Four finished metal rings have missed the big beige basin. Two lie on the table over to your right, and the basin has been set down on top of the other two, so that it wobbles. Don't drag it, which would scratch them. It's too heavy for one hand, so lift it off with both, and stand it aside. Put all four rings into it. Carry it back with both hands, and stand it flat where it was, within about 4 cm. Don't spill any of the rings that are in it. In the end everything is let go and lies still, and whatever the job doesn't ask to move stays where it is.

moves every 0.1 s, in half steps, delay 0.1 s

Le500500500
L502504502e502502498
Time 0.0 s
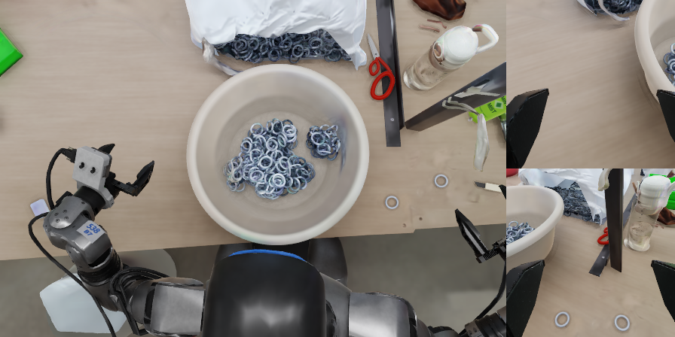C583 R582659251452526584587506548082e565655188 L431665270533560573592495462082e426662208

L506508503e504504496
L510514505502502502500e505506494
L517516507e505508492
L521518508e507508489
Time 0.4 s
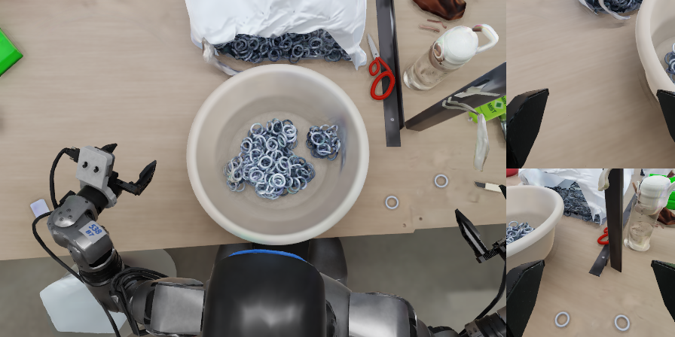C583 R582659251452526584587506548082e565655188 L432667271532560573593496463082e427662208

L525518508504504500500e507508489
L529518510506504497500e511510485
L533516509508502495500e511512485
L537514511510500495500e511510485
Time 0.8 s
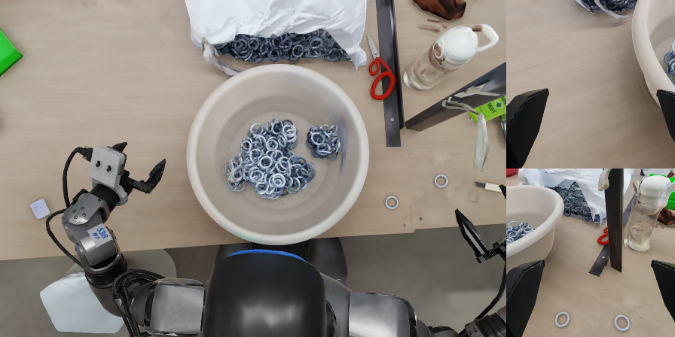C583 R582659251452526584587506548082e565655188 L436671272533558574592496462082e429664205

L541512508509500491500e513510483
L543510508511498489500e513510483
L543506508511496487500e515510483
L543502506509492485500e515510483
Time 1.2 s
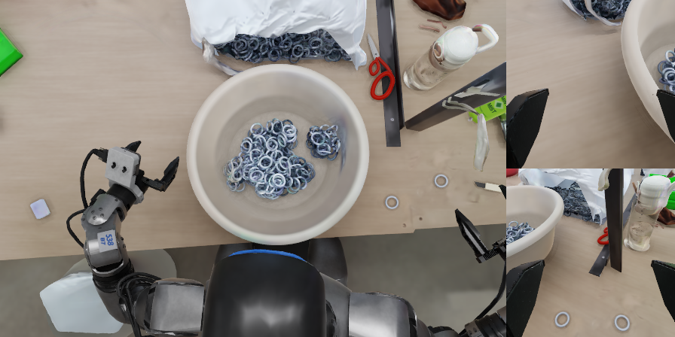C583 R582659251452526584587506548082e565655188 L441674273534554577593493464082e431666202

L543498504509490483500e513508483
L542500500506488479500e514508481
L538498499504488478500e514508481
L534496497502488478500e515508485
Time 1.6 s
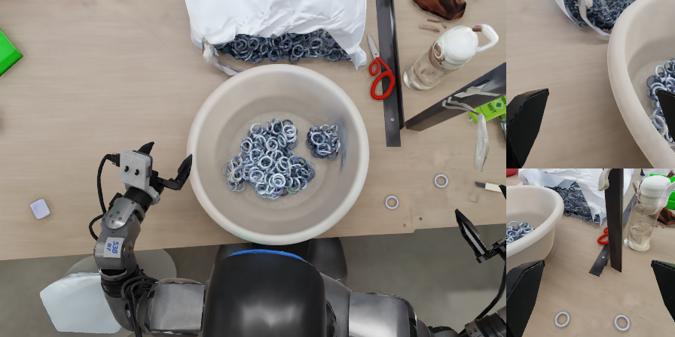C583 R582659251452526584587506548082e565655188 L447675274532548582595485471082e433667199

L530496493500486478500e513506485
L527498492498486478500e515506483
L525498492498488480500e513504485
L521498492496490482500e511504487
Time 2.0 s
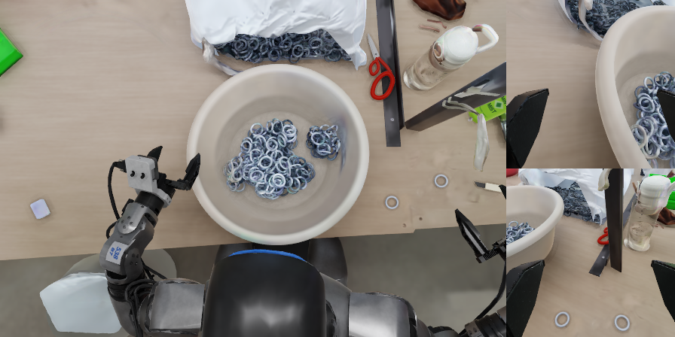C583 R582659251452526584587506548082e565655188 L450675273529545584595474481082e435668196

L517498492497492486500e509502489
L515498493497494488500e507502491
L512500495499496492500e505502494
L510498497e504502496
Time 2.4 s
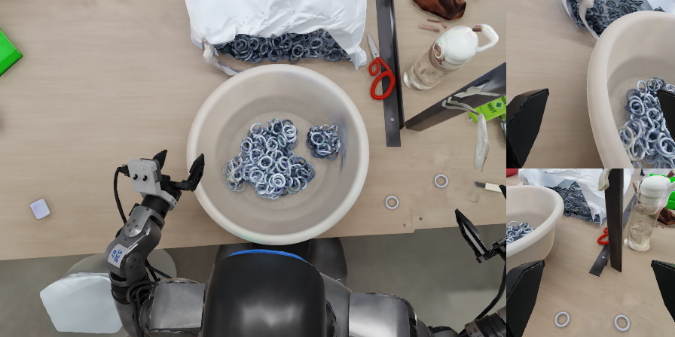C583 R582659251452526584587506548082e565655188 L452675272527545585594467488082e437669195

L508498497
L506498497
L506498497
L506498499
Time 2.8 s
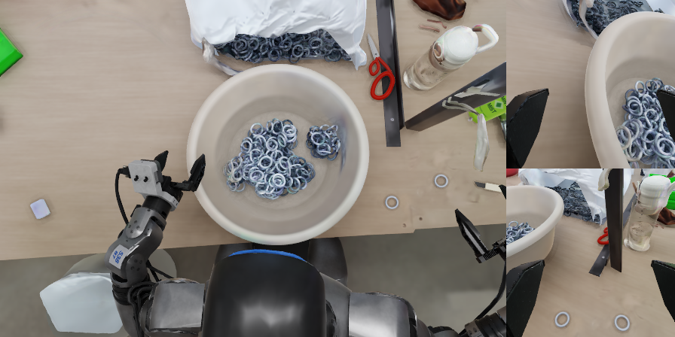C583 R582659251452526584587506548082e565655188 L453675272527544585593466488082e437669194

L506498499
L504498500
hold
hold
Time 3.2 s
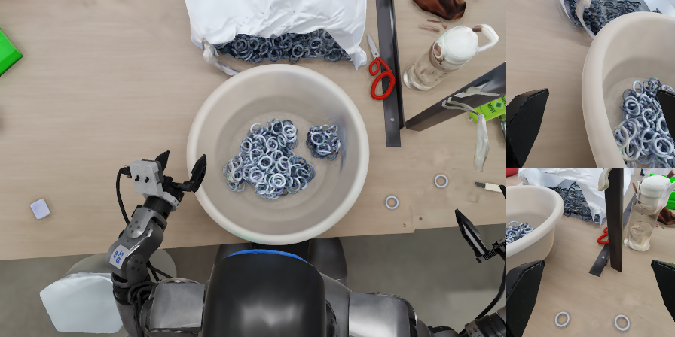C583 R582659251452526584587506548082e565655188 L453675272528544585593466487082e437669194

hold
hold
R486494495498502500476 L500500500500500500476
R471488490498504500476 L500500500500500500476
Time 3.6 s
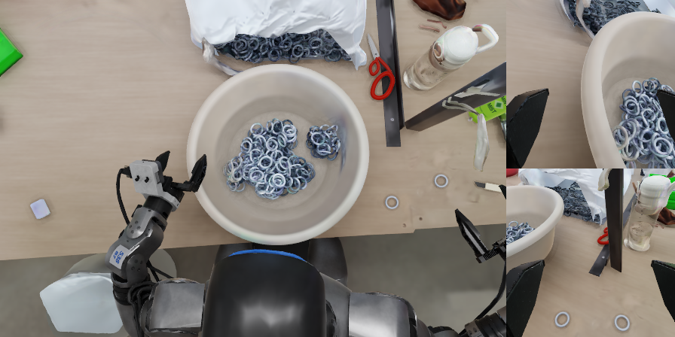C583 R581659251452526584587506548077e565654187 L453675272528544585593466487077e437669194

R440472483492508501486 L500500500500500500485
R422460479486510501500e470472436
R406454482474506500500e487452443
R401452489466502501500
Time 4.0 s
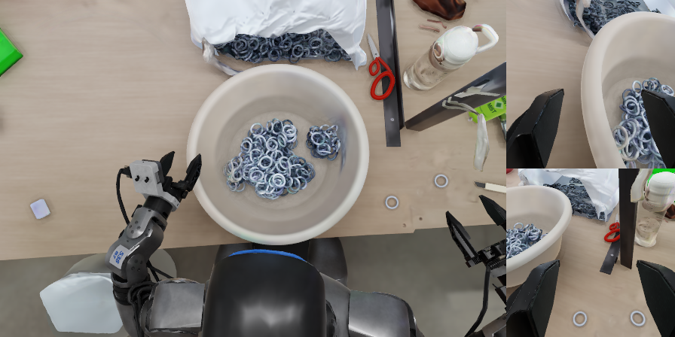C583 R570654248458534584590509542059e563651181 L453675272528544585593466487058e437669194

R408470504458496500500
R419490511452494498500
R438520525456494500500
R449538535460496501500 Le492492495
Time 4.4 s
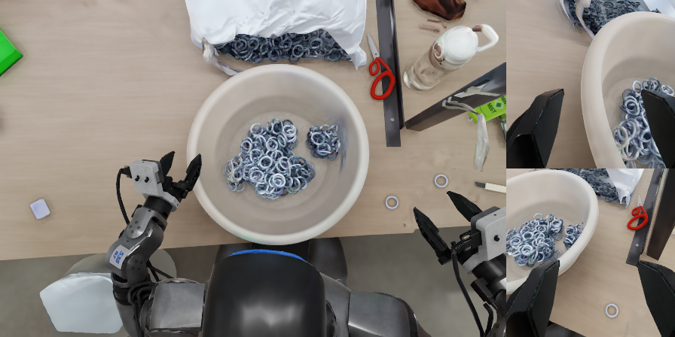C583 R557650250457552573589515542059e568643181 L453675272528544585593466487058e437669194

R458562550471504509500e532474549 Le490490495
R459576562477508512500e522484544
R456580570496524520500
R454578570506534524500
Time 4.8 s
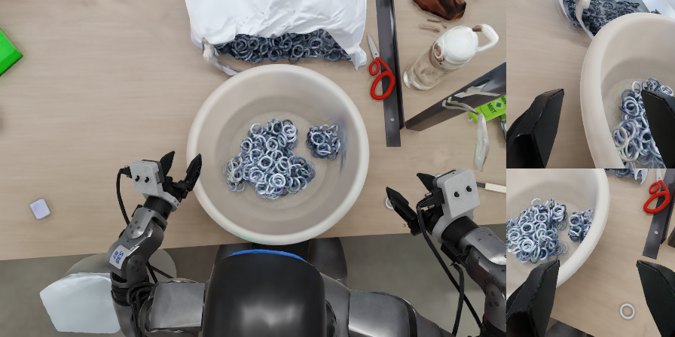C583 R550660259457563565590522538059e574640190 L453675272528544585593466487058e436668194

R450564549512544527500
R450552530516546521500
R463530513515540513500
R470512505513532507500
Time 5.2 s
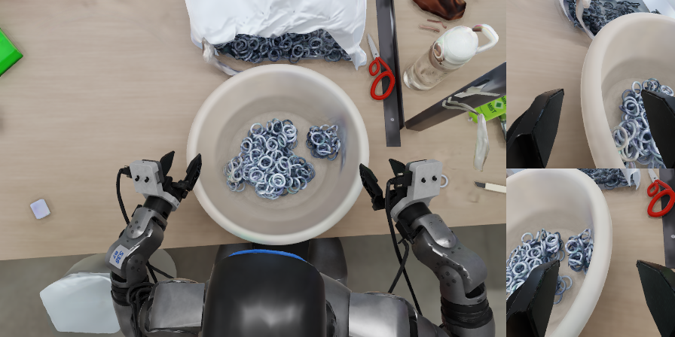C583 R541671268469551580593535514059e568653191 L453675272528544585593466487058e436668194

R484502501508516501500
R490500499504508502500
hold
hold
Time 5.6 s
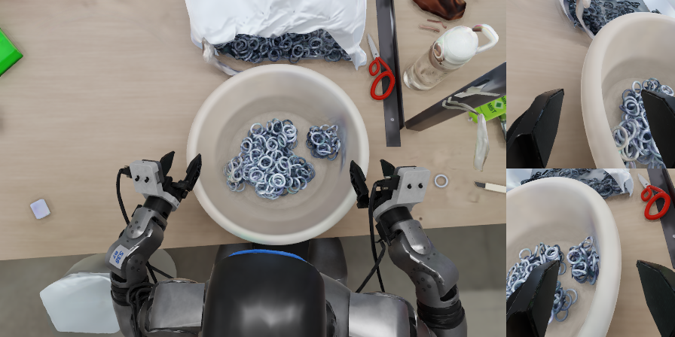C583 R539671268475548584593535508059e564657190 L453675272528544585593466487058e436668194

hold
hold
hold
hold
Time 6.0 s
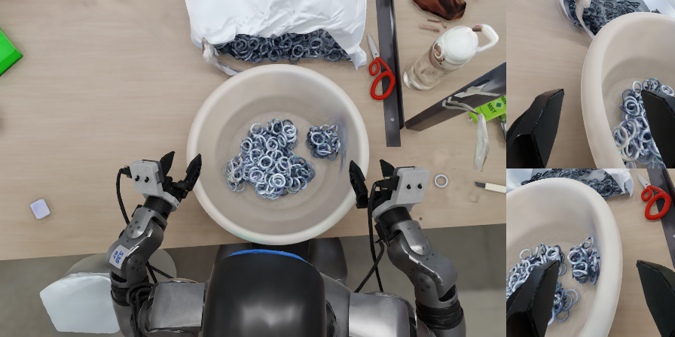C583 R539671268475548584593535508059e564658190 L453675272528544585593466487058e436668194

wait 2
R501518510496502498500 L505516506494498501500
R504536518490504499500 L507532513490496501500
R502552526484504499493 L512546519486494501493
R500560524482504500493 L512554519484494503493
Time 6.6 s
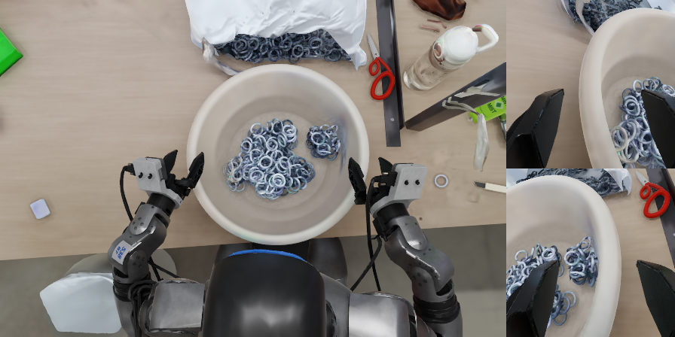C583 R539675270477551583593535505056e563660193 L455679274527547584593465490056e437669196

R496552520484504499494 L511546515484494503494
R493540515488504499500 L511536511488496503500
R495522506492502499460 L506520505494498503460
R496510502496500498460 L502510504496500502460
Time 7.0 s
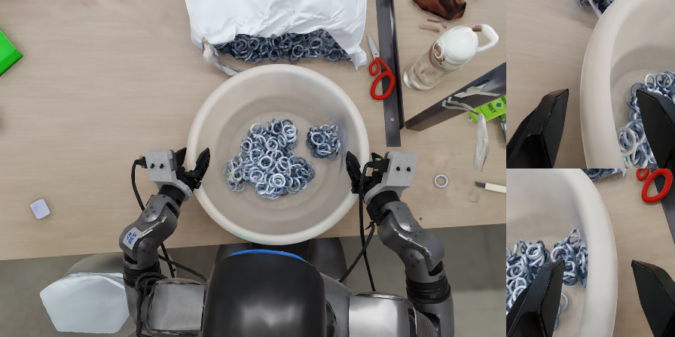C583 R538683273479557579594535500038e562662197 L457685276525553581594465495038e438671199

R498502500500498498472 L500504502500500502471
R502502502500500498483 L500504502498500502482
R502502502500500498483 L500502502500500502482
R504502502500500496483 L500504500498500502482
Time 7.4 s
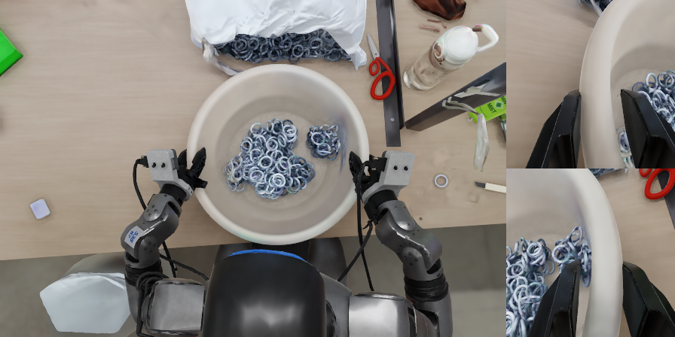C583 R538683273478557579593536500027e562663197 L457685276524553581594465495027e439671200

R504502502
hold
R504502502
R504502502
hold
R504502502
R504502502
R504502502
R501492506502500498490 L505492506502500502490
R499482512504500498490 L507482511504500502490
R497470516506500497490 L505468514506500499490
R500462518508500497490 L505456516510500499490
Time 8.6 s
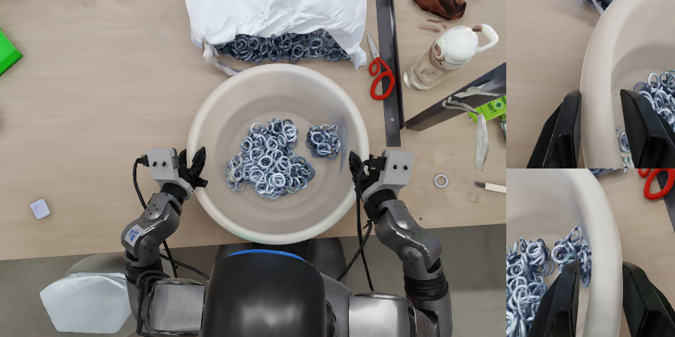C583 R538682273479558579594535500027e562663198 L457685276522555580594467496026e438672201

R499452516510500499490 L505444514512502497490
R499442516512500501490 L507432515514502497490
R487436531516500503490 L494426527516502495490
R476438546516498503490 L483426538518500494490
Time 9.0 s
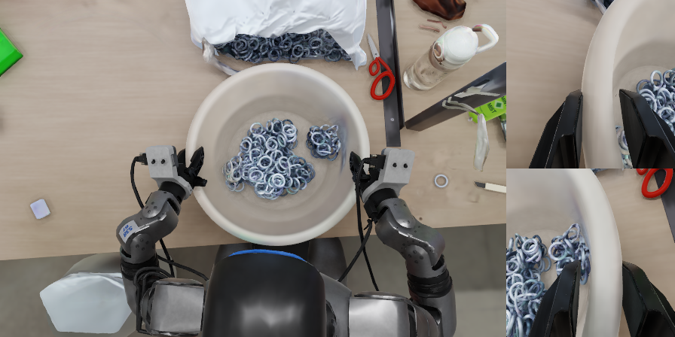C583 R537679274480560577594533499027e563663203 L456681277521558579595469497025e436670205

R445452557512494503490 L451442538515496493490
R423466561508492503490 L429454534513492493490
R401476559508486505490 L410462522514488495490
R392480556508484505490 L401462513516484497490
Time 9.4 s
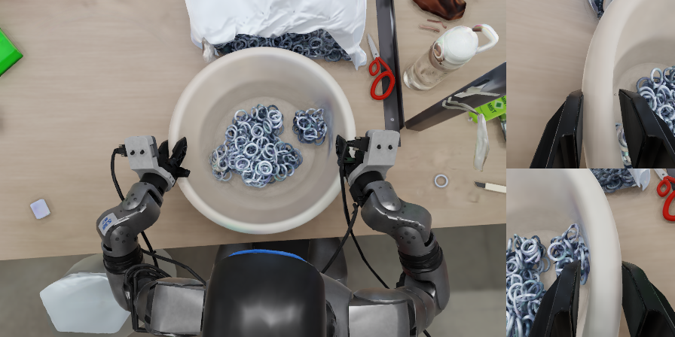C583 R526676282476559577595532505026e560665216 L444678280518558580595468502024e431667206

R386478552508478505490 L398462499518480496490
R382474552508476505490 L397458493518476498490
R380472553510472505490 L398454487520474500490
R378474551510470505490 L398454483520474502490
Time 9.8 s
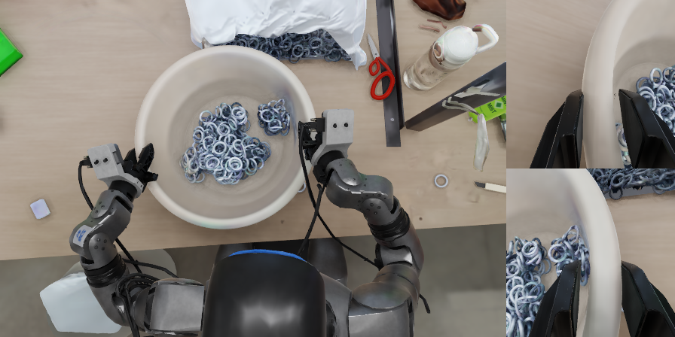C583 R510677288467559573593533515026e551666228 L429680276508559580593467515024e430664201

R378474547510468505490 L404454478520472502490
R381474544510468505490 L408456476522472502490
R393478539510470505490 L420460479522474504490
R403480535510474505490 L428462482523476506490
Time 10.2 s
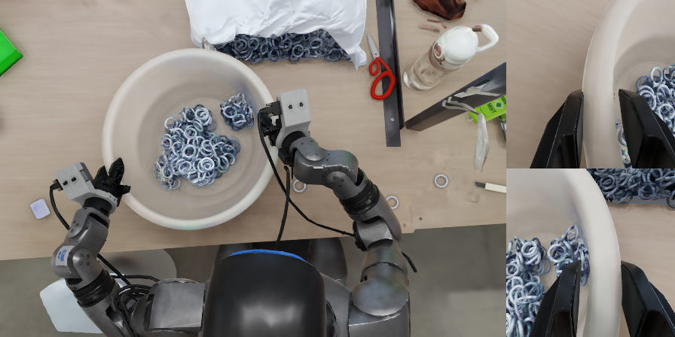C583 R491679294455560566589533531026e542664238 L413681268494561579589467531024e430663195

R428486528513482507490 L449472494523484506490
R448488525513488509490 L464480503523490506490
R470484519513494509490 L481484512521496506490
R479478516513496509490 L489484513517500509490
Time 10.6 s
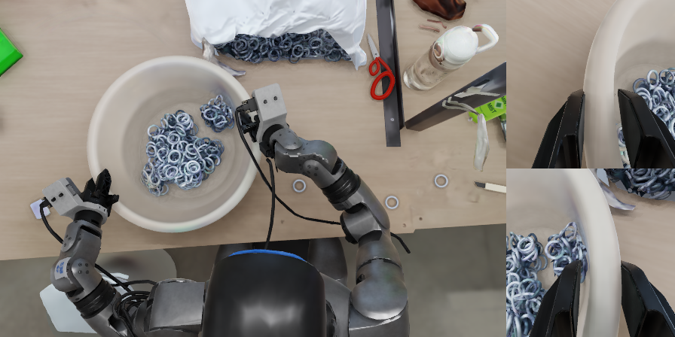C583 R481684297449560561586533539026e537662241 L406684263487558581585465539023e432663191

R486490505508496505490 L495496506509502507490
R490504497504496502490 L500510500504502504490
R492502497502496502533 L500508500502500504534
R490500497502496500533 L500506500500500502534
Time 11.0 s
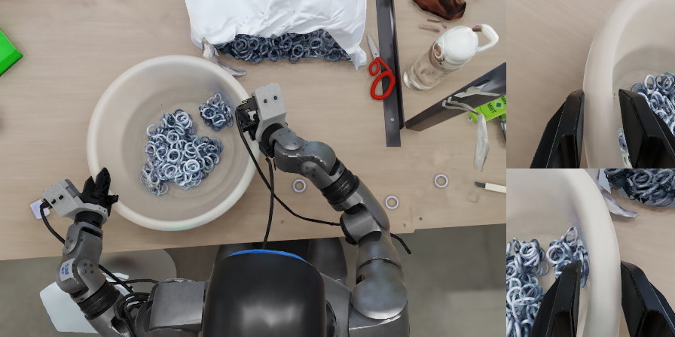C583 R481685297447558562585534540033e537663241 L406684264486553584586465537031e433664190

R492498497500496500525 L498504498498500502526
R492488503502498500506 L496498498498500502507
R494488503 L496498498
R494488503 L496498498
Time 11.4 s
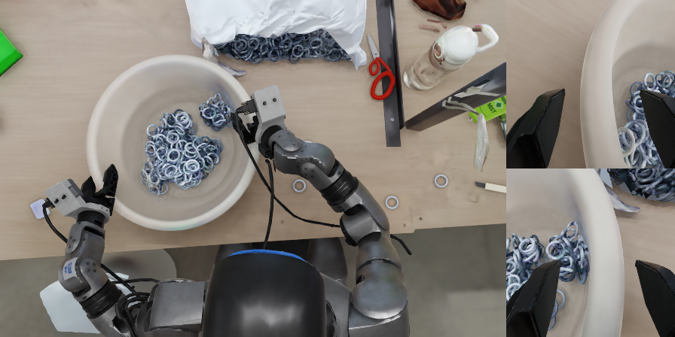C583 R481686296448559562585534540057e537663240 L407685264487554583586465536056e434664190

R494488503 L494496499
R494490503 L494496499
R496494502 L496498498
R498496502
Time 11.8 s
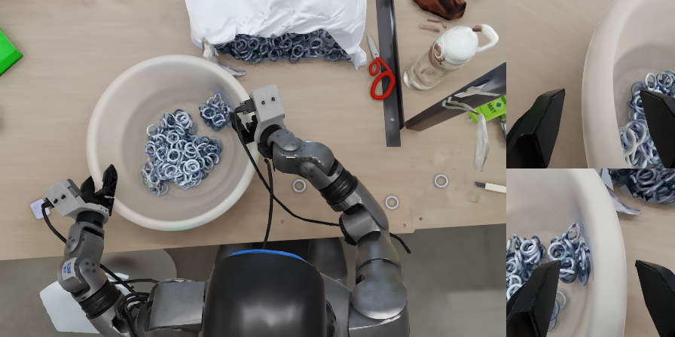C583 R480685297447558562585534541057e537663241 L406684264486554583586466537056e433664190

hold
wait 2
R519480492500494498500
R539460487499488494500
R575452457499488492500
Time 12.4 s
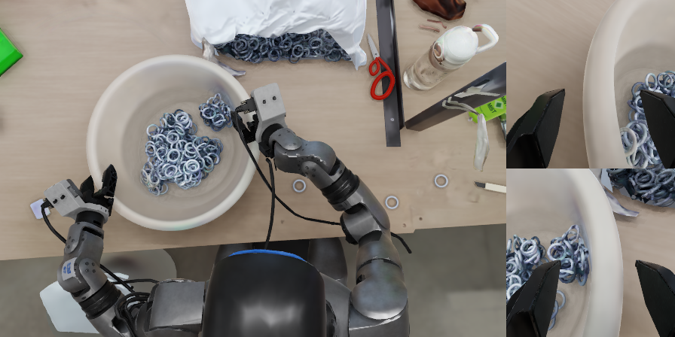C583 R484682296447559561585532543057e540662240 L406684264486554583586466537056e433664190

R599460433501490490500
R602496405498492480500
R591526392495490470500
R562566388485488461491
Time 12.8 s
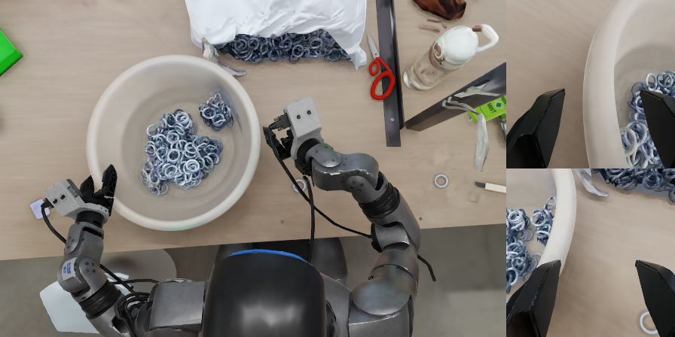C583 R499680285451565559586524545057e551663235 L406684264486554583586466537056e433664190

R549594391480488454491
R531604399474488456494
R530606407474492458500
R528582429479494466500
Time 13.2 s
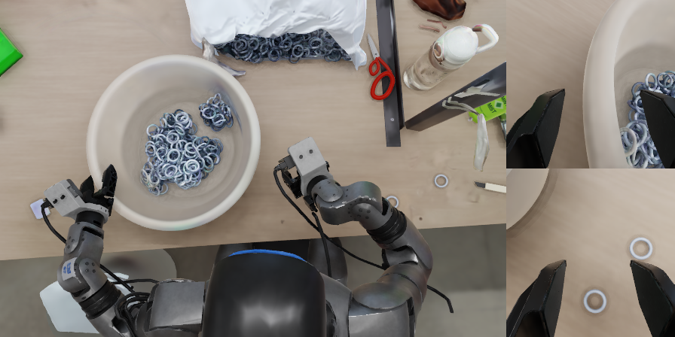C583 R508696266467583546587507549049e555666225 L406684264486554583586466537056e433664190

R523566442484496473500
R517540464489498485500
R510522479493500493500
R505512490
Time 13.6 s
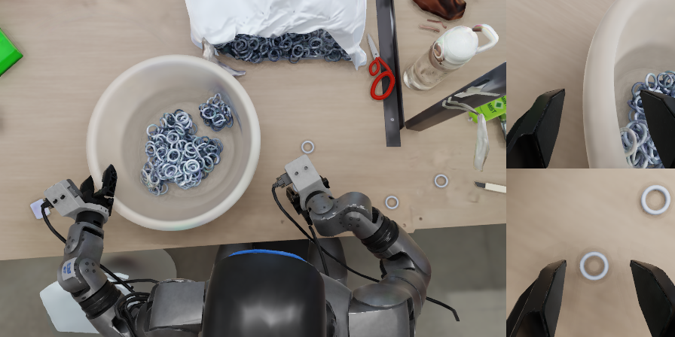C583 R510703260475588540586501551049e555667222 L406684264486554583586466537056e433664190

R505510490
R503510490
R503510490
R503508492
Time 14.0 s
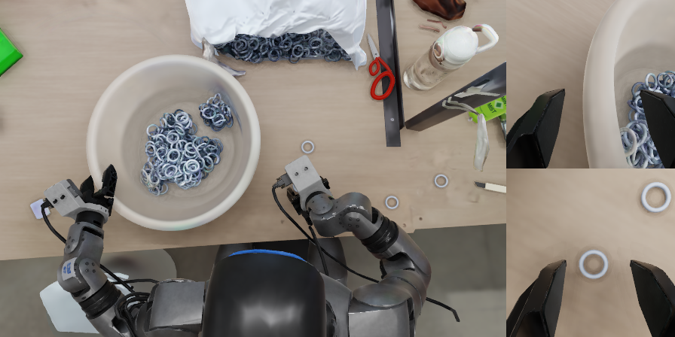C583 R511703260476588540586501551049e555667222 L406684264486554583586466537056e433664190

R501504494
hold
hold
hold
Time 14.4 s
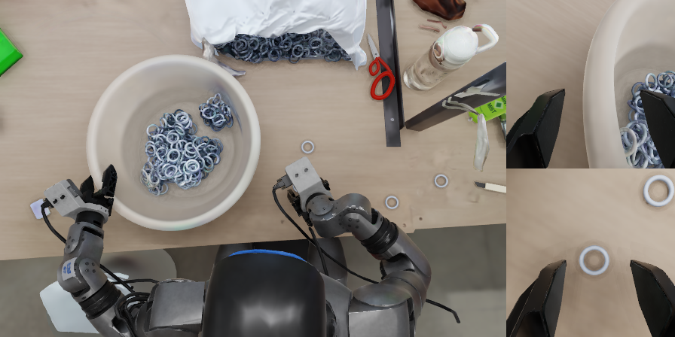C583 R511704259476589539586501550049e555667221 L406684264486554583586466537056e433664190

hold
R500516498
R500534498
R502544500
R502542504
R502532504
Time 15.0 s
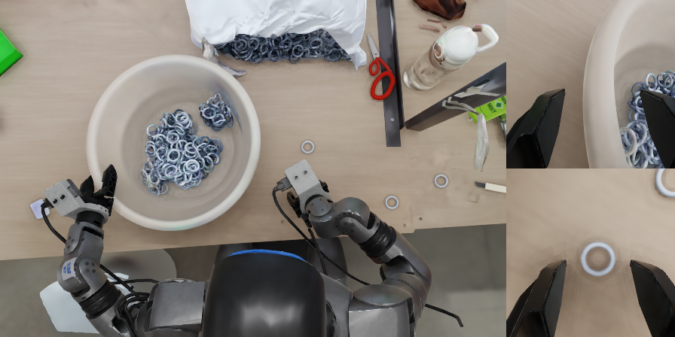C583 R511709258476589538586501551049e555668219 L406684264486554583586466537056e433664190

R500522504
R500512502500500500472
R502506500500500498472
R499506494498498498484
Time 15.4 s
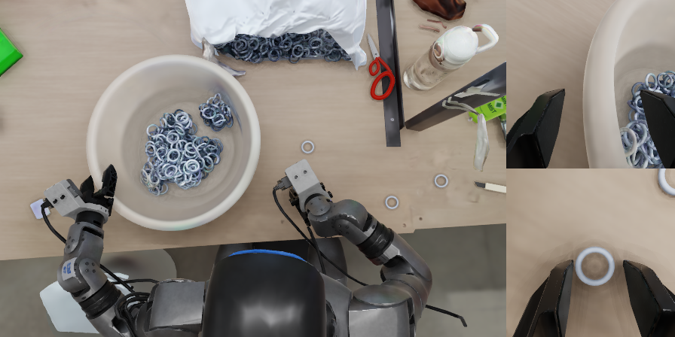C583 R511712259477588541587500550033e555668219 L406684264486554583586466537056e433664190

R501506494498498498493
R501506494496498500493
R499506494496498500493
R499506492
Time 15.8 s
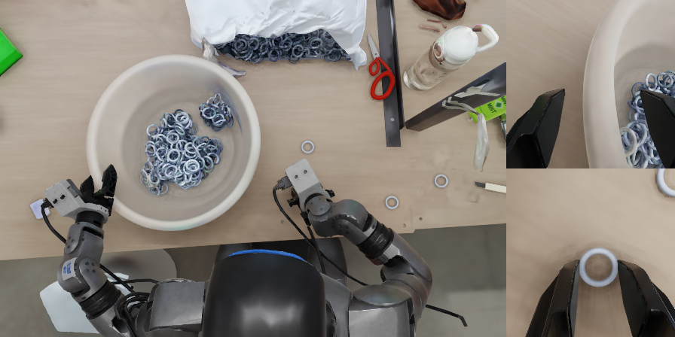C583 R511712259477588541587500550028e555668219 L406684264486554583586466537056e433664190

R499506494
R499506494
R499506494
R499506494
R499506494
R499506494
R499506494
R492482503500492502490
R485458513505484506490
R473416531511472515504
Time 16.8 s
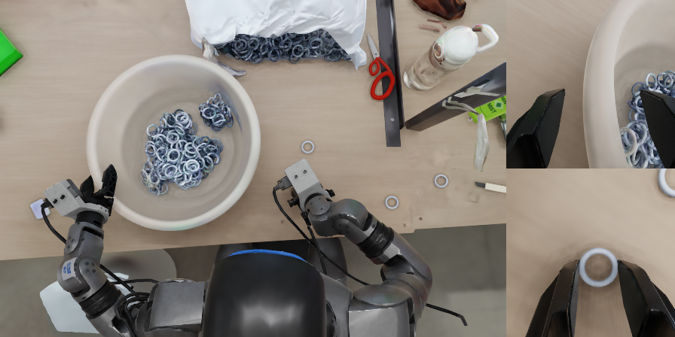C583 R510710260474588540584500554028e556666221 L406684264486554583586466537056e433664190

R468386545516466521500
R456372546514460525490
R450368543514458525490
R433378542510460521504
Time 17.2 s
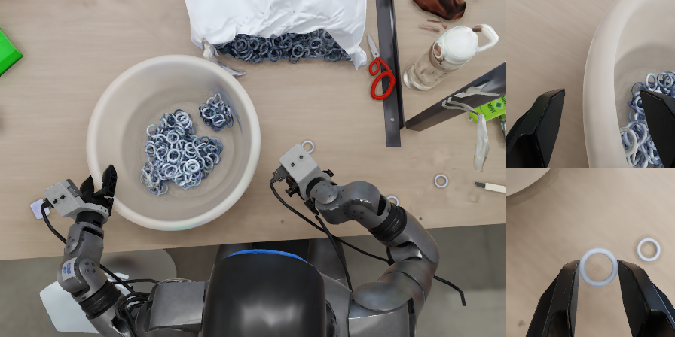C583 R503690269455579541570503571028e555660233 L406684264486554583586466537056e433664190

R419390541508460517500
R395432535501466508490e438438592
R380466533498472500490e419442579
R372518525495482494504
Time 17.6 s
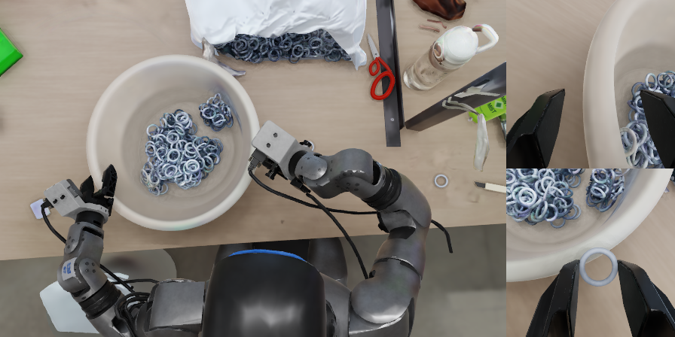C583 R485675275441575531550504586028e546652247 L406684264486554583586466537056e433664190

R374548527497490490500
R388574528501496490490
R394582529505498492490
R412578526508500497504
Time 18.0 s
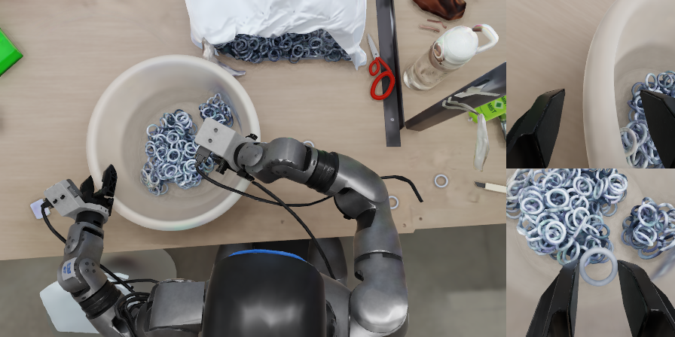C583 R465684276442578524544505590028e530649252 L406684264486554583586466537056e433664190

R424566523510500499500
R446544521512500501490
R458528520512500501490
R480510520508502501514
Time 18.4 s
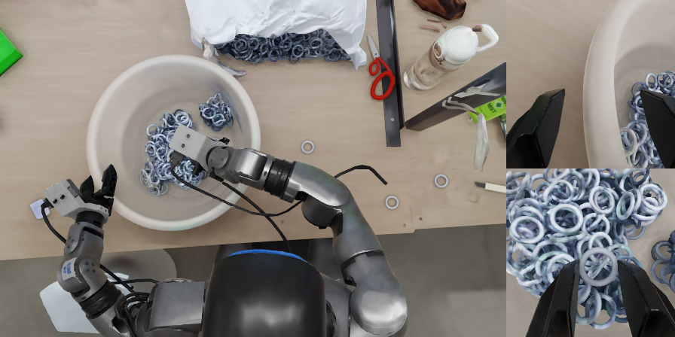C583 R452697277443578526543501590028e517649249 L406684264486554583586466537056e433664190

R489498513506502501513
R497492510504500502509
R495490508
R497490508
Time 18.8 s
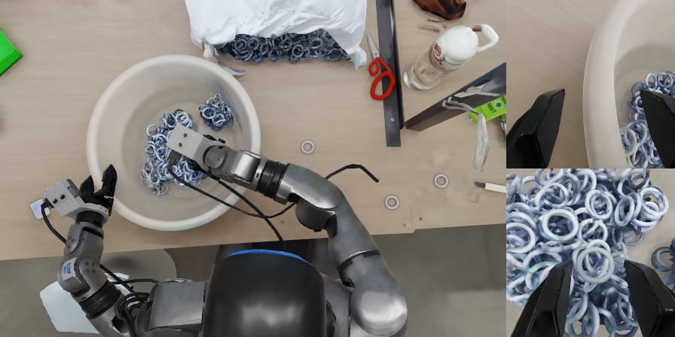C583 R451698278443577527543500590039e514649248 L406684264486554583586466537056e433664190

R497490508
R497492506
R496494504
R498496502
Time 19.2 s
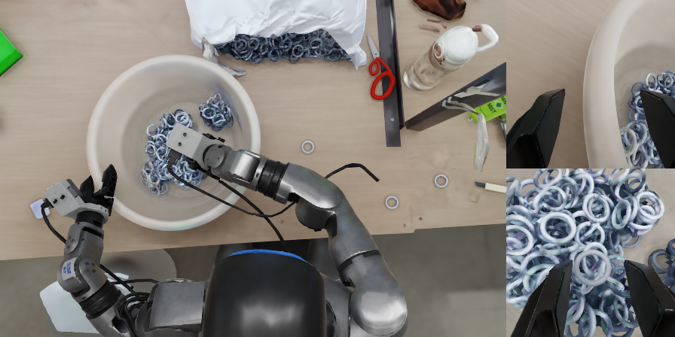C583 R451697279443577528543499590039e515649248 L406684264486554583586466537056e433664190

hold
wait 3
R519482508498500500509
R536466517496498500509
R568436522494498501505
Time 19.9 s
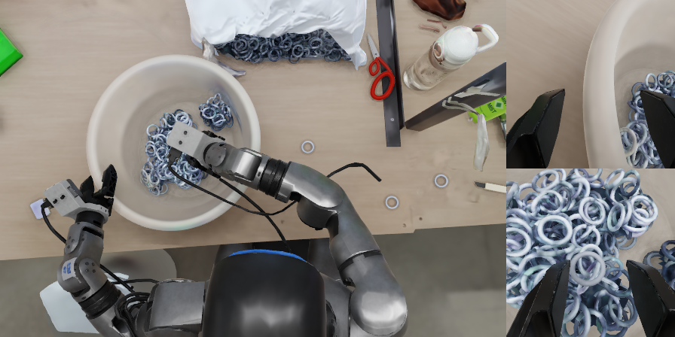C583 R454694281443576530544498590047e519648250 L406684264486554583586466537056e433664190

R584416517494498501500
R605408511494500503500
R611410504494502503500
R623432501494508503500
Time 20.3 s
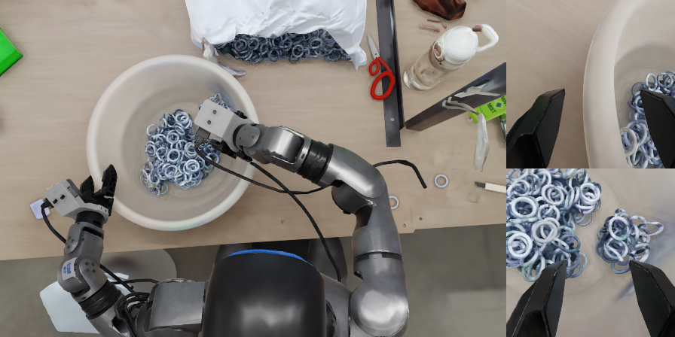C583 R473680286443577530545499589047e534644254 L406684264486554583586466537056e433664190

R632456498492512501500
R634500492490518499500
R630532491490522495500e588520450
R609576480487524491500e563540444
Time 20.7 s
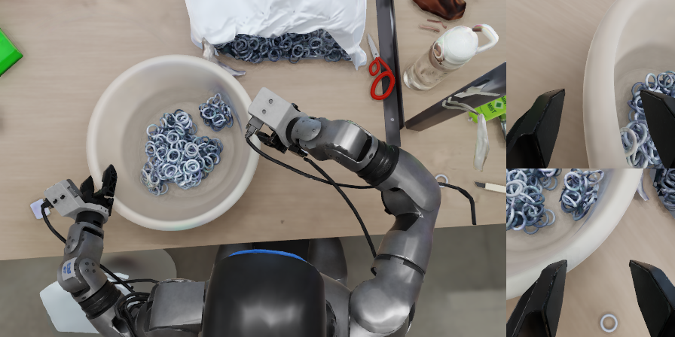C583 R494677287448579532554502584047e550643251 L406684264486554583586466537056e433664190

R595598484491526487500
R575604485495526484500
R563602486497526484500
R547582488497522488500
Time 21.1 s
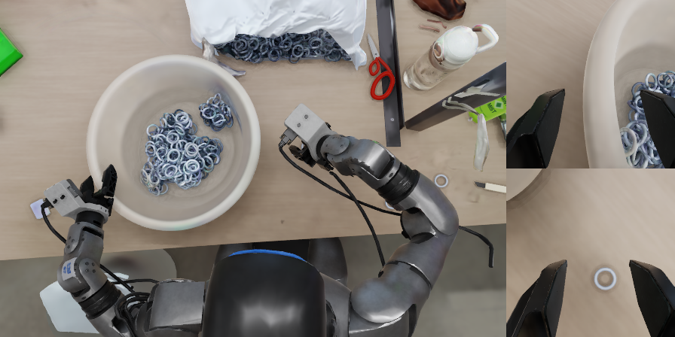C583 R510694282459585532566503575047e559650242 L406684264486554583586466537056e433664190

R539564493497518490500
R526536498497510494500
R514518499498506496500
R508508497
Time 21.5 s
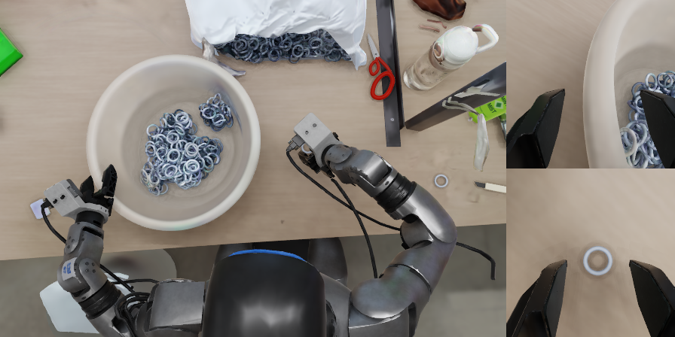C583 R515703281466587535572501569047e559654238 L406684264486554583586466537056e433664190

R506506495
R506506495
R506506495
R504504496
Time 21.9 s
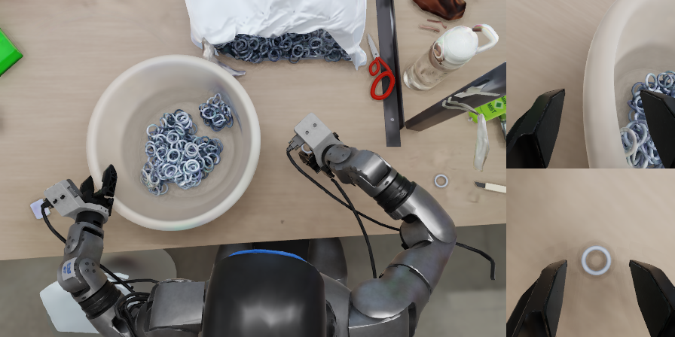C583 R515704281466587535572501569047e559654238 L406684264486554583586466537056e433664190

R504504498
hold
hold
hold
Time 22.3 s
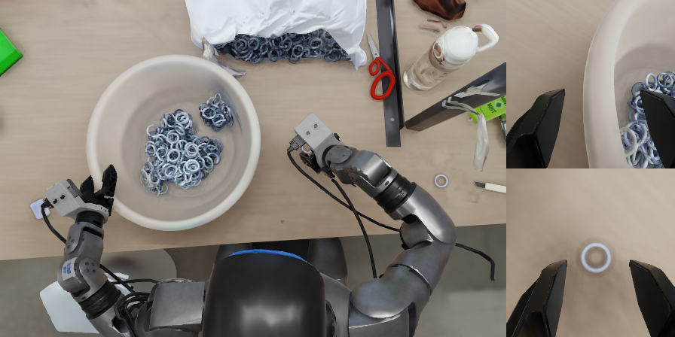C583 R516704281467588534573501569047e559654237 L406684264486554583586466537056e433664190

hold
R500516502
R498532502
R496542502
R496542502
R498532502
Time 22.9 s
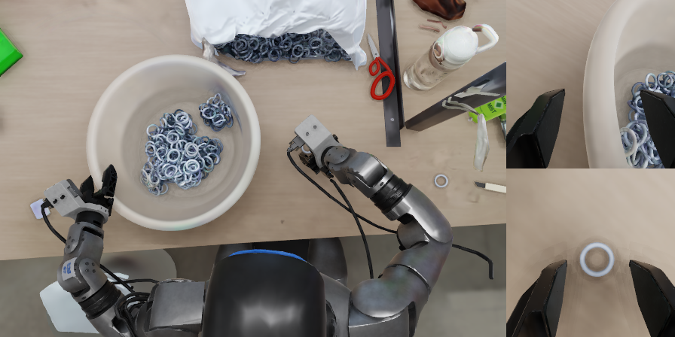C583 R516710281467588534573501568047e558656237 L406684264486554583586466537056e433664190

R500522500
R498512500502498500473
R498506498502498500473
R495506494500498500484
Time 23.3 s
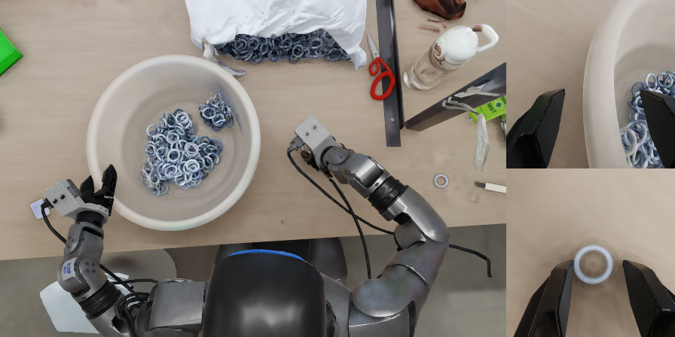C583 R516712282467587536574500568028e558656237 L406684264486554583586466537056e433664190

R497506492498498500493
R497506492498498500494
R497506492498498500494
R497506492
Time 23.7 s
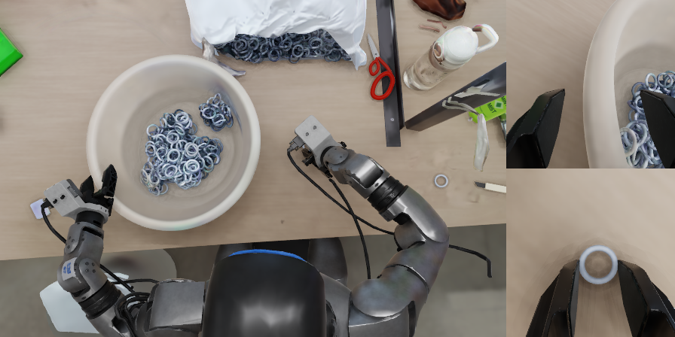C583 R516712282467587536574500568028e558656237 L406684264486554583586466537056e433664190

R497506492
R497504492
R497504492
R497504492
R499504494
R499504494
R499504494
R488476497498494502490
R476446500498488504490
R456396506499482510504
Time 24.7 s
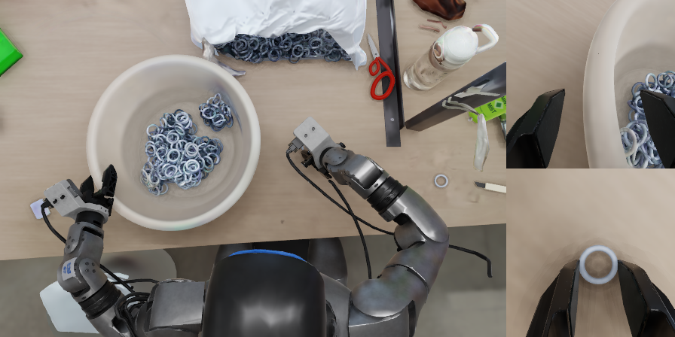C583 R515712280466588534572501570028e557656237 L406684264486554583586466537056e433664190

R446356523505478516500
R431342516506474520500
R422346509506472518500
R396372499505472516500
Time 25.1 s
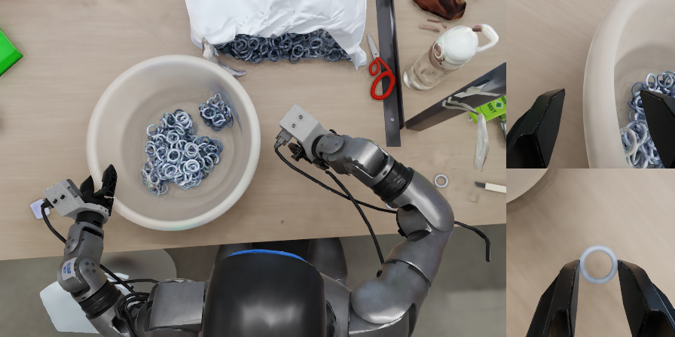C583 R505690282455585528560505579028e555649244 L406684264486554583586466537056e433664190

R373398493505472514500
R360454486503478510500
R358494486504484504500
R362540482506488501500
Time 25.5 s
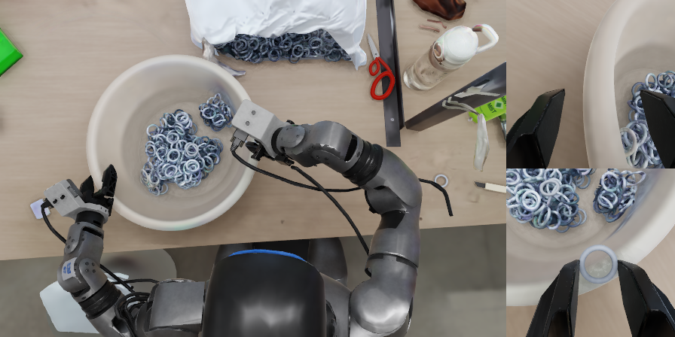C583 R478677277444581517542510590028e539645253 L406684264486554583586466537056e433664190

R371562489512492499500
R391574491514498501500
R403574490516500503500
R428558498514502505500
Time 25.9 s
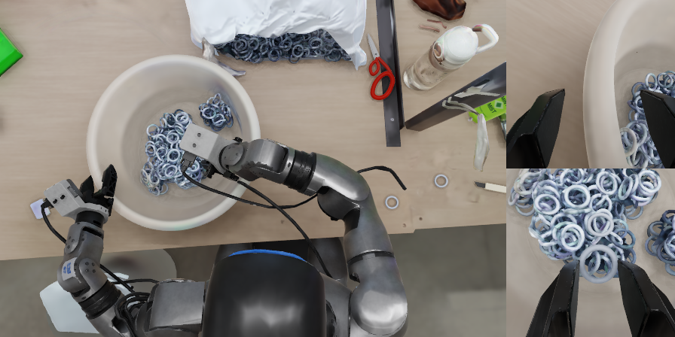C583 R459689272443581516537507593028e523648252 L406684264486554583586466537056e433664190

R446546501514502505500
R471520511512504503514
R485504511508502503513
R495492514506502503508
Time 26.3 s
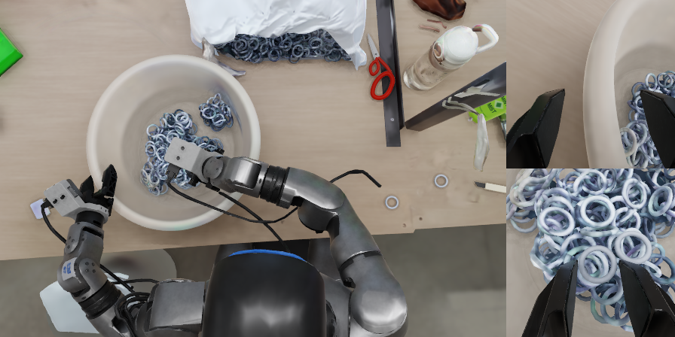C583 R451698270443579521538503593039e516651248 L406684264486554583586466537056e433664190

R495490510
R495488510
R495488510
R495490508
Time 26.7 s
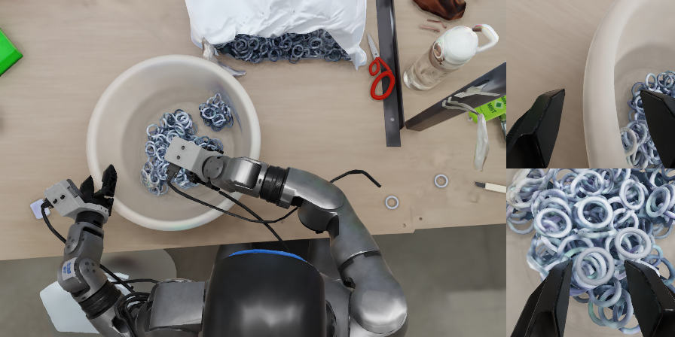C583 R450697271442579521538503593039e516651247 L406684264486554583586466537056e433664190

R497492506
R498494504
R498496502
hold
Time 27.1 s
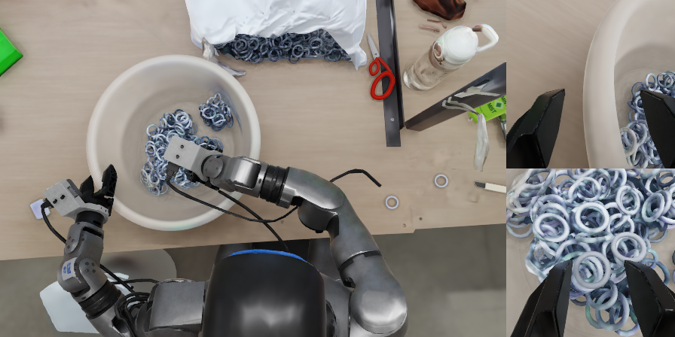C583 R450696271441578522538502593039e516651248 L406684264486554583586466537056e433664190

hold
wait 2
R516484505498500500508
R533470509498502502509
R565438508497504508506
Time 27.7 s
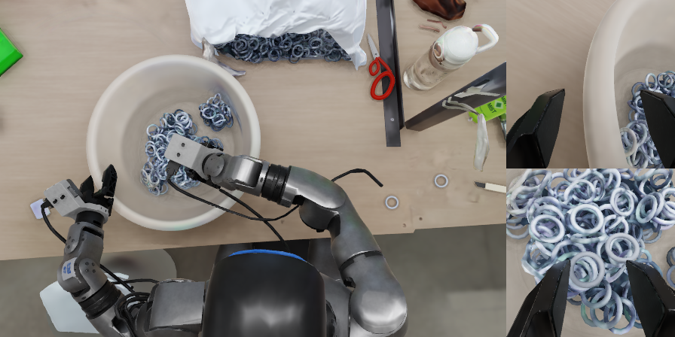C583 R453694274442578525539500592047e520651249 L406684264486554583586466537056e433664190

R582416501495506516500
R606406495498510520500
R609406484500510522500
R623426481502516520500
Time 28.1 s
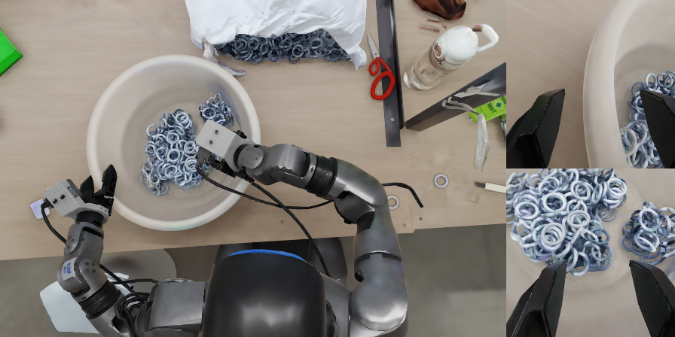C583 R469683276438573528546504589048e535652250 L406684264486554583586466537056e433664190

R633444478501522516500
R638478470497526508500
R638498466494528505500
R635524462492530499500
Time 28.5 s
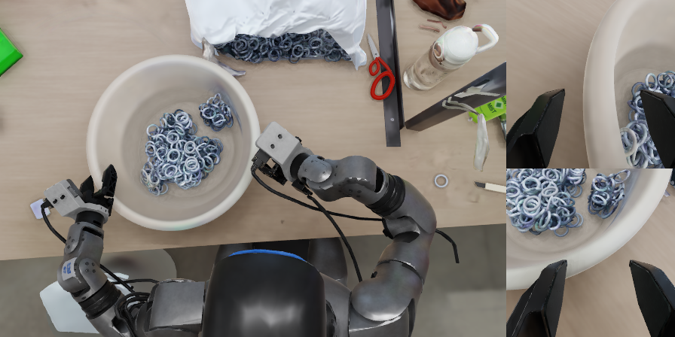C583 R497677273441570539562508578048e557654237 L406684264486554583586466537056e433664190

R631536464490532495500
R627546465489532491500
R630552469489534487500
R631556464489536485500
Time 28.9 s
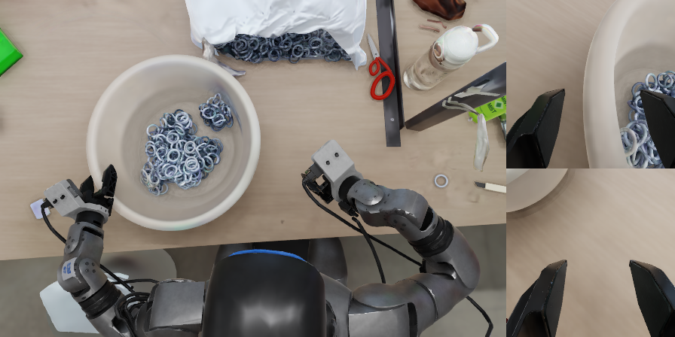C583 R518685266451576543575512565048e569653220 L406684264486554583586466537056e433664190

R631556464490538483500
R635554460490538481500
R637552458490536481500
R629546459492532481500
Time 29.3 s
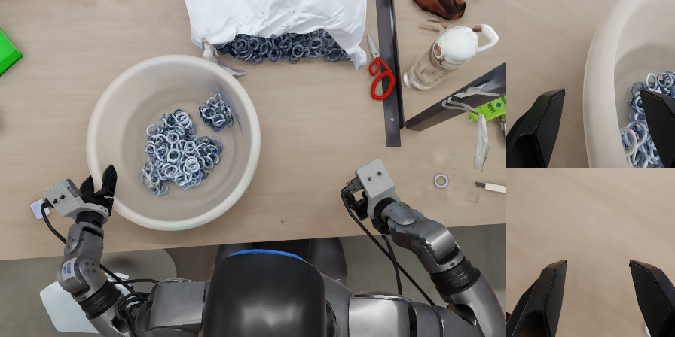C583 R543697256471585544590508543048e574647201 L406684264486554583586466537056e433664190

R619542461492528483500
R594532468495520486500
R576528471493516489500
R544516480495508492500
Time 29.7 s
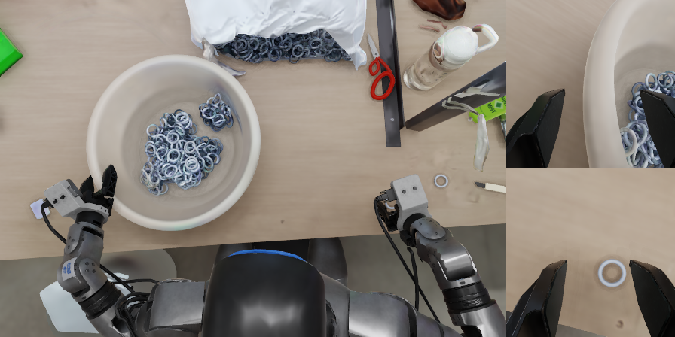C583 R559702251483588545595503531048e574643193 L406684264486554583586466537056e433664190

R523510486496504496500
R509506487
R507506485494502499500
R507506485494502499500
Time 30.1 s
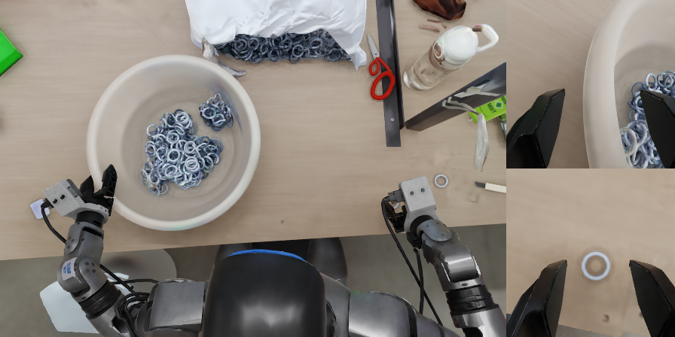C583 R562703251486588546596501529048e574642192 L406684264486554583586466537056e433664190

R507506485494502499500
R505506488
R503504492
R502502496
hold
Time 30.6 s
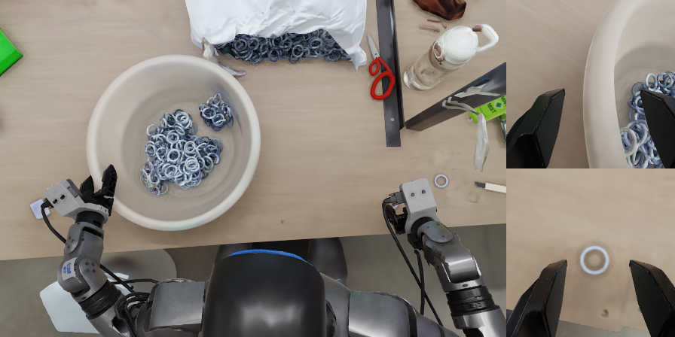C583 R563704250486589544596501528048e574642192 L406684264486554583586466537056e433664190

hold
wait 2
R498518498
R498536498
R498546500
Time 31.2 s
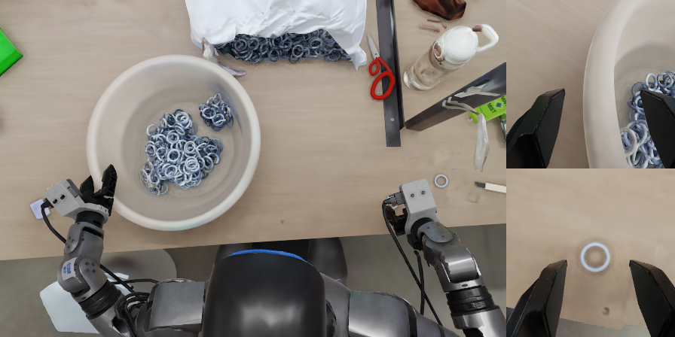C583 R563706249486589543596501527048e573643192 L406684264486554583586466537056e433664190

R498546500
R498534500
R498524500
R498512500502498500473
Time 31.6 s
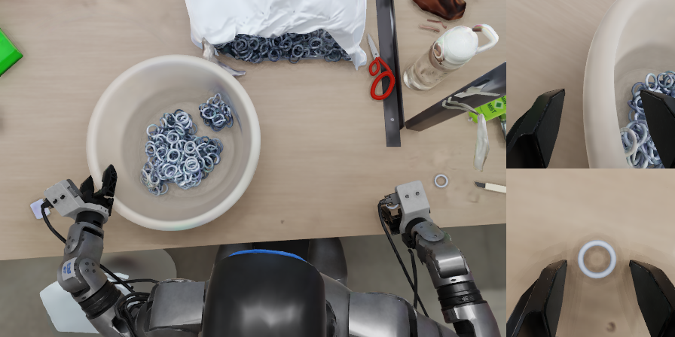C583 R563712249487589543596501527048e572647193 L406684264486554583586466537056e433664190

R496506500500498500473
R494506497498498502484
R494506495498498502494
R494506495498500502494
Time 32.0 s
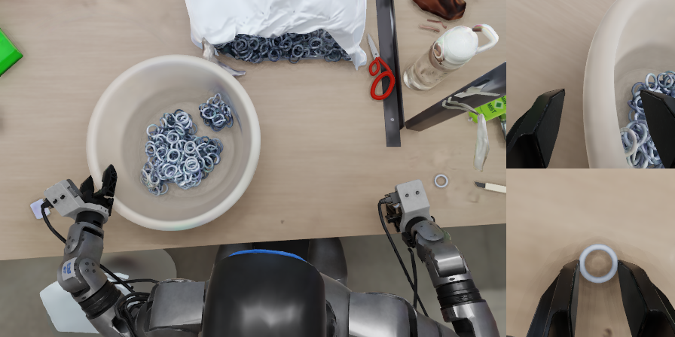C583 R563712250487588545596500528028e572647193 L406684264486554583586466537056e433664190

R494506495498500500494
R494506495498500500504
R494506495
R494506495
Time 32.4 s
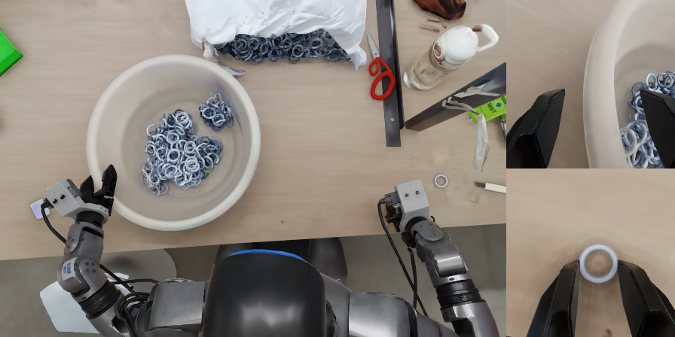C583 R563712250487588545596500528028e572647193 L406684264486554583586466537056e433664190

R493506493
R493506493
R495506494
R495506494
R495506494
R474488504498494504500
R455470514501488506500
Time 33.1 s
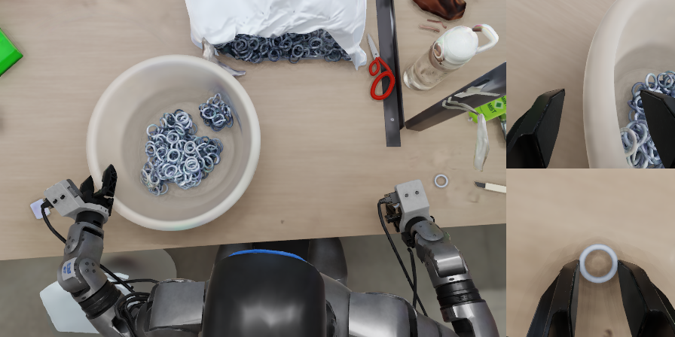C583 R563712250488589545596499528028e572647194 L406684264486554583586466537056e433664190

R419446535507478509500
R398426555513472511500
R379422559513466513500
R372426551511464513500
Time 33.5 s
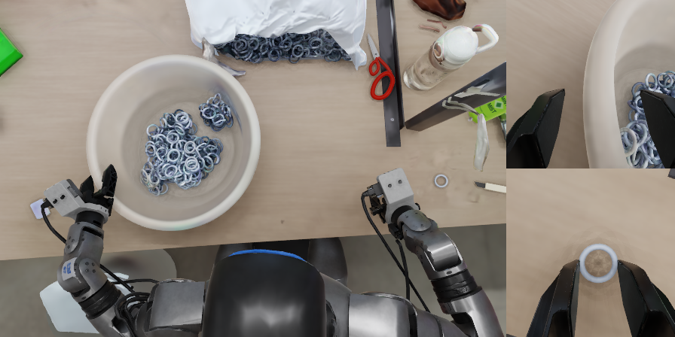C583 R550703257477585547592502540028e573648199 L406684264486554583586466537056e433664190

R369432542509462515500
R367436536509460515500
R368436534509460515500
R366436532509460513500
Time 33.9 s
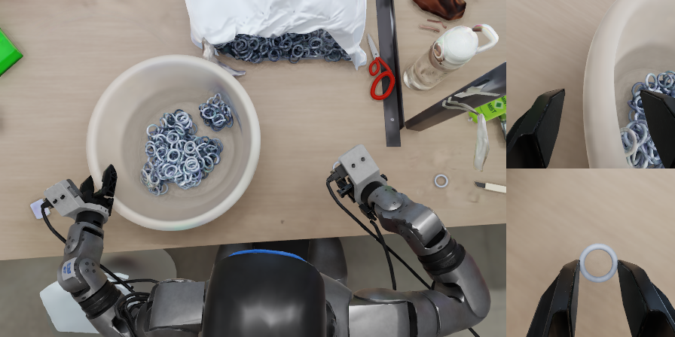C583 R527690268460578548580505560028e570654215 L406684264486554583586466537056e433664190

R368440528507462511500
R368444528507464509500
R366456526505468506500
R362462526504470504500
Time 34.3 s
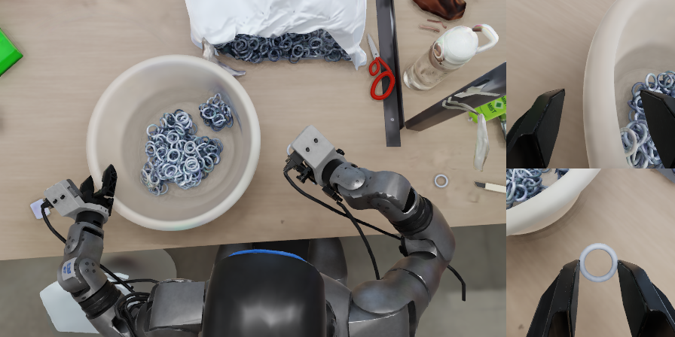C583 R503678275444571543564505576028e559656235 L406684264486554583586466537056e433664190

R357490523502474496500e403468585
R357510523501478490500e396464569
R367548520499486486500
R375574513499490484500
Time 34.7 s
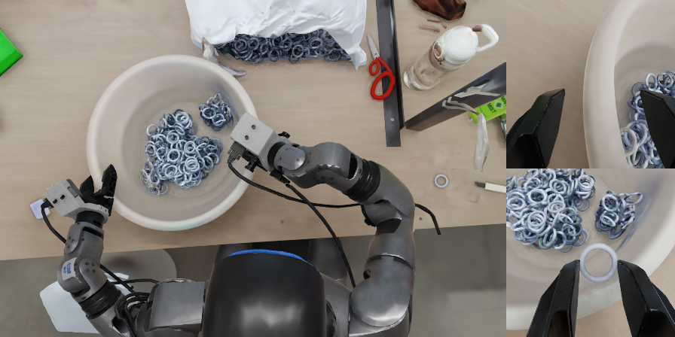C583 R474677278438572531549505587028e539652249 L406684264486554583586466537056e433664190

R403588515501494484500
R419586515505496488500
R445568515507498491500
R457550512508498497500
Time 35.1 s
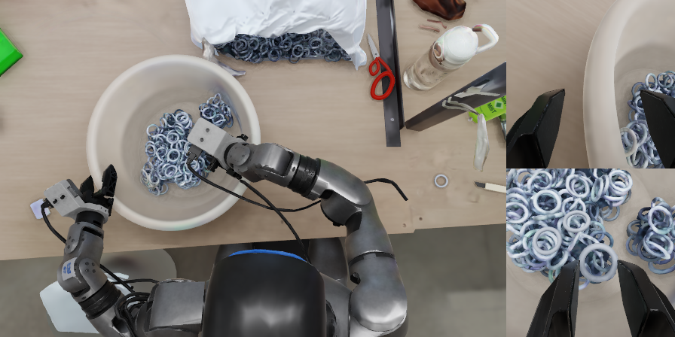C583 R460694277444578527548503588028e525652250 L406684264486554583586466537057e433664190

R475520514508498499514
R483500512508498501513
R491490507506496501508
R490488503506496501500
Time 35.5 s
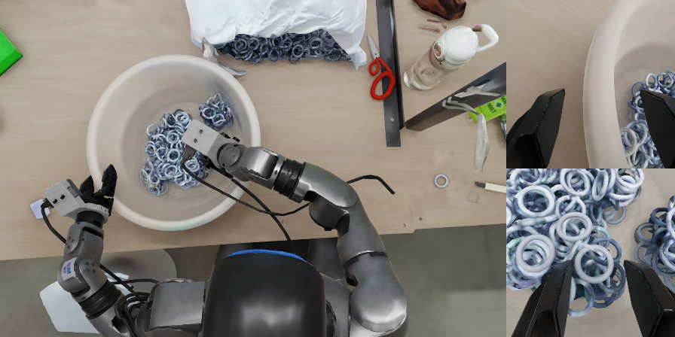C583 R458698279445578529549502587039e521652249 L406684264486554583586466537057e433664190

R490488501506496501500
R490488501506496501500
R490488501504496502500
R492490503
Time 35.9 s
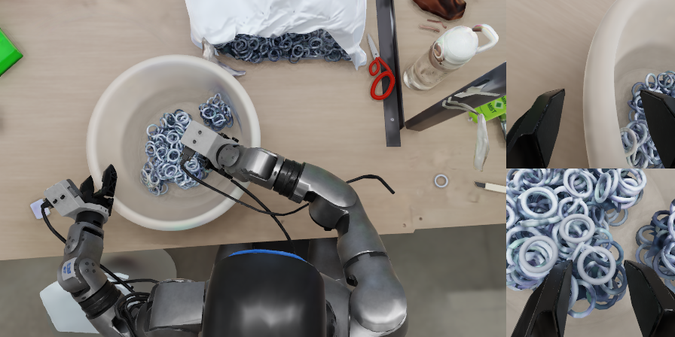C583 R458697279444578529547501588039e521652249 L406684264486554583586466537057e433664190

R496494502
hold
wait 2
R512476505500502502509
R525454508502504504509
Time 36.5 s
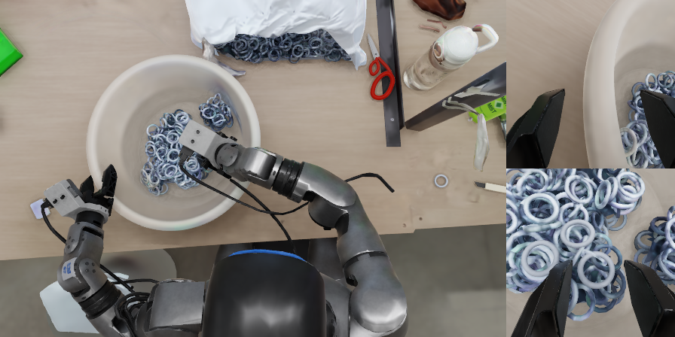C583 R457696280444577530547500588042e523652249 L406684264486554583586466537057e433664190

R557420509503508510505
R579400505503510516500
R610402500504516518500
R620410496504518520500
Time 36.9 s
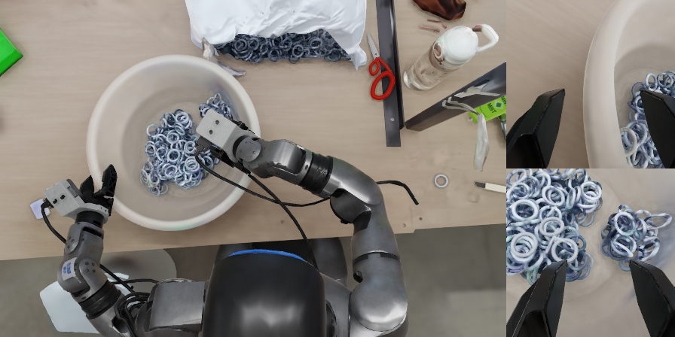C583 R472682283442572538554499584047e535652249 L406684264486554583586466537057e433664190

R636436492501522516500
R644456491501526514500
R647486485499530510500
R647504483497532506500
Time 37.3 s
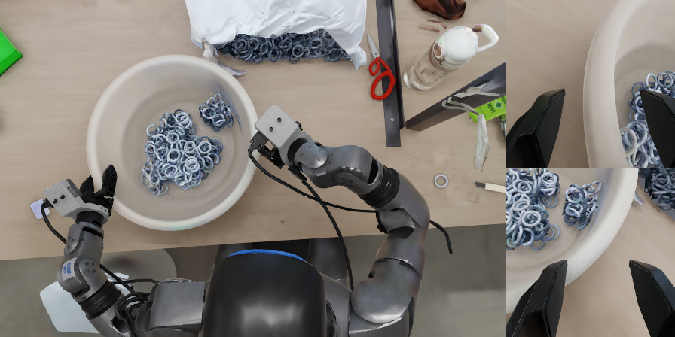C583 R495675283444569547566503575047e552654242 L406684264486554583586466537057e433664190

R643522481494534503500
R641530484492536501500
R641540486492538499500
R646546489494540495500
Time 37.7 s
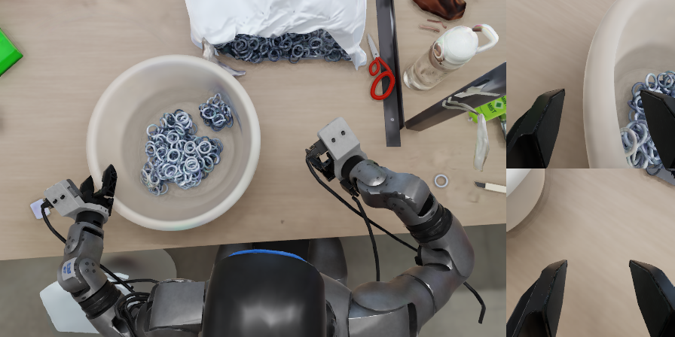C583 R524683277456573553582508557047e568653223 L406684264486554583586466537057e433664190

R647548487493540493500
R651550485493540491500
R655548480493540491500
R659548478491540489500
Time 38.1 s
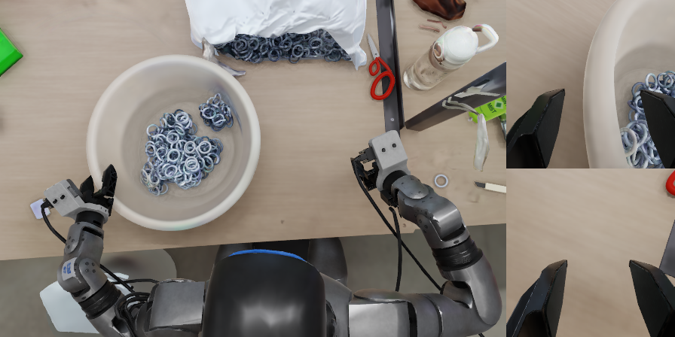C583 R548693272472578556593508536047e574649209 L406684264486554583586466537057e433664190

R662542474491538489500
R664540468491538487500e501488468
R655534462491534489500e500492476
R645530461491532489500
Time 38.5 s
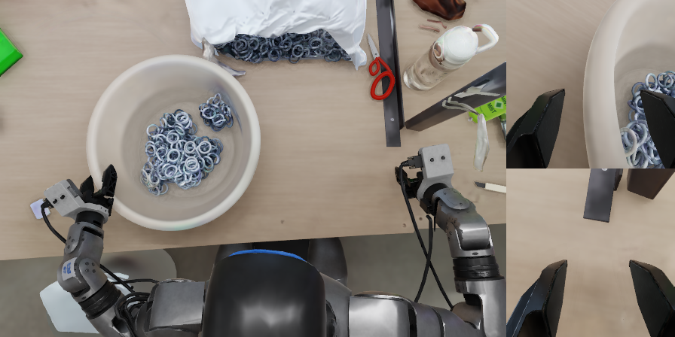C583 R570700268486582556598505517047e575647203 L406684264486554583586466537057e433664190

R617524464491524491500
R593518466491520491500
R558510475493512493500
R533504483496506496500
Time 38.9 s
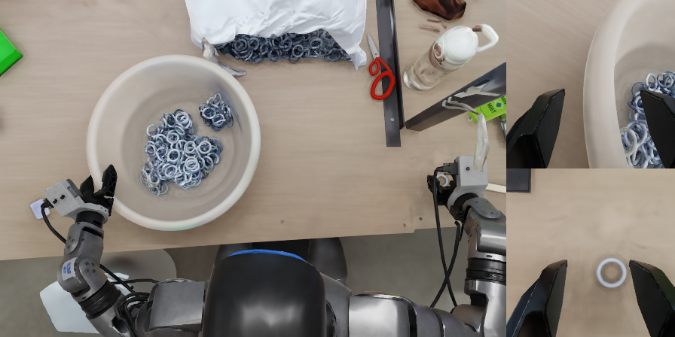C583 R588704263496584554600502503047e575647202 L406684264486554583586466537057e433664190

R517500490
R515498491
R513498491
R513498491498502496500
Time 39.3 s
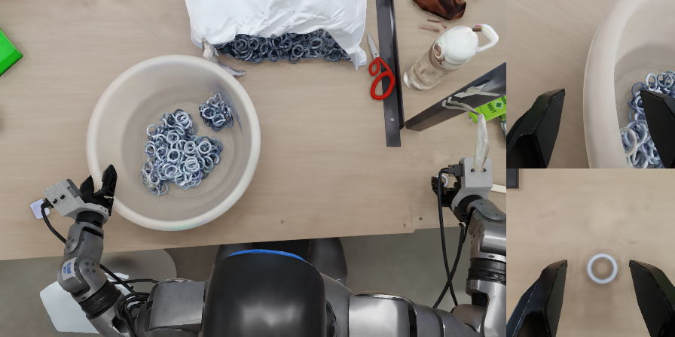C583 R588704263496584554600503503047e575646202 L406684264486554583586466537057e433664190

R511500493
R508500495
R506500497
hold
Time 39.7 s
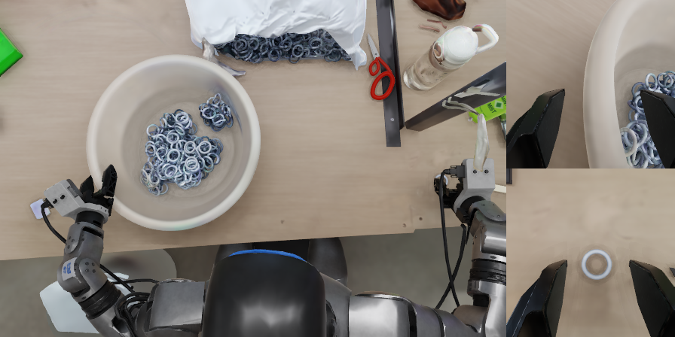C583 R590704262497585553600502503047e575646202 L406684264486554583586466537057e433664190

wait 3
R500516498
R498532498
R496544498
R494546497
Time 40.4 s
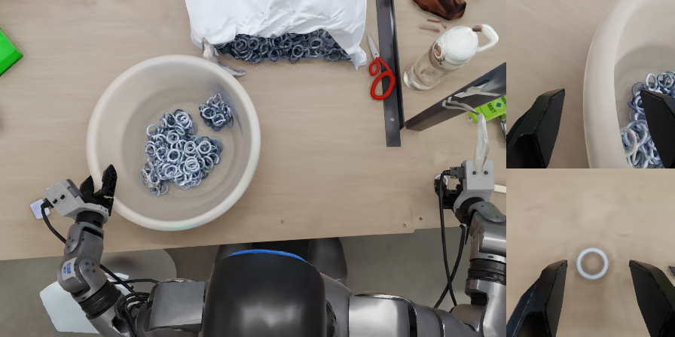C583 R590708262498585553600501502047e574648202 L406684264486554583586466537057e433664190

R496534496
R496526498
R494514501498498500474
R492508501498500500474
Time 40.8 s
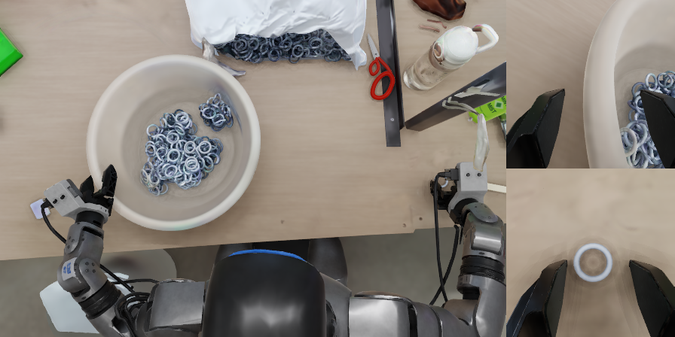C583 R591712262499585553600500502037e573650203 L406684264486554583586466537057e433664190

R492506499498500502484
R490506499498500502493
R492506499498500504493
R492506499498500504493
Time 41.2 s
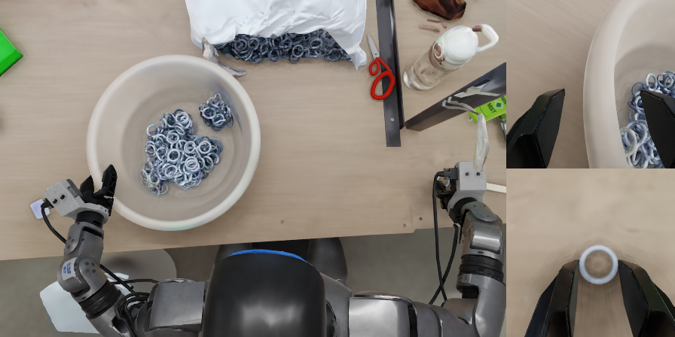C583 R591712262499585553600500502029e573650203 L406684264486554583586466537057e433664190

R492506499
R494506497
R496506496
R496506496
R496506496
R496504496
R496504496
R496506496
R472488504500492502490
R447470513503486506490
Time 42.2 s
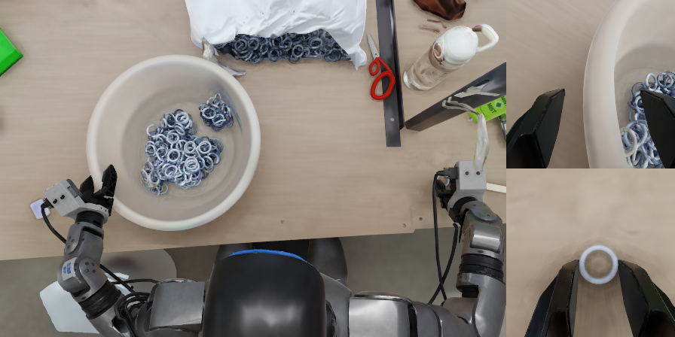C583 R590712262499585553600500503029e573650203 L406684264486554583586466537057e433664190

R404446524505474510490
R383424542509468509490
R361422544509460509490
R353428539507460509490
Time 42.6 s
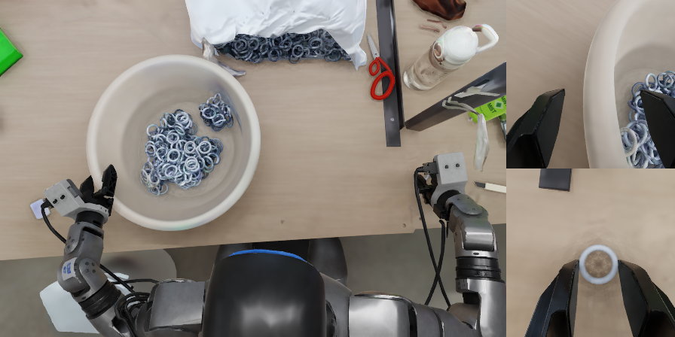C583 R574705266486584553598505518029e574648203 L406684264486554583586466537057e433664190

R349430537509458509490
R346434530507458509490
R347436523509458509490
R347438519509458509490
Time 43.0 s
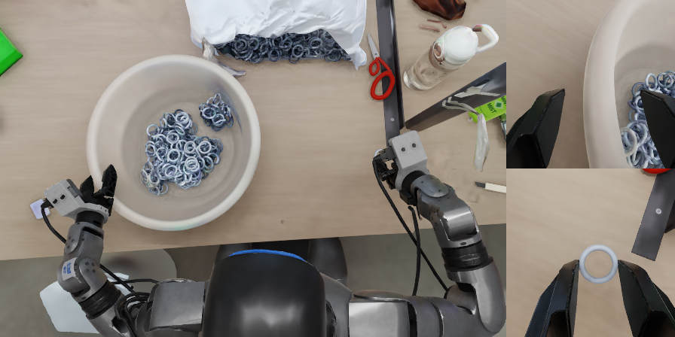C583 R545690275467579552589508544029e573650213 L406684264486554583586466537057e433664190

R349440515509458509490
R351442513509458509490e452526595
R350448507507458509490
R350452507507458507490
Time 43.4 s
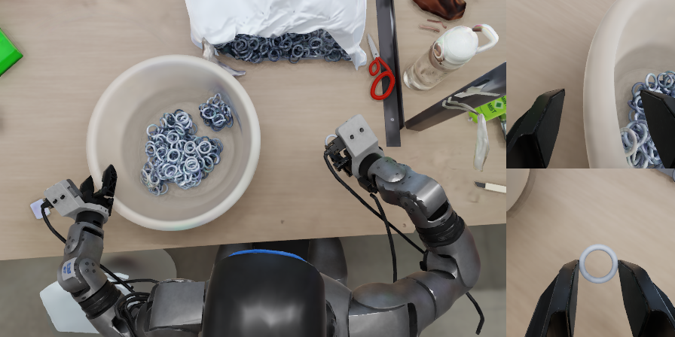C583 R518679279449571548575509565029e565653229 L406684264486554583586466537057e433664190

R350464503502458502490
R347476499502460498490e416478594
R346502489497464492490e405476581
R346522485495470488490
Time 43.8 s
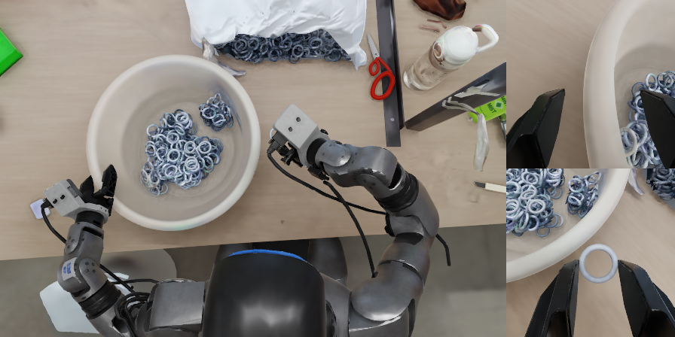C583 R494673281439570538559507580029e552654243 L406684264486554583586466537057e433664190

R353552477493476485490
R370574483498482478490
R394588483500488478490
R410590484502492482490
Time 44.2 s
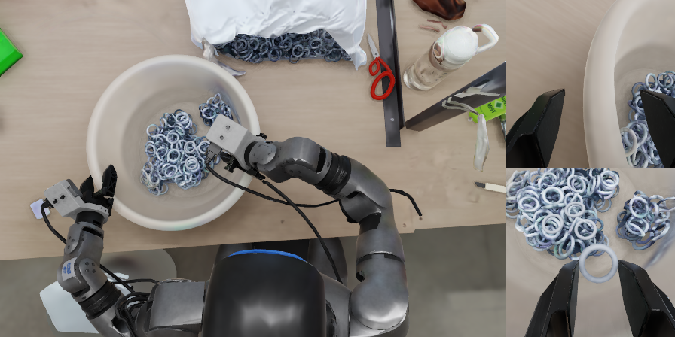C583 R466685275442578523545507589029e531652250 L406684264486554583586466537057e433664190

R439576489505496488490
R453558494505498494490
R474526502508498497514
R484504503506498501512
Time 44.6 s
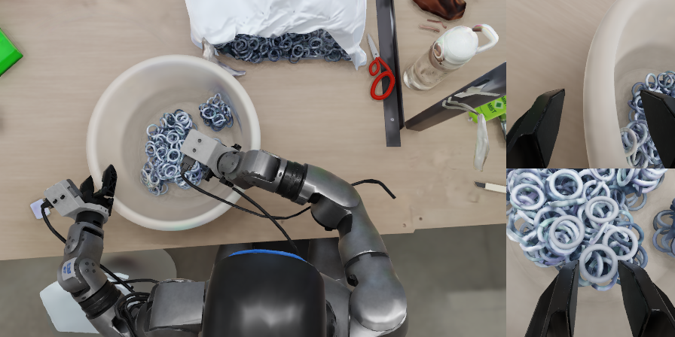C583 R459696273447581523545505589030e522653248 L406684264486554583586466537057e433664190

R492494503504496502508
R490490503
R490490503
R492490503
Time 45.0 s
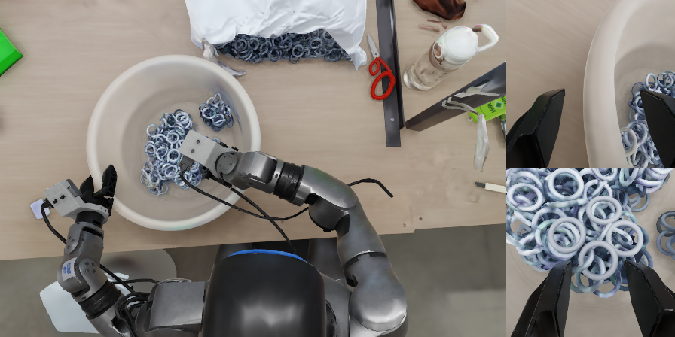C583 R458697273447582523545504589039e521653248 L406684264486554583586466537057e433664190

R492490501
R492492501
R494494501
R496498500
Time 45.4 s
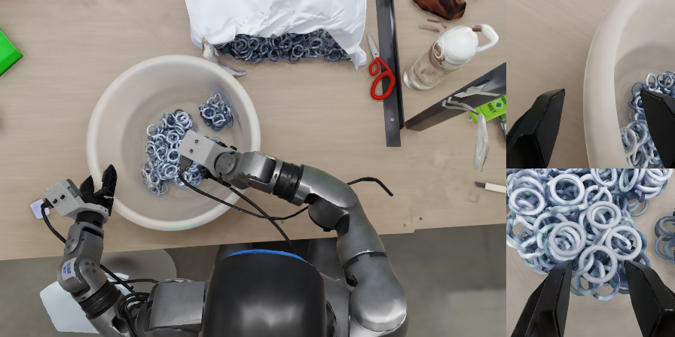C583 R458696273446581524544503590039e521653248 L406684264486554583586466537057e433664190

hold
hold
R507476509503494510519
R512450521508488521519
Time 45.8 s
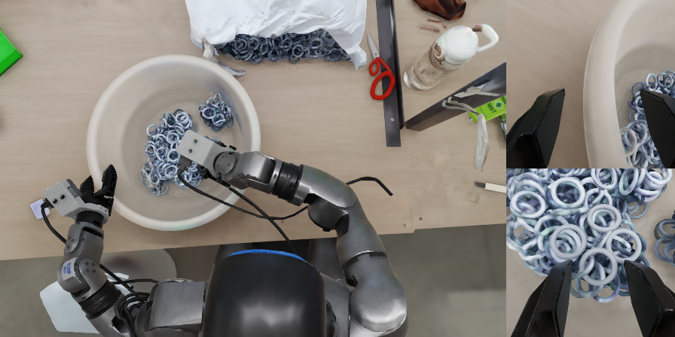C583 R458696273445580523543504590047e524653249 L406684264486554583586466537057e433664190

R534416541514494543511
R545396552515504559500
R567394556510524563500
R575400554505538560500
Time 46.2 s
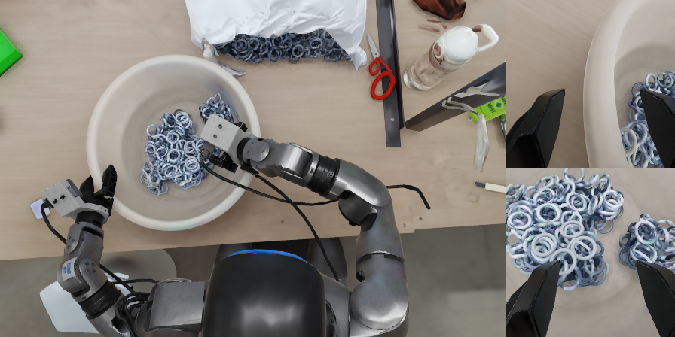C583 R466685281429565529543507590057e535653249 L406684264486554583586466537057e433664190

R580422547494554549500
R580440543487562537500
R565470536480560526500
R555492531479556518500e489536467
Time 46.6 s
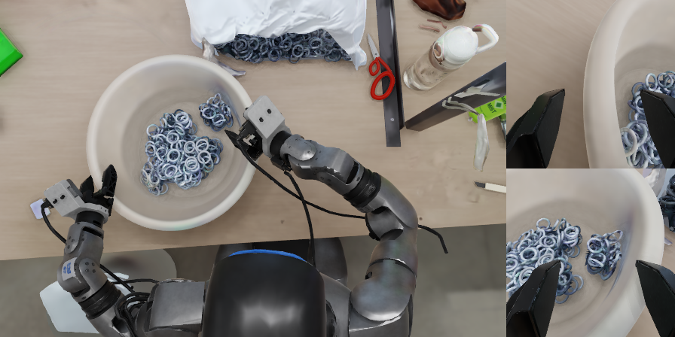C583 R479674289428547551566523572057e546659242 L406684264486554583586466537057e433664190

R536508523483544510500e478532474
R523510516487536507500
R517508511494520501500
R508506501496508500500
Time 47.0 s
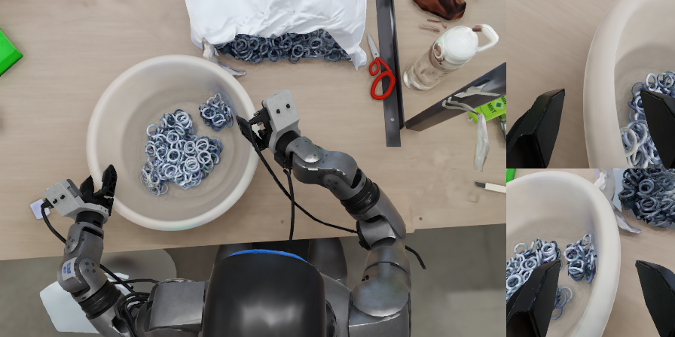C583 R485674293440548564580533551057e544663238 L406684264486554583586466537057e433664190

R506504499
R504502500
R504502498
R504502498
R502502498
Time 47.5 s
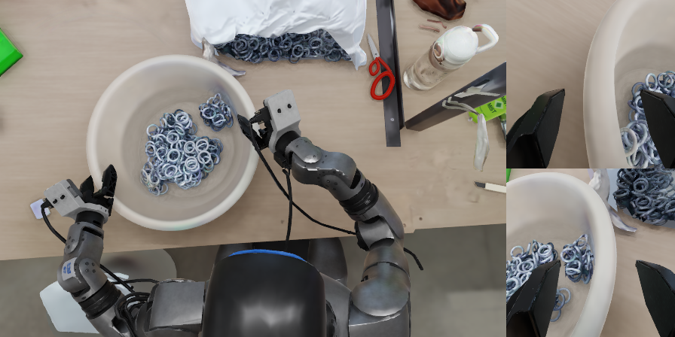C583 R485675293441548565581533549057e543664238 L406684264486554583586466537057e433664190

hold
hold
R494518505494502499500 L502500500
R487532509492504495500 L502502498
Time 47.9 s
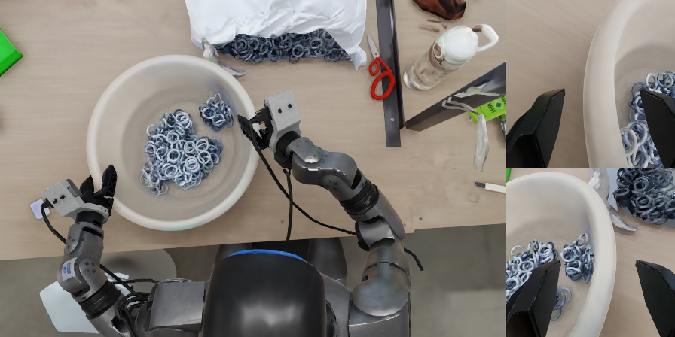C583 R485675293441549564581534548057e543664238 L406684264486554583586466537057e434664190

R481546516487506493494 L504502498500500500494
R480546520489506491494 L504504498502500500494
R483540518491506493494 L504504498502500500495
R485530513493504493500 L504504498
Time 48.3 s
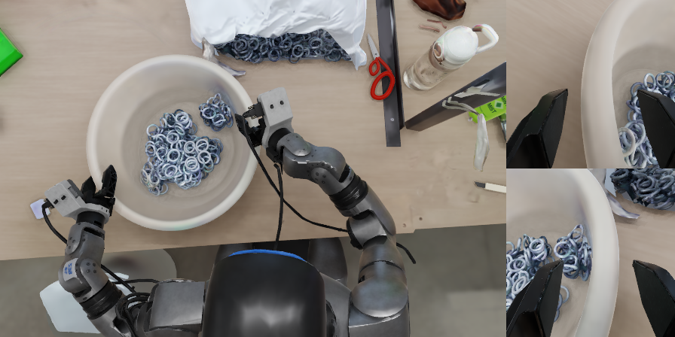C583 R482683295445556562583535542052e539664239 L406684264486553583586465537051e434664190

R491514509498502496460 L504502498498500500460
R495504506500500498460 L502502498498500500460
R496500504502500498472 L502502498498500500471
R500500504502502498481 L500504498498500500482
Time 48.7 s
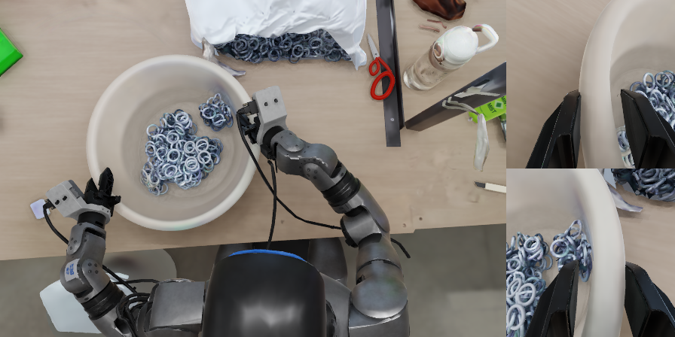C583 R481685296445558561584536541029e537664240 L407684264486553584587465536027e434664190

R500500504504502498481 L500504498498498500482
R500500504504500498481 L500502498500498500482
R500500504
R500500504
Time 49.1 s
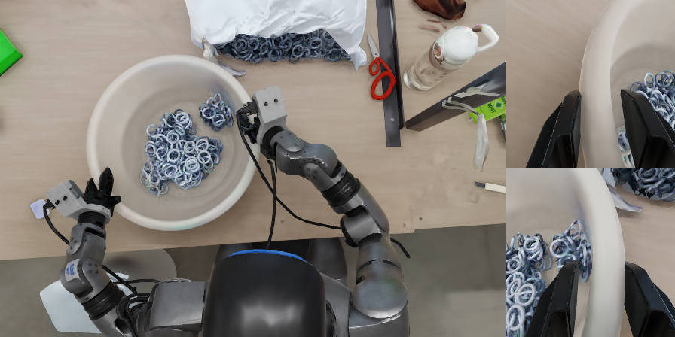C583 R481685296445558561584536541029e537664240 L407684264486553583586466537027e434664190

R500500504
R500500504
R500500504
R500500504
R500500504
R500500504
R497490508 L500492504500500500490
R493480511508500499490 L501482510502500502490
R493468515508502499490 L499470514506502501490
R491454517510502501490 L497458516508502503490
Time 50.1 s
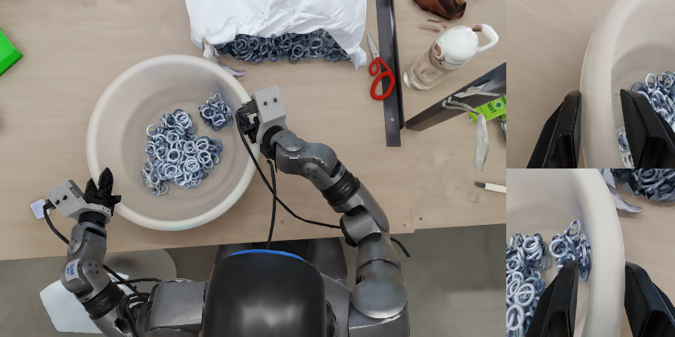C583 R481685296446559561584535541029e537663240 L407684263484555582586466539026e434664190

R491444517510500503490 L497448516510504503490
R489434517511500507490 L497438514510502503490
R506426518513506509490 L506430528514508505490
R519422516515510511490 L518424541519512506490
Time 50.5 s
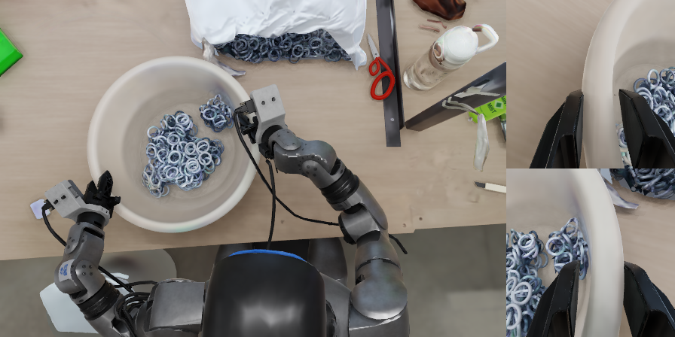C583 R482684295449563559586532540028e537663240 L407684262486560579585467540024e433664191

R551426510517520511490 L541428561523522506490
R574438502515526511490 L560438567520526504490
R593450490513530509490 L579452571518532504490
R601452487513532509490 L588456571516534503490
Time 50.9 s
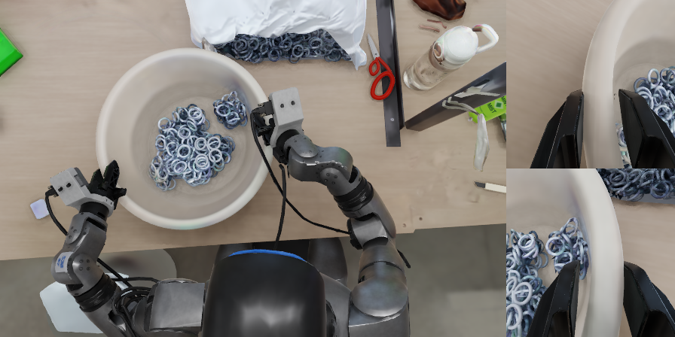C583 R494680293457561566590532529028e543665235 L416680269496559581590467529024e431664196

R605452483515532509490 L596456568518534502490
R607450483517530507490 L602456563518532502490
R607454479517528507490 L607458555518530500490
R607456479515526507490e545500438 L610460547516528501490
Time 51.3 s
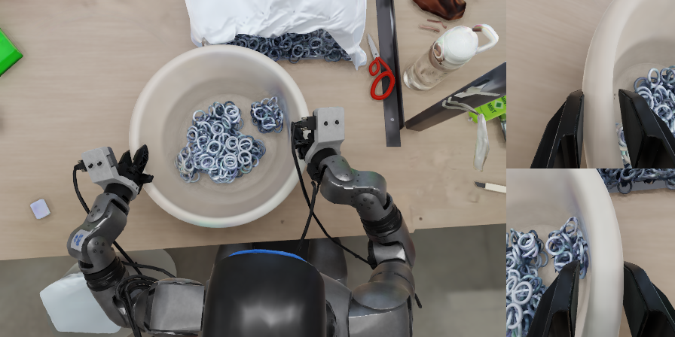C583 R514679286469561573594531513028e552668224 L433679277511558581594467511024e431666203

R602460475515524507490e542496432 L611464534516524499490
R600462473515520507490 L611466524516522497490
R588468472516514505490 L601470509516516497490
R574474473516510505490 L588472500518512496490
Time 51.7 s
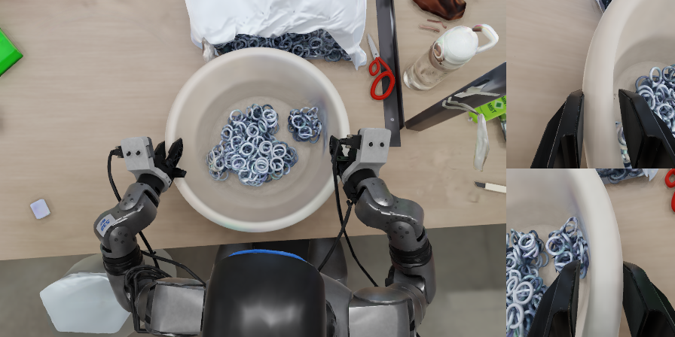C583 R532679278478561576595532501027e558667211 L450680279520558579595468500024e434669206

R547484486516506505490 L560480499518508496490
R526492496516502503490 L540488501518506496490
R508496505514500503490 L523490506516504497490
R505498508512500503490 L517490509514504497490
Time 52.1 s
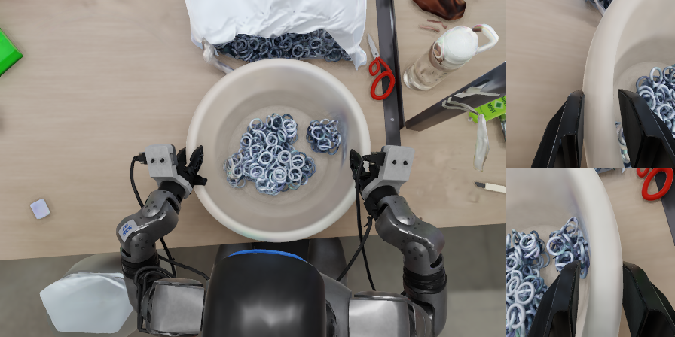C583 R538682274480561577595532499027e560665201 L456683276521558579595468498023e438672204

R501502506508502503490 L513492509512504495490
R498512500504500504490 L512504503508504497490
R496508498502500502532 L512504501504504498534
R494504499502498502532 L510502501502506502534
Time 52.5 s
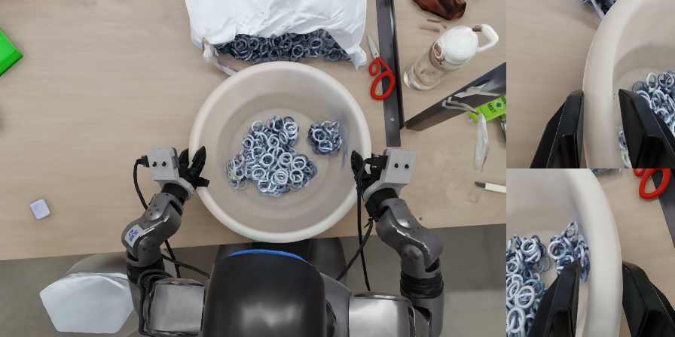C583 R539684274481558579594533499034e559665199 L458684276523554581594465497031e440673201

R492502497500498502524 L508502499500504502526
R498504498500500500506 L506498503502504500507
R500506496 L506496503
R500506496 L508494503
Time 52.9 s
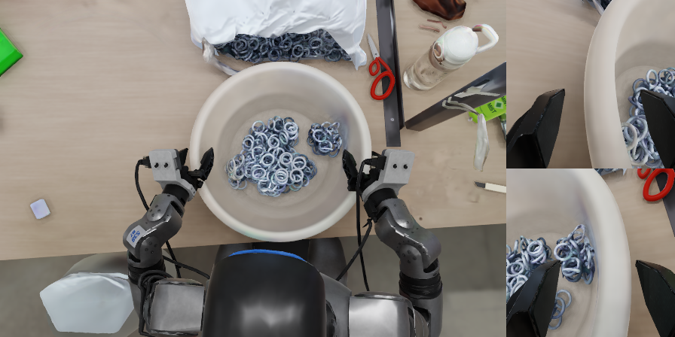C583 R538683274479557579594535500057e559666198 L458685276523555580594466496057e440673201

R500506498 L504496504
L504498502
hold
hold
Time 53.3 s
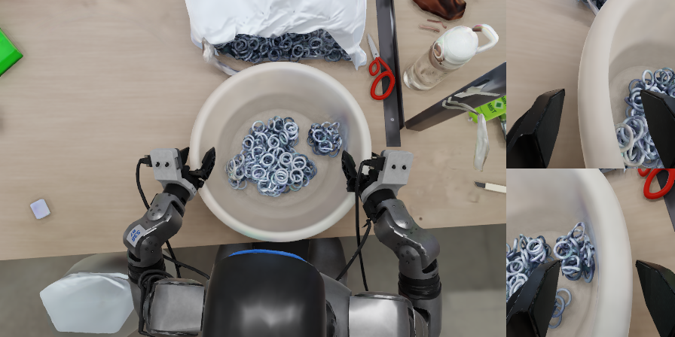C583 R538684274479557579594535500057e559666198 L458684276524554581594466495057e440673201

hold
R504478496504500500500 L496476498504498500500
R507456491508502499500 L494454495510498499500
R519432492516498501500 L481430494518502498500
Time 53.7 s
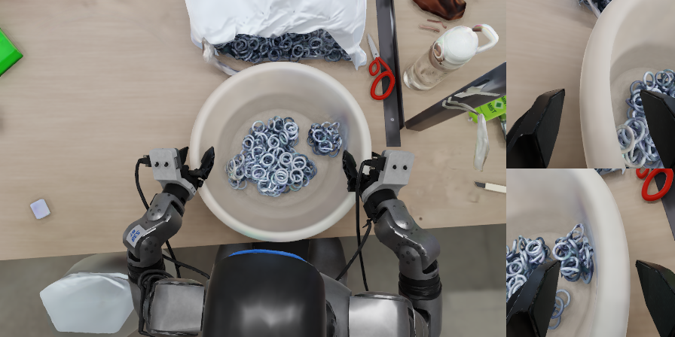C583 R539682273480556580594534500057e559665198 L458683276523553581594466495057e439672201

R528422496520494502500 L472422496520506496500
R536436503518490502500 L464438503518508496500
R535452507516488503500 L464454507516510495500
R525476506508494501500 L472480506508504495500
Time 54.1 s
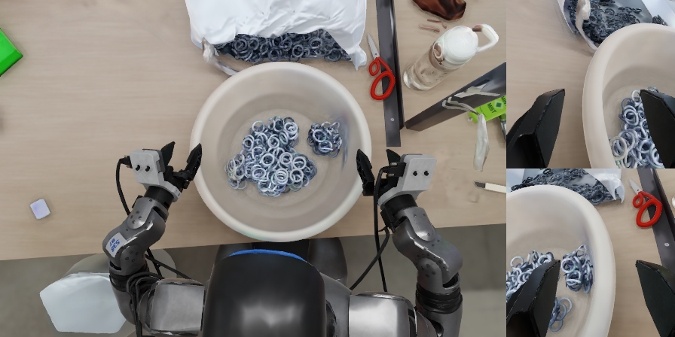C583 R544670273475546585593535509057e563661196 L454670276529542586593465486057e434669201

R516490503 L480492504
R508498501 L490500501
R506500499 L494500501
R506500499 L494500501
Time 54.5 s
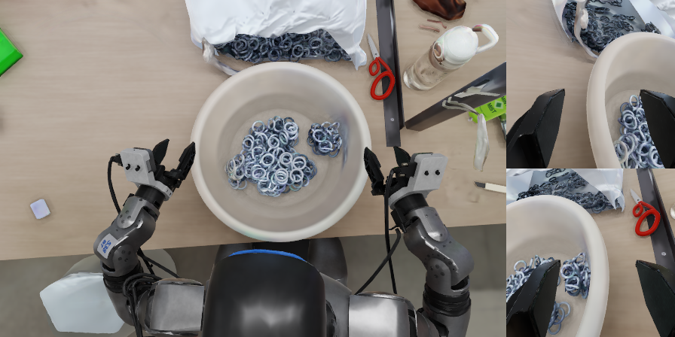C583 R545669274474545585593535510057e564660195 L452669277530541586592465485057e433668201

R504500500 L494500501
L494502501
L496500500
hold
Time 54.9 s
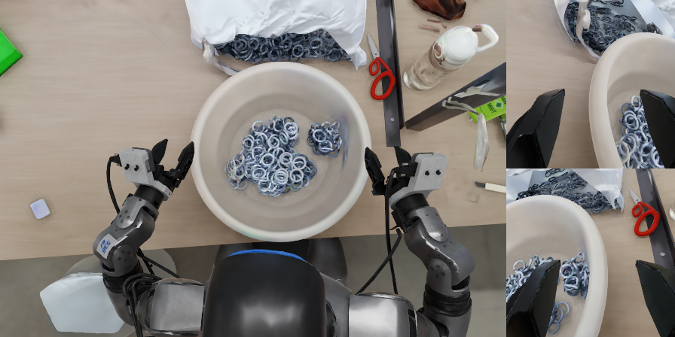C583 R545669274475545585593534510057e565660195 L451669277529541586593465486057e433668201

hold
hold
hold
hold
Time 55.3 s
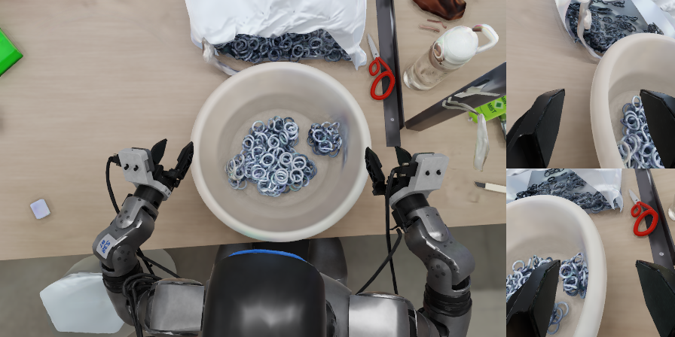C583 R546669274475545585594534509058e565659195 L451669277528541587593465486057e433668201

hold
hold
hold
hold
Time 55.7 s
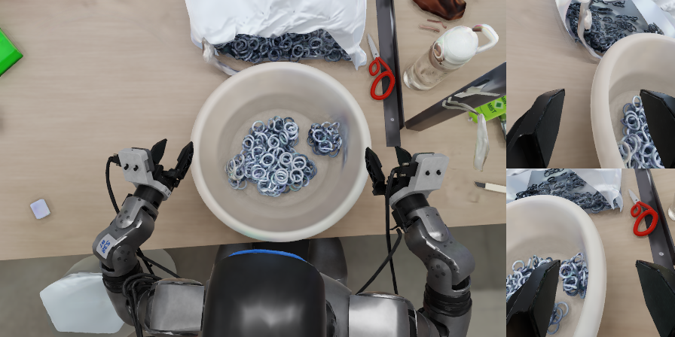C583 R546669274475545585594534509058e565659195 L451669277528541587593465486057e433668201

hold
hold
hold
hold
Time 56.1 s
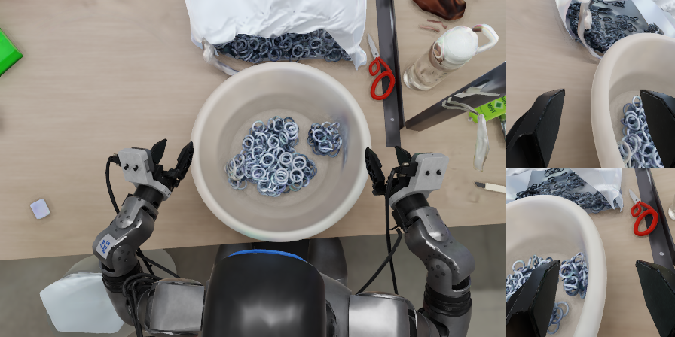C583 R546669274475545585594534509058e565659195 L451669277528541587593465486057e433668201

done
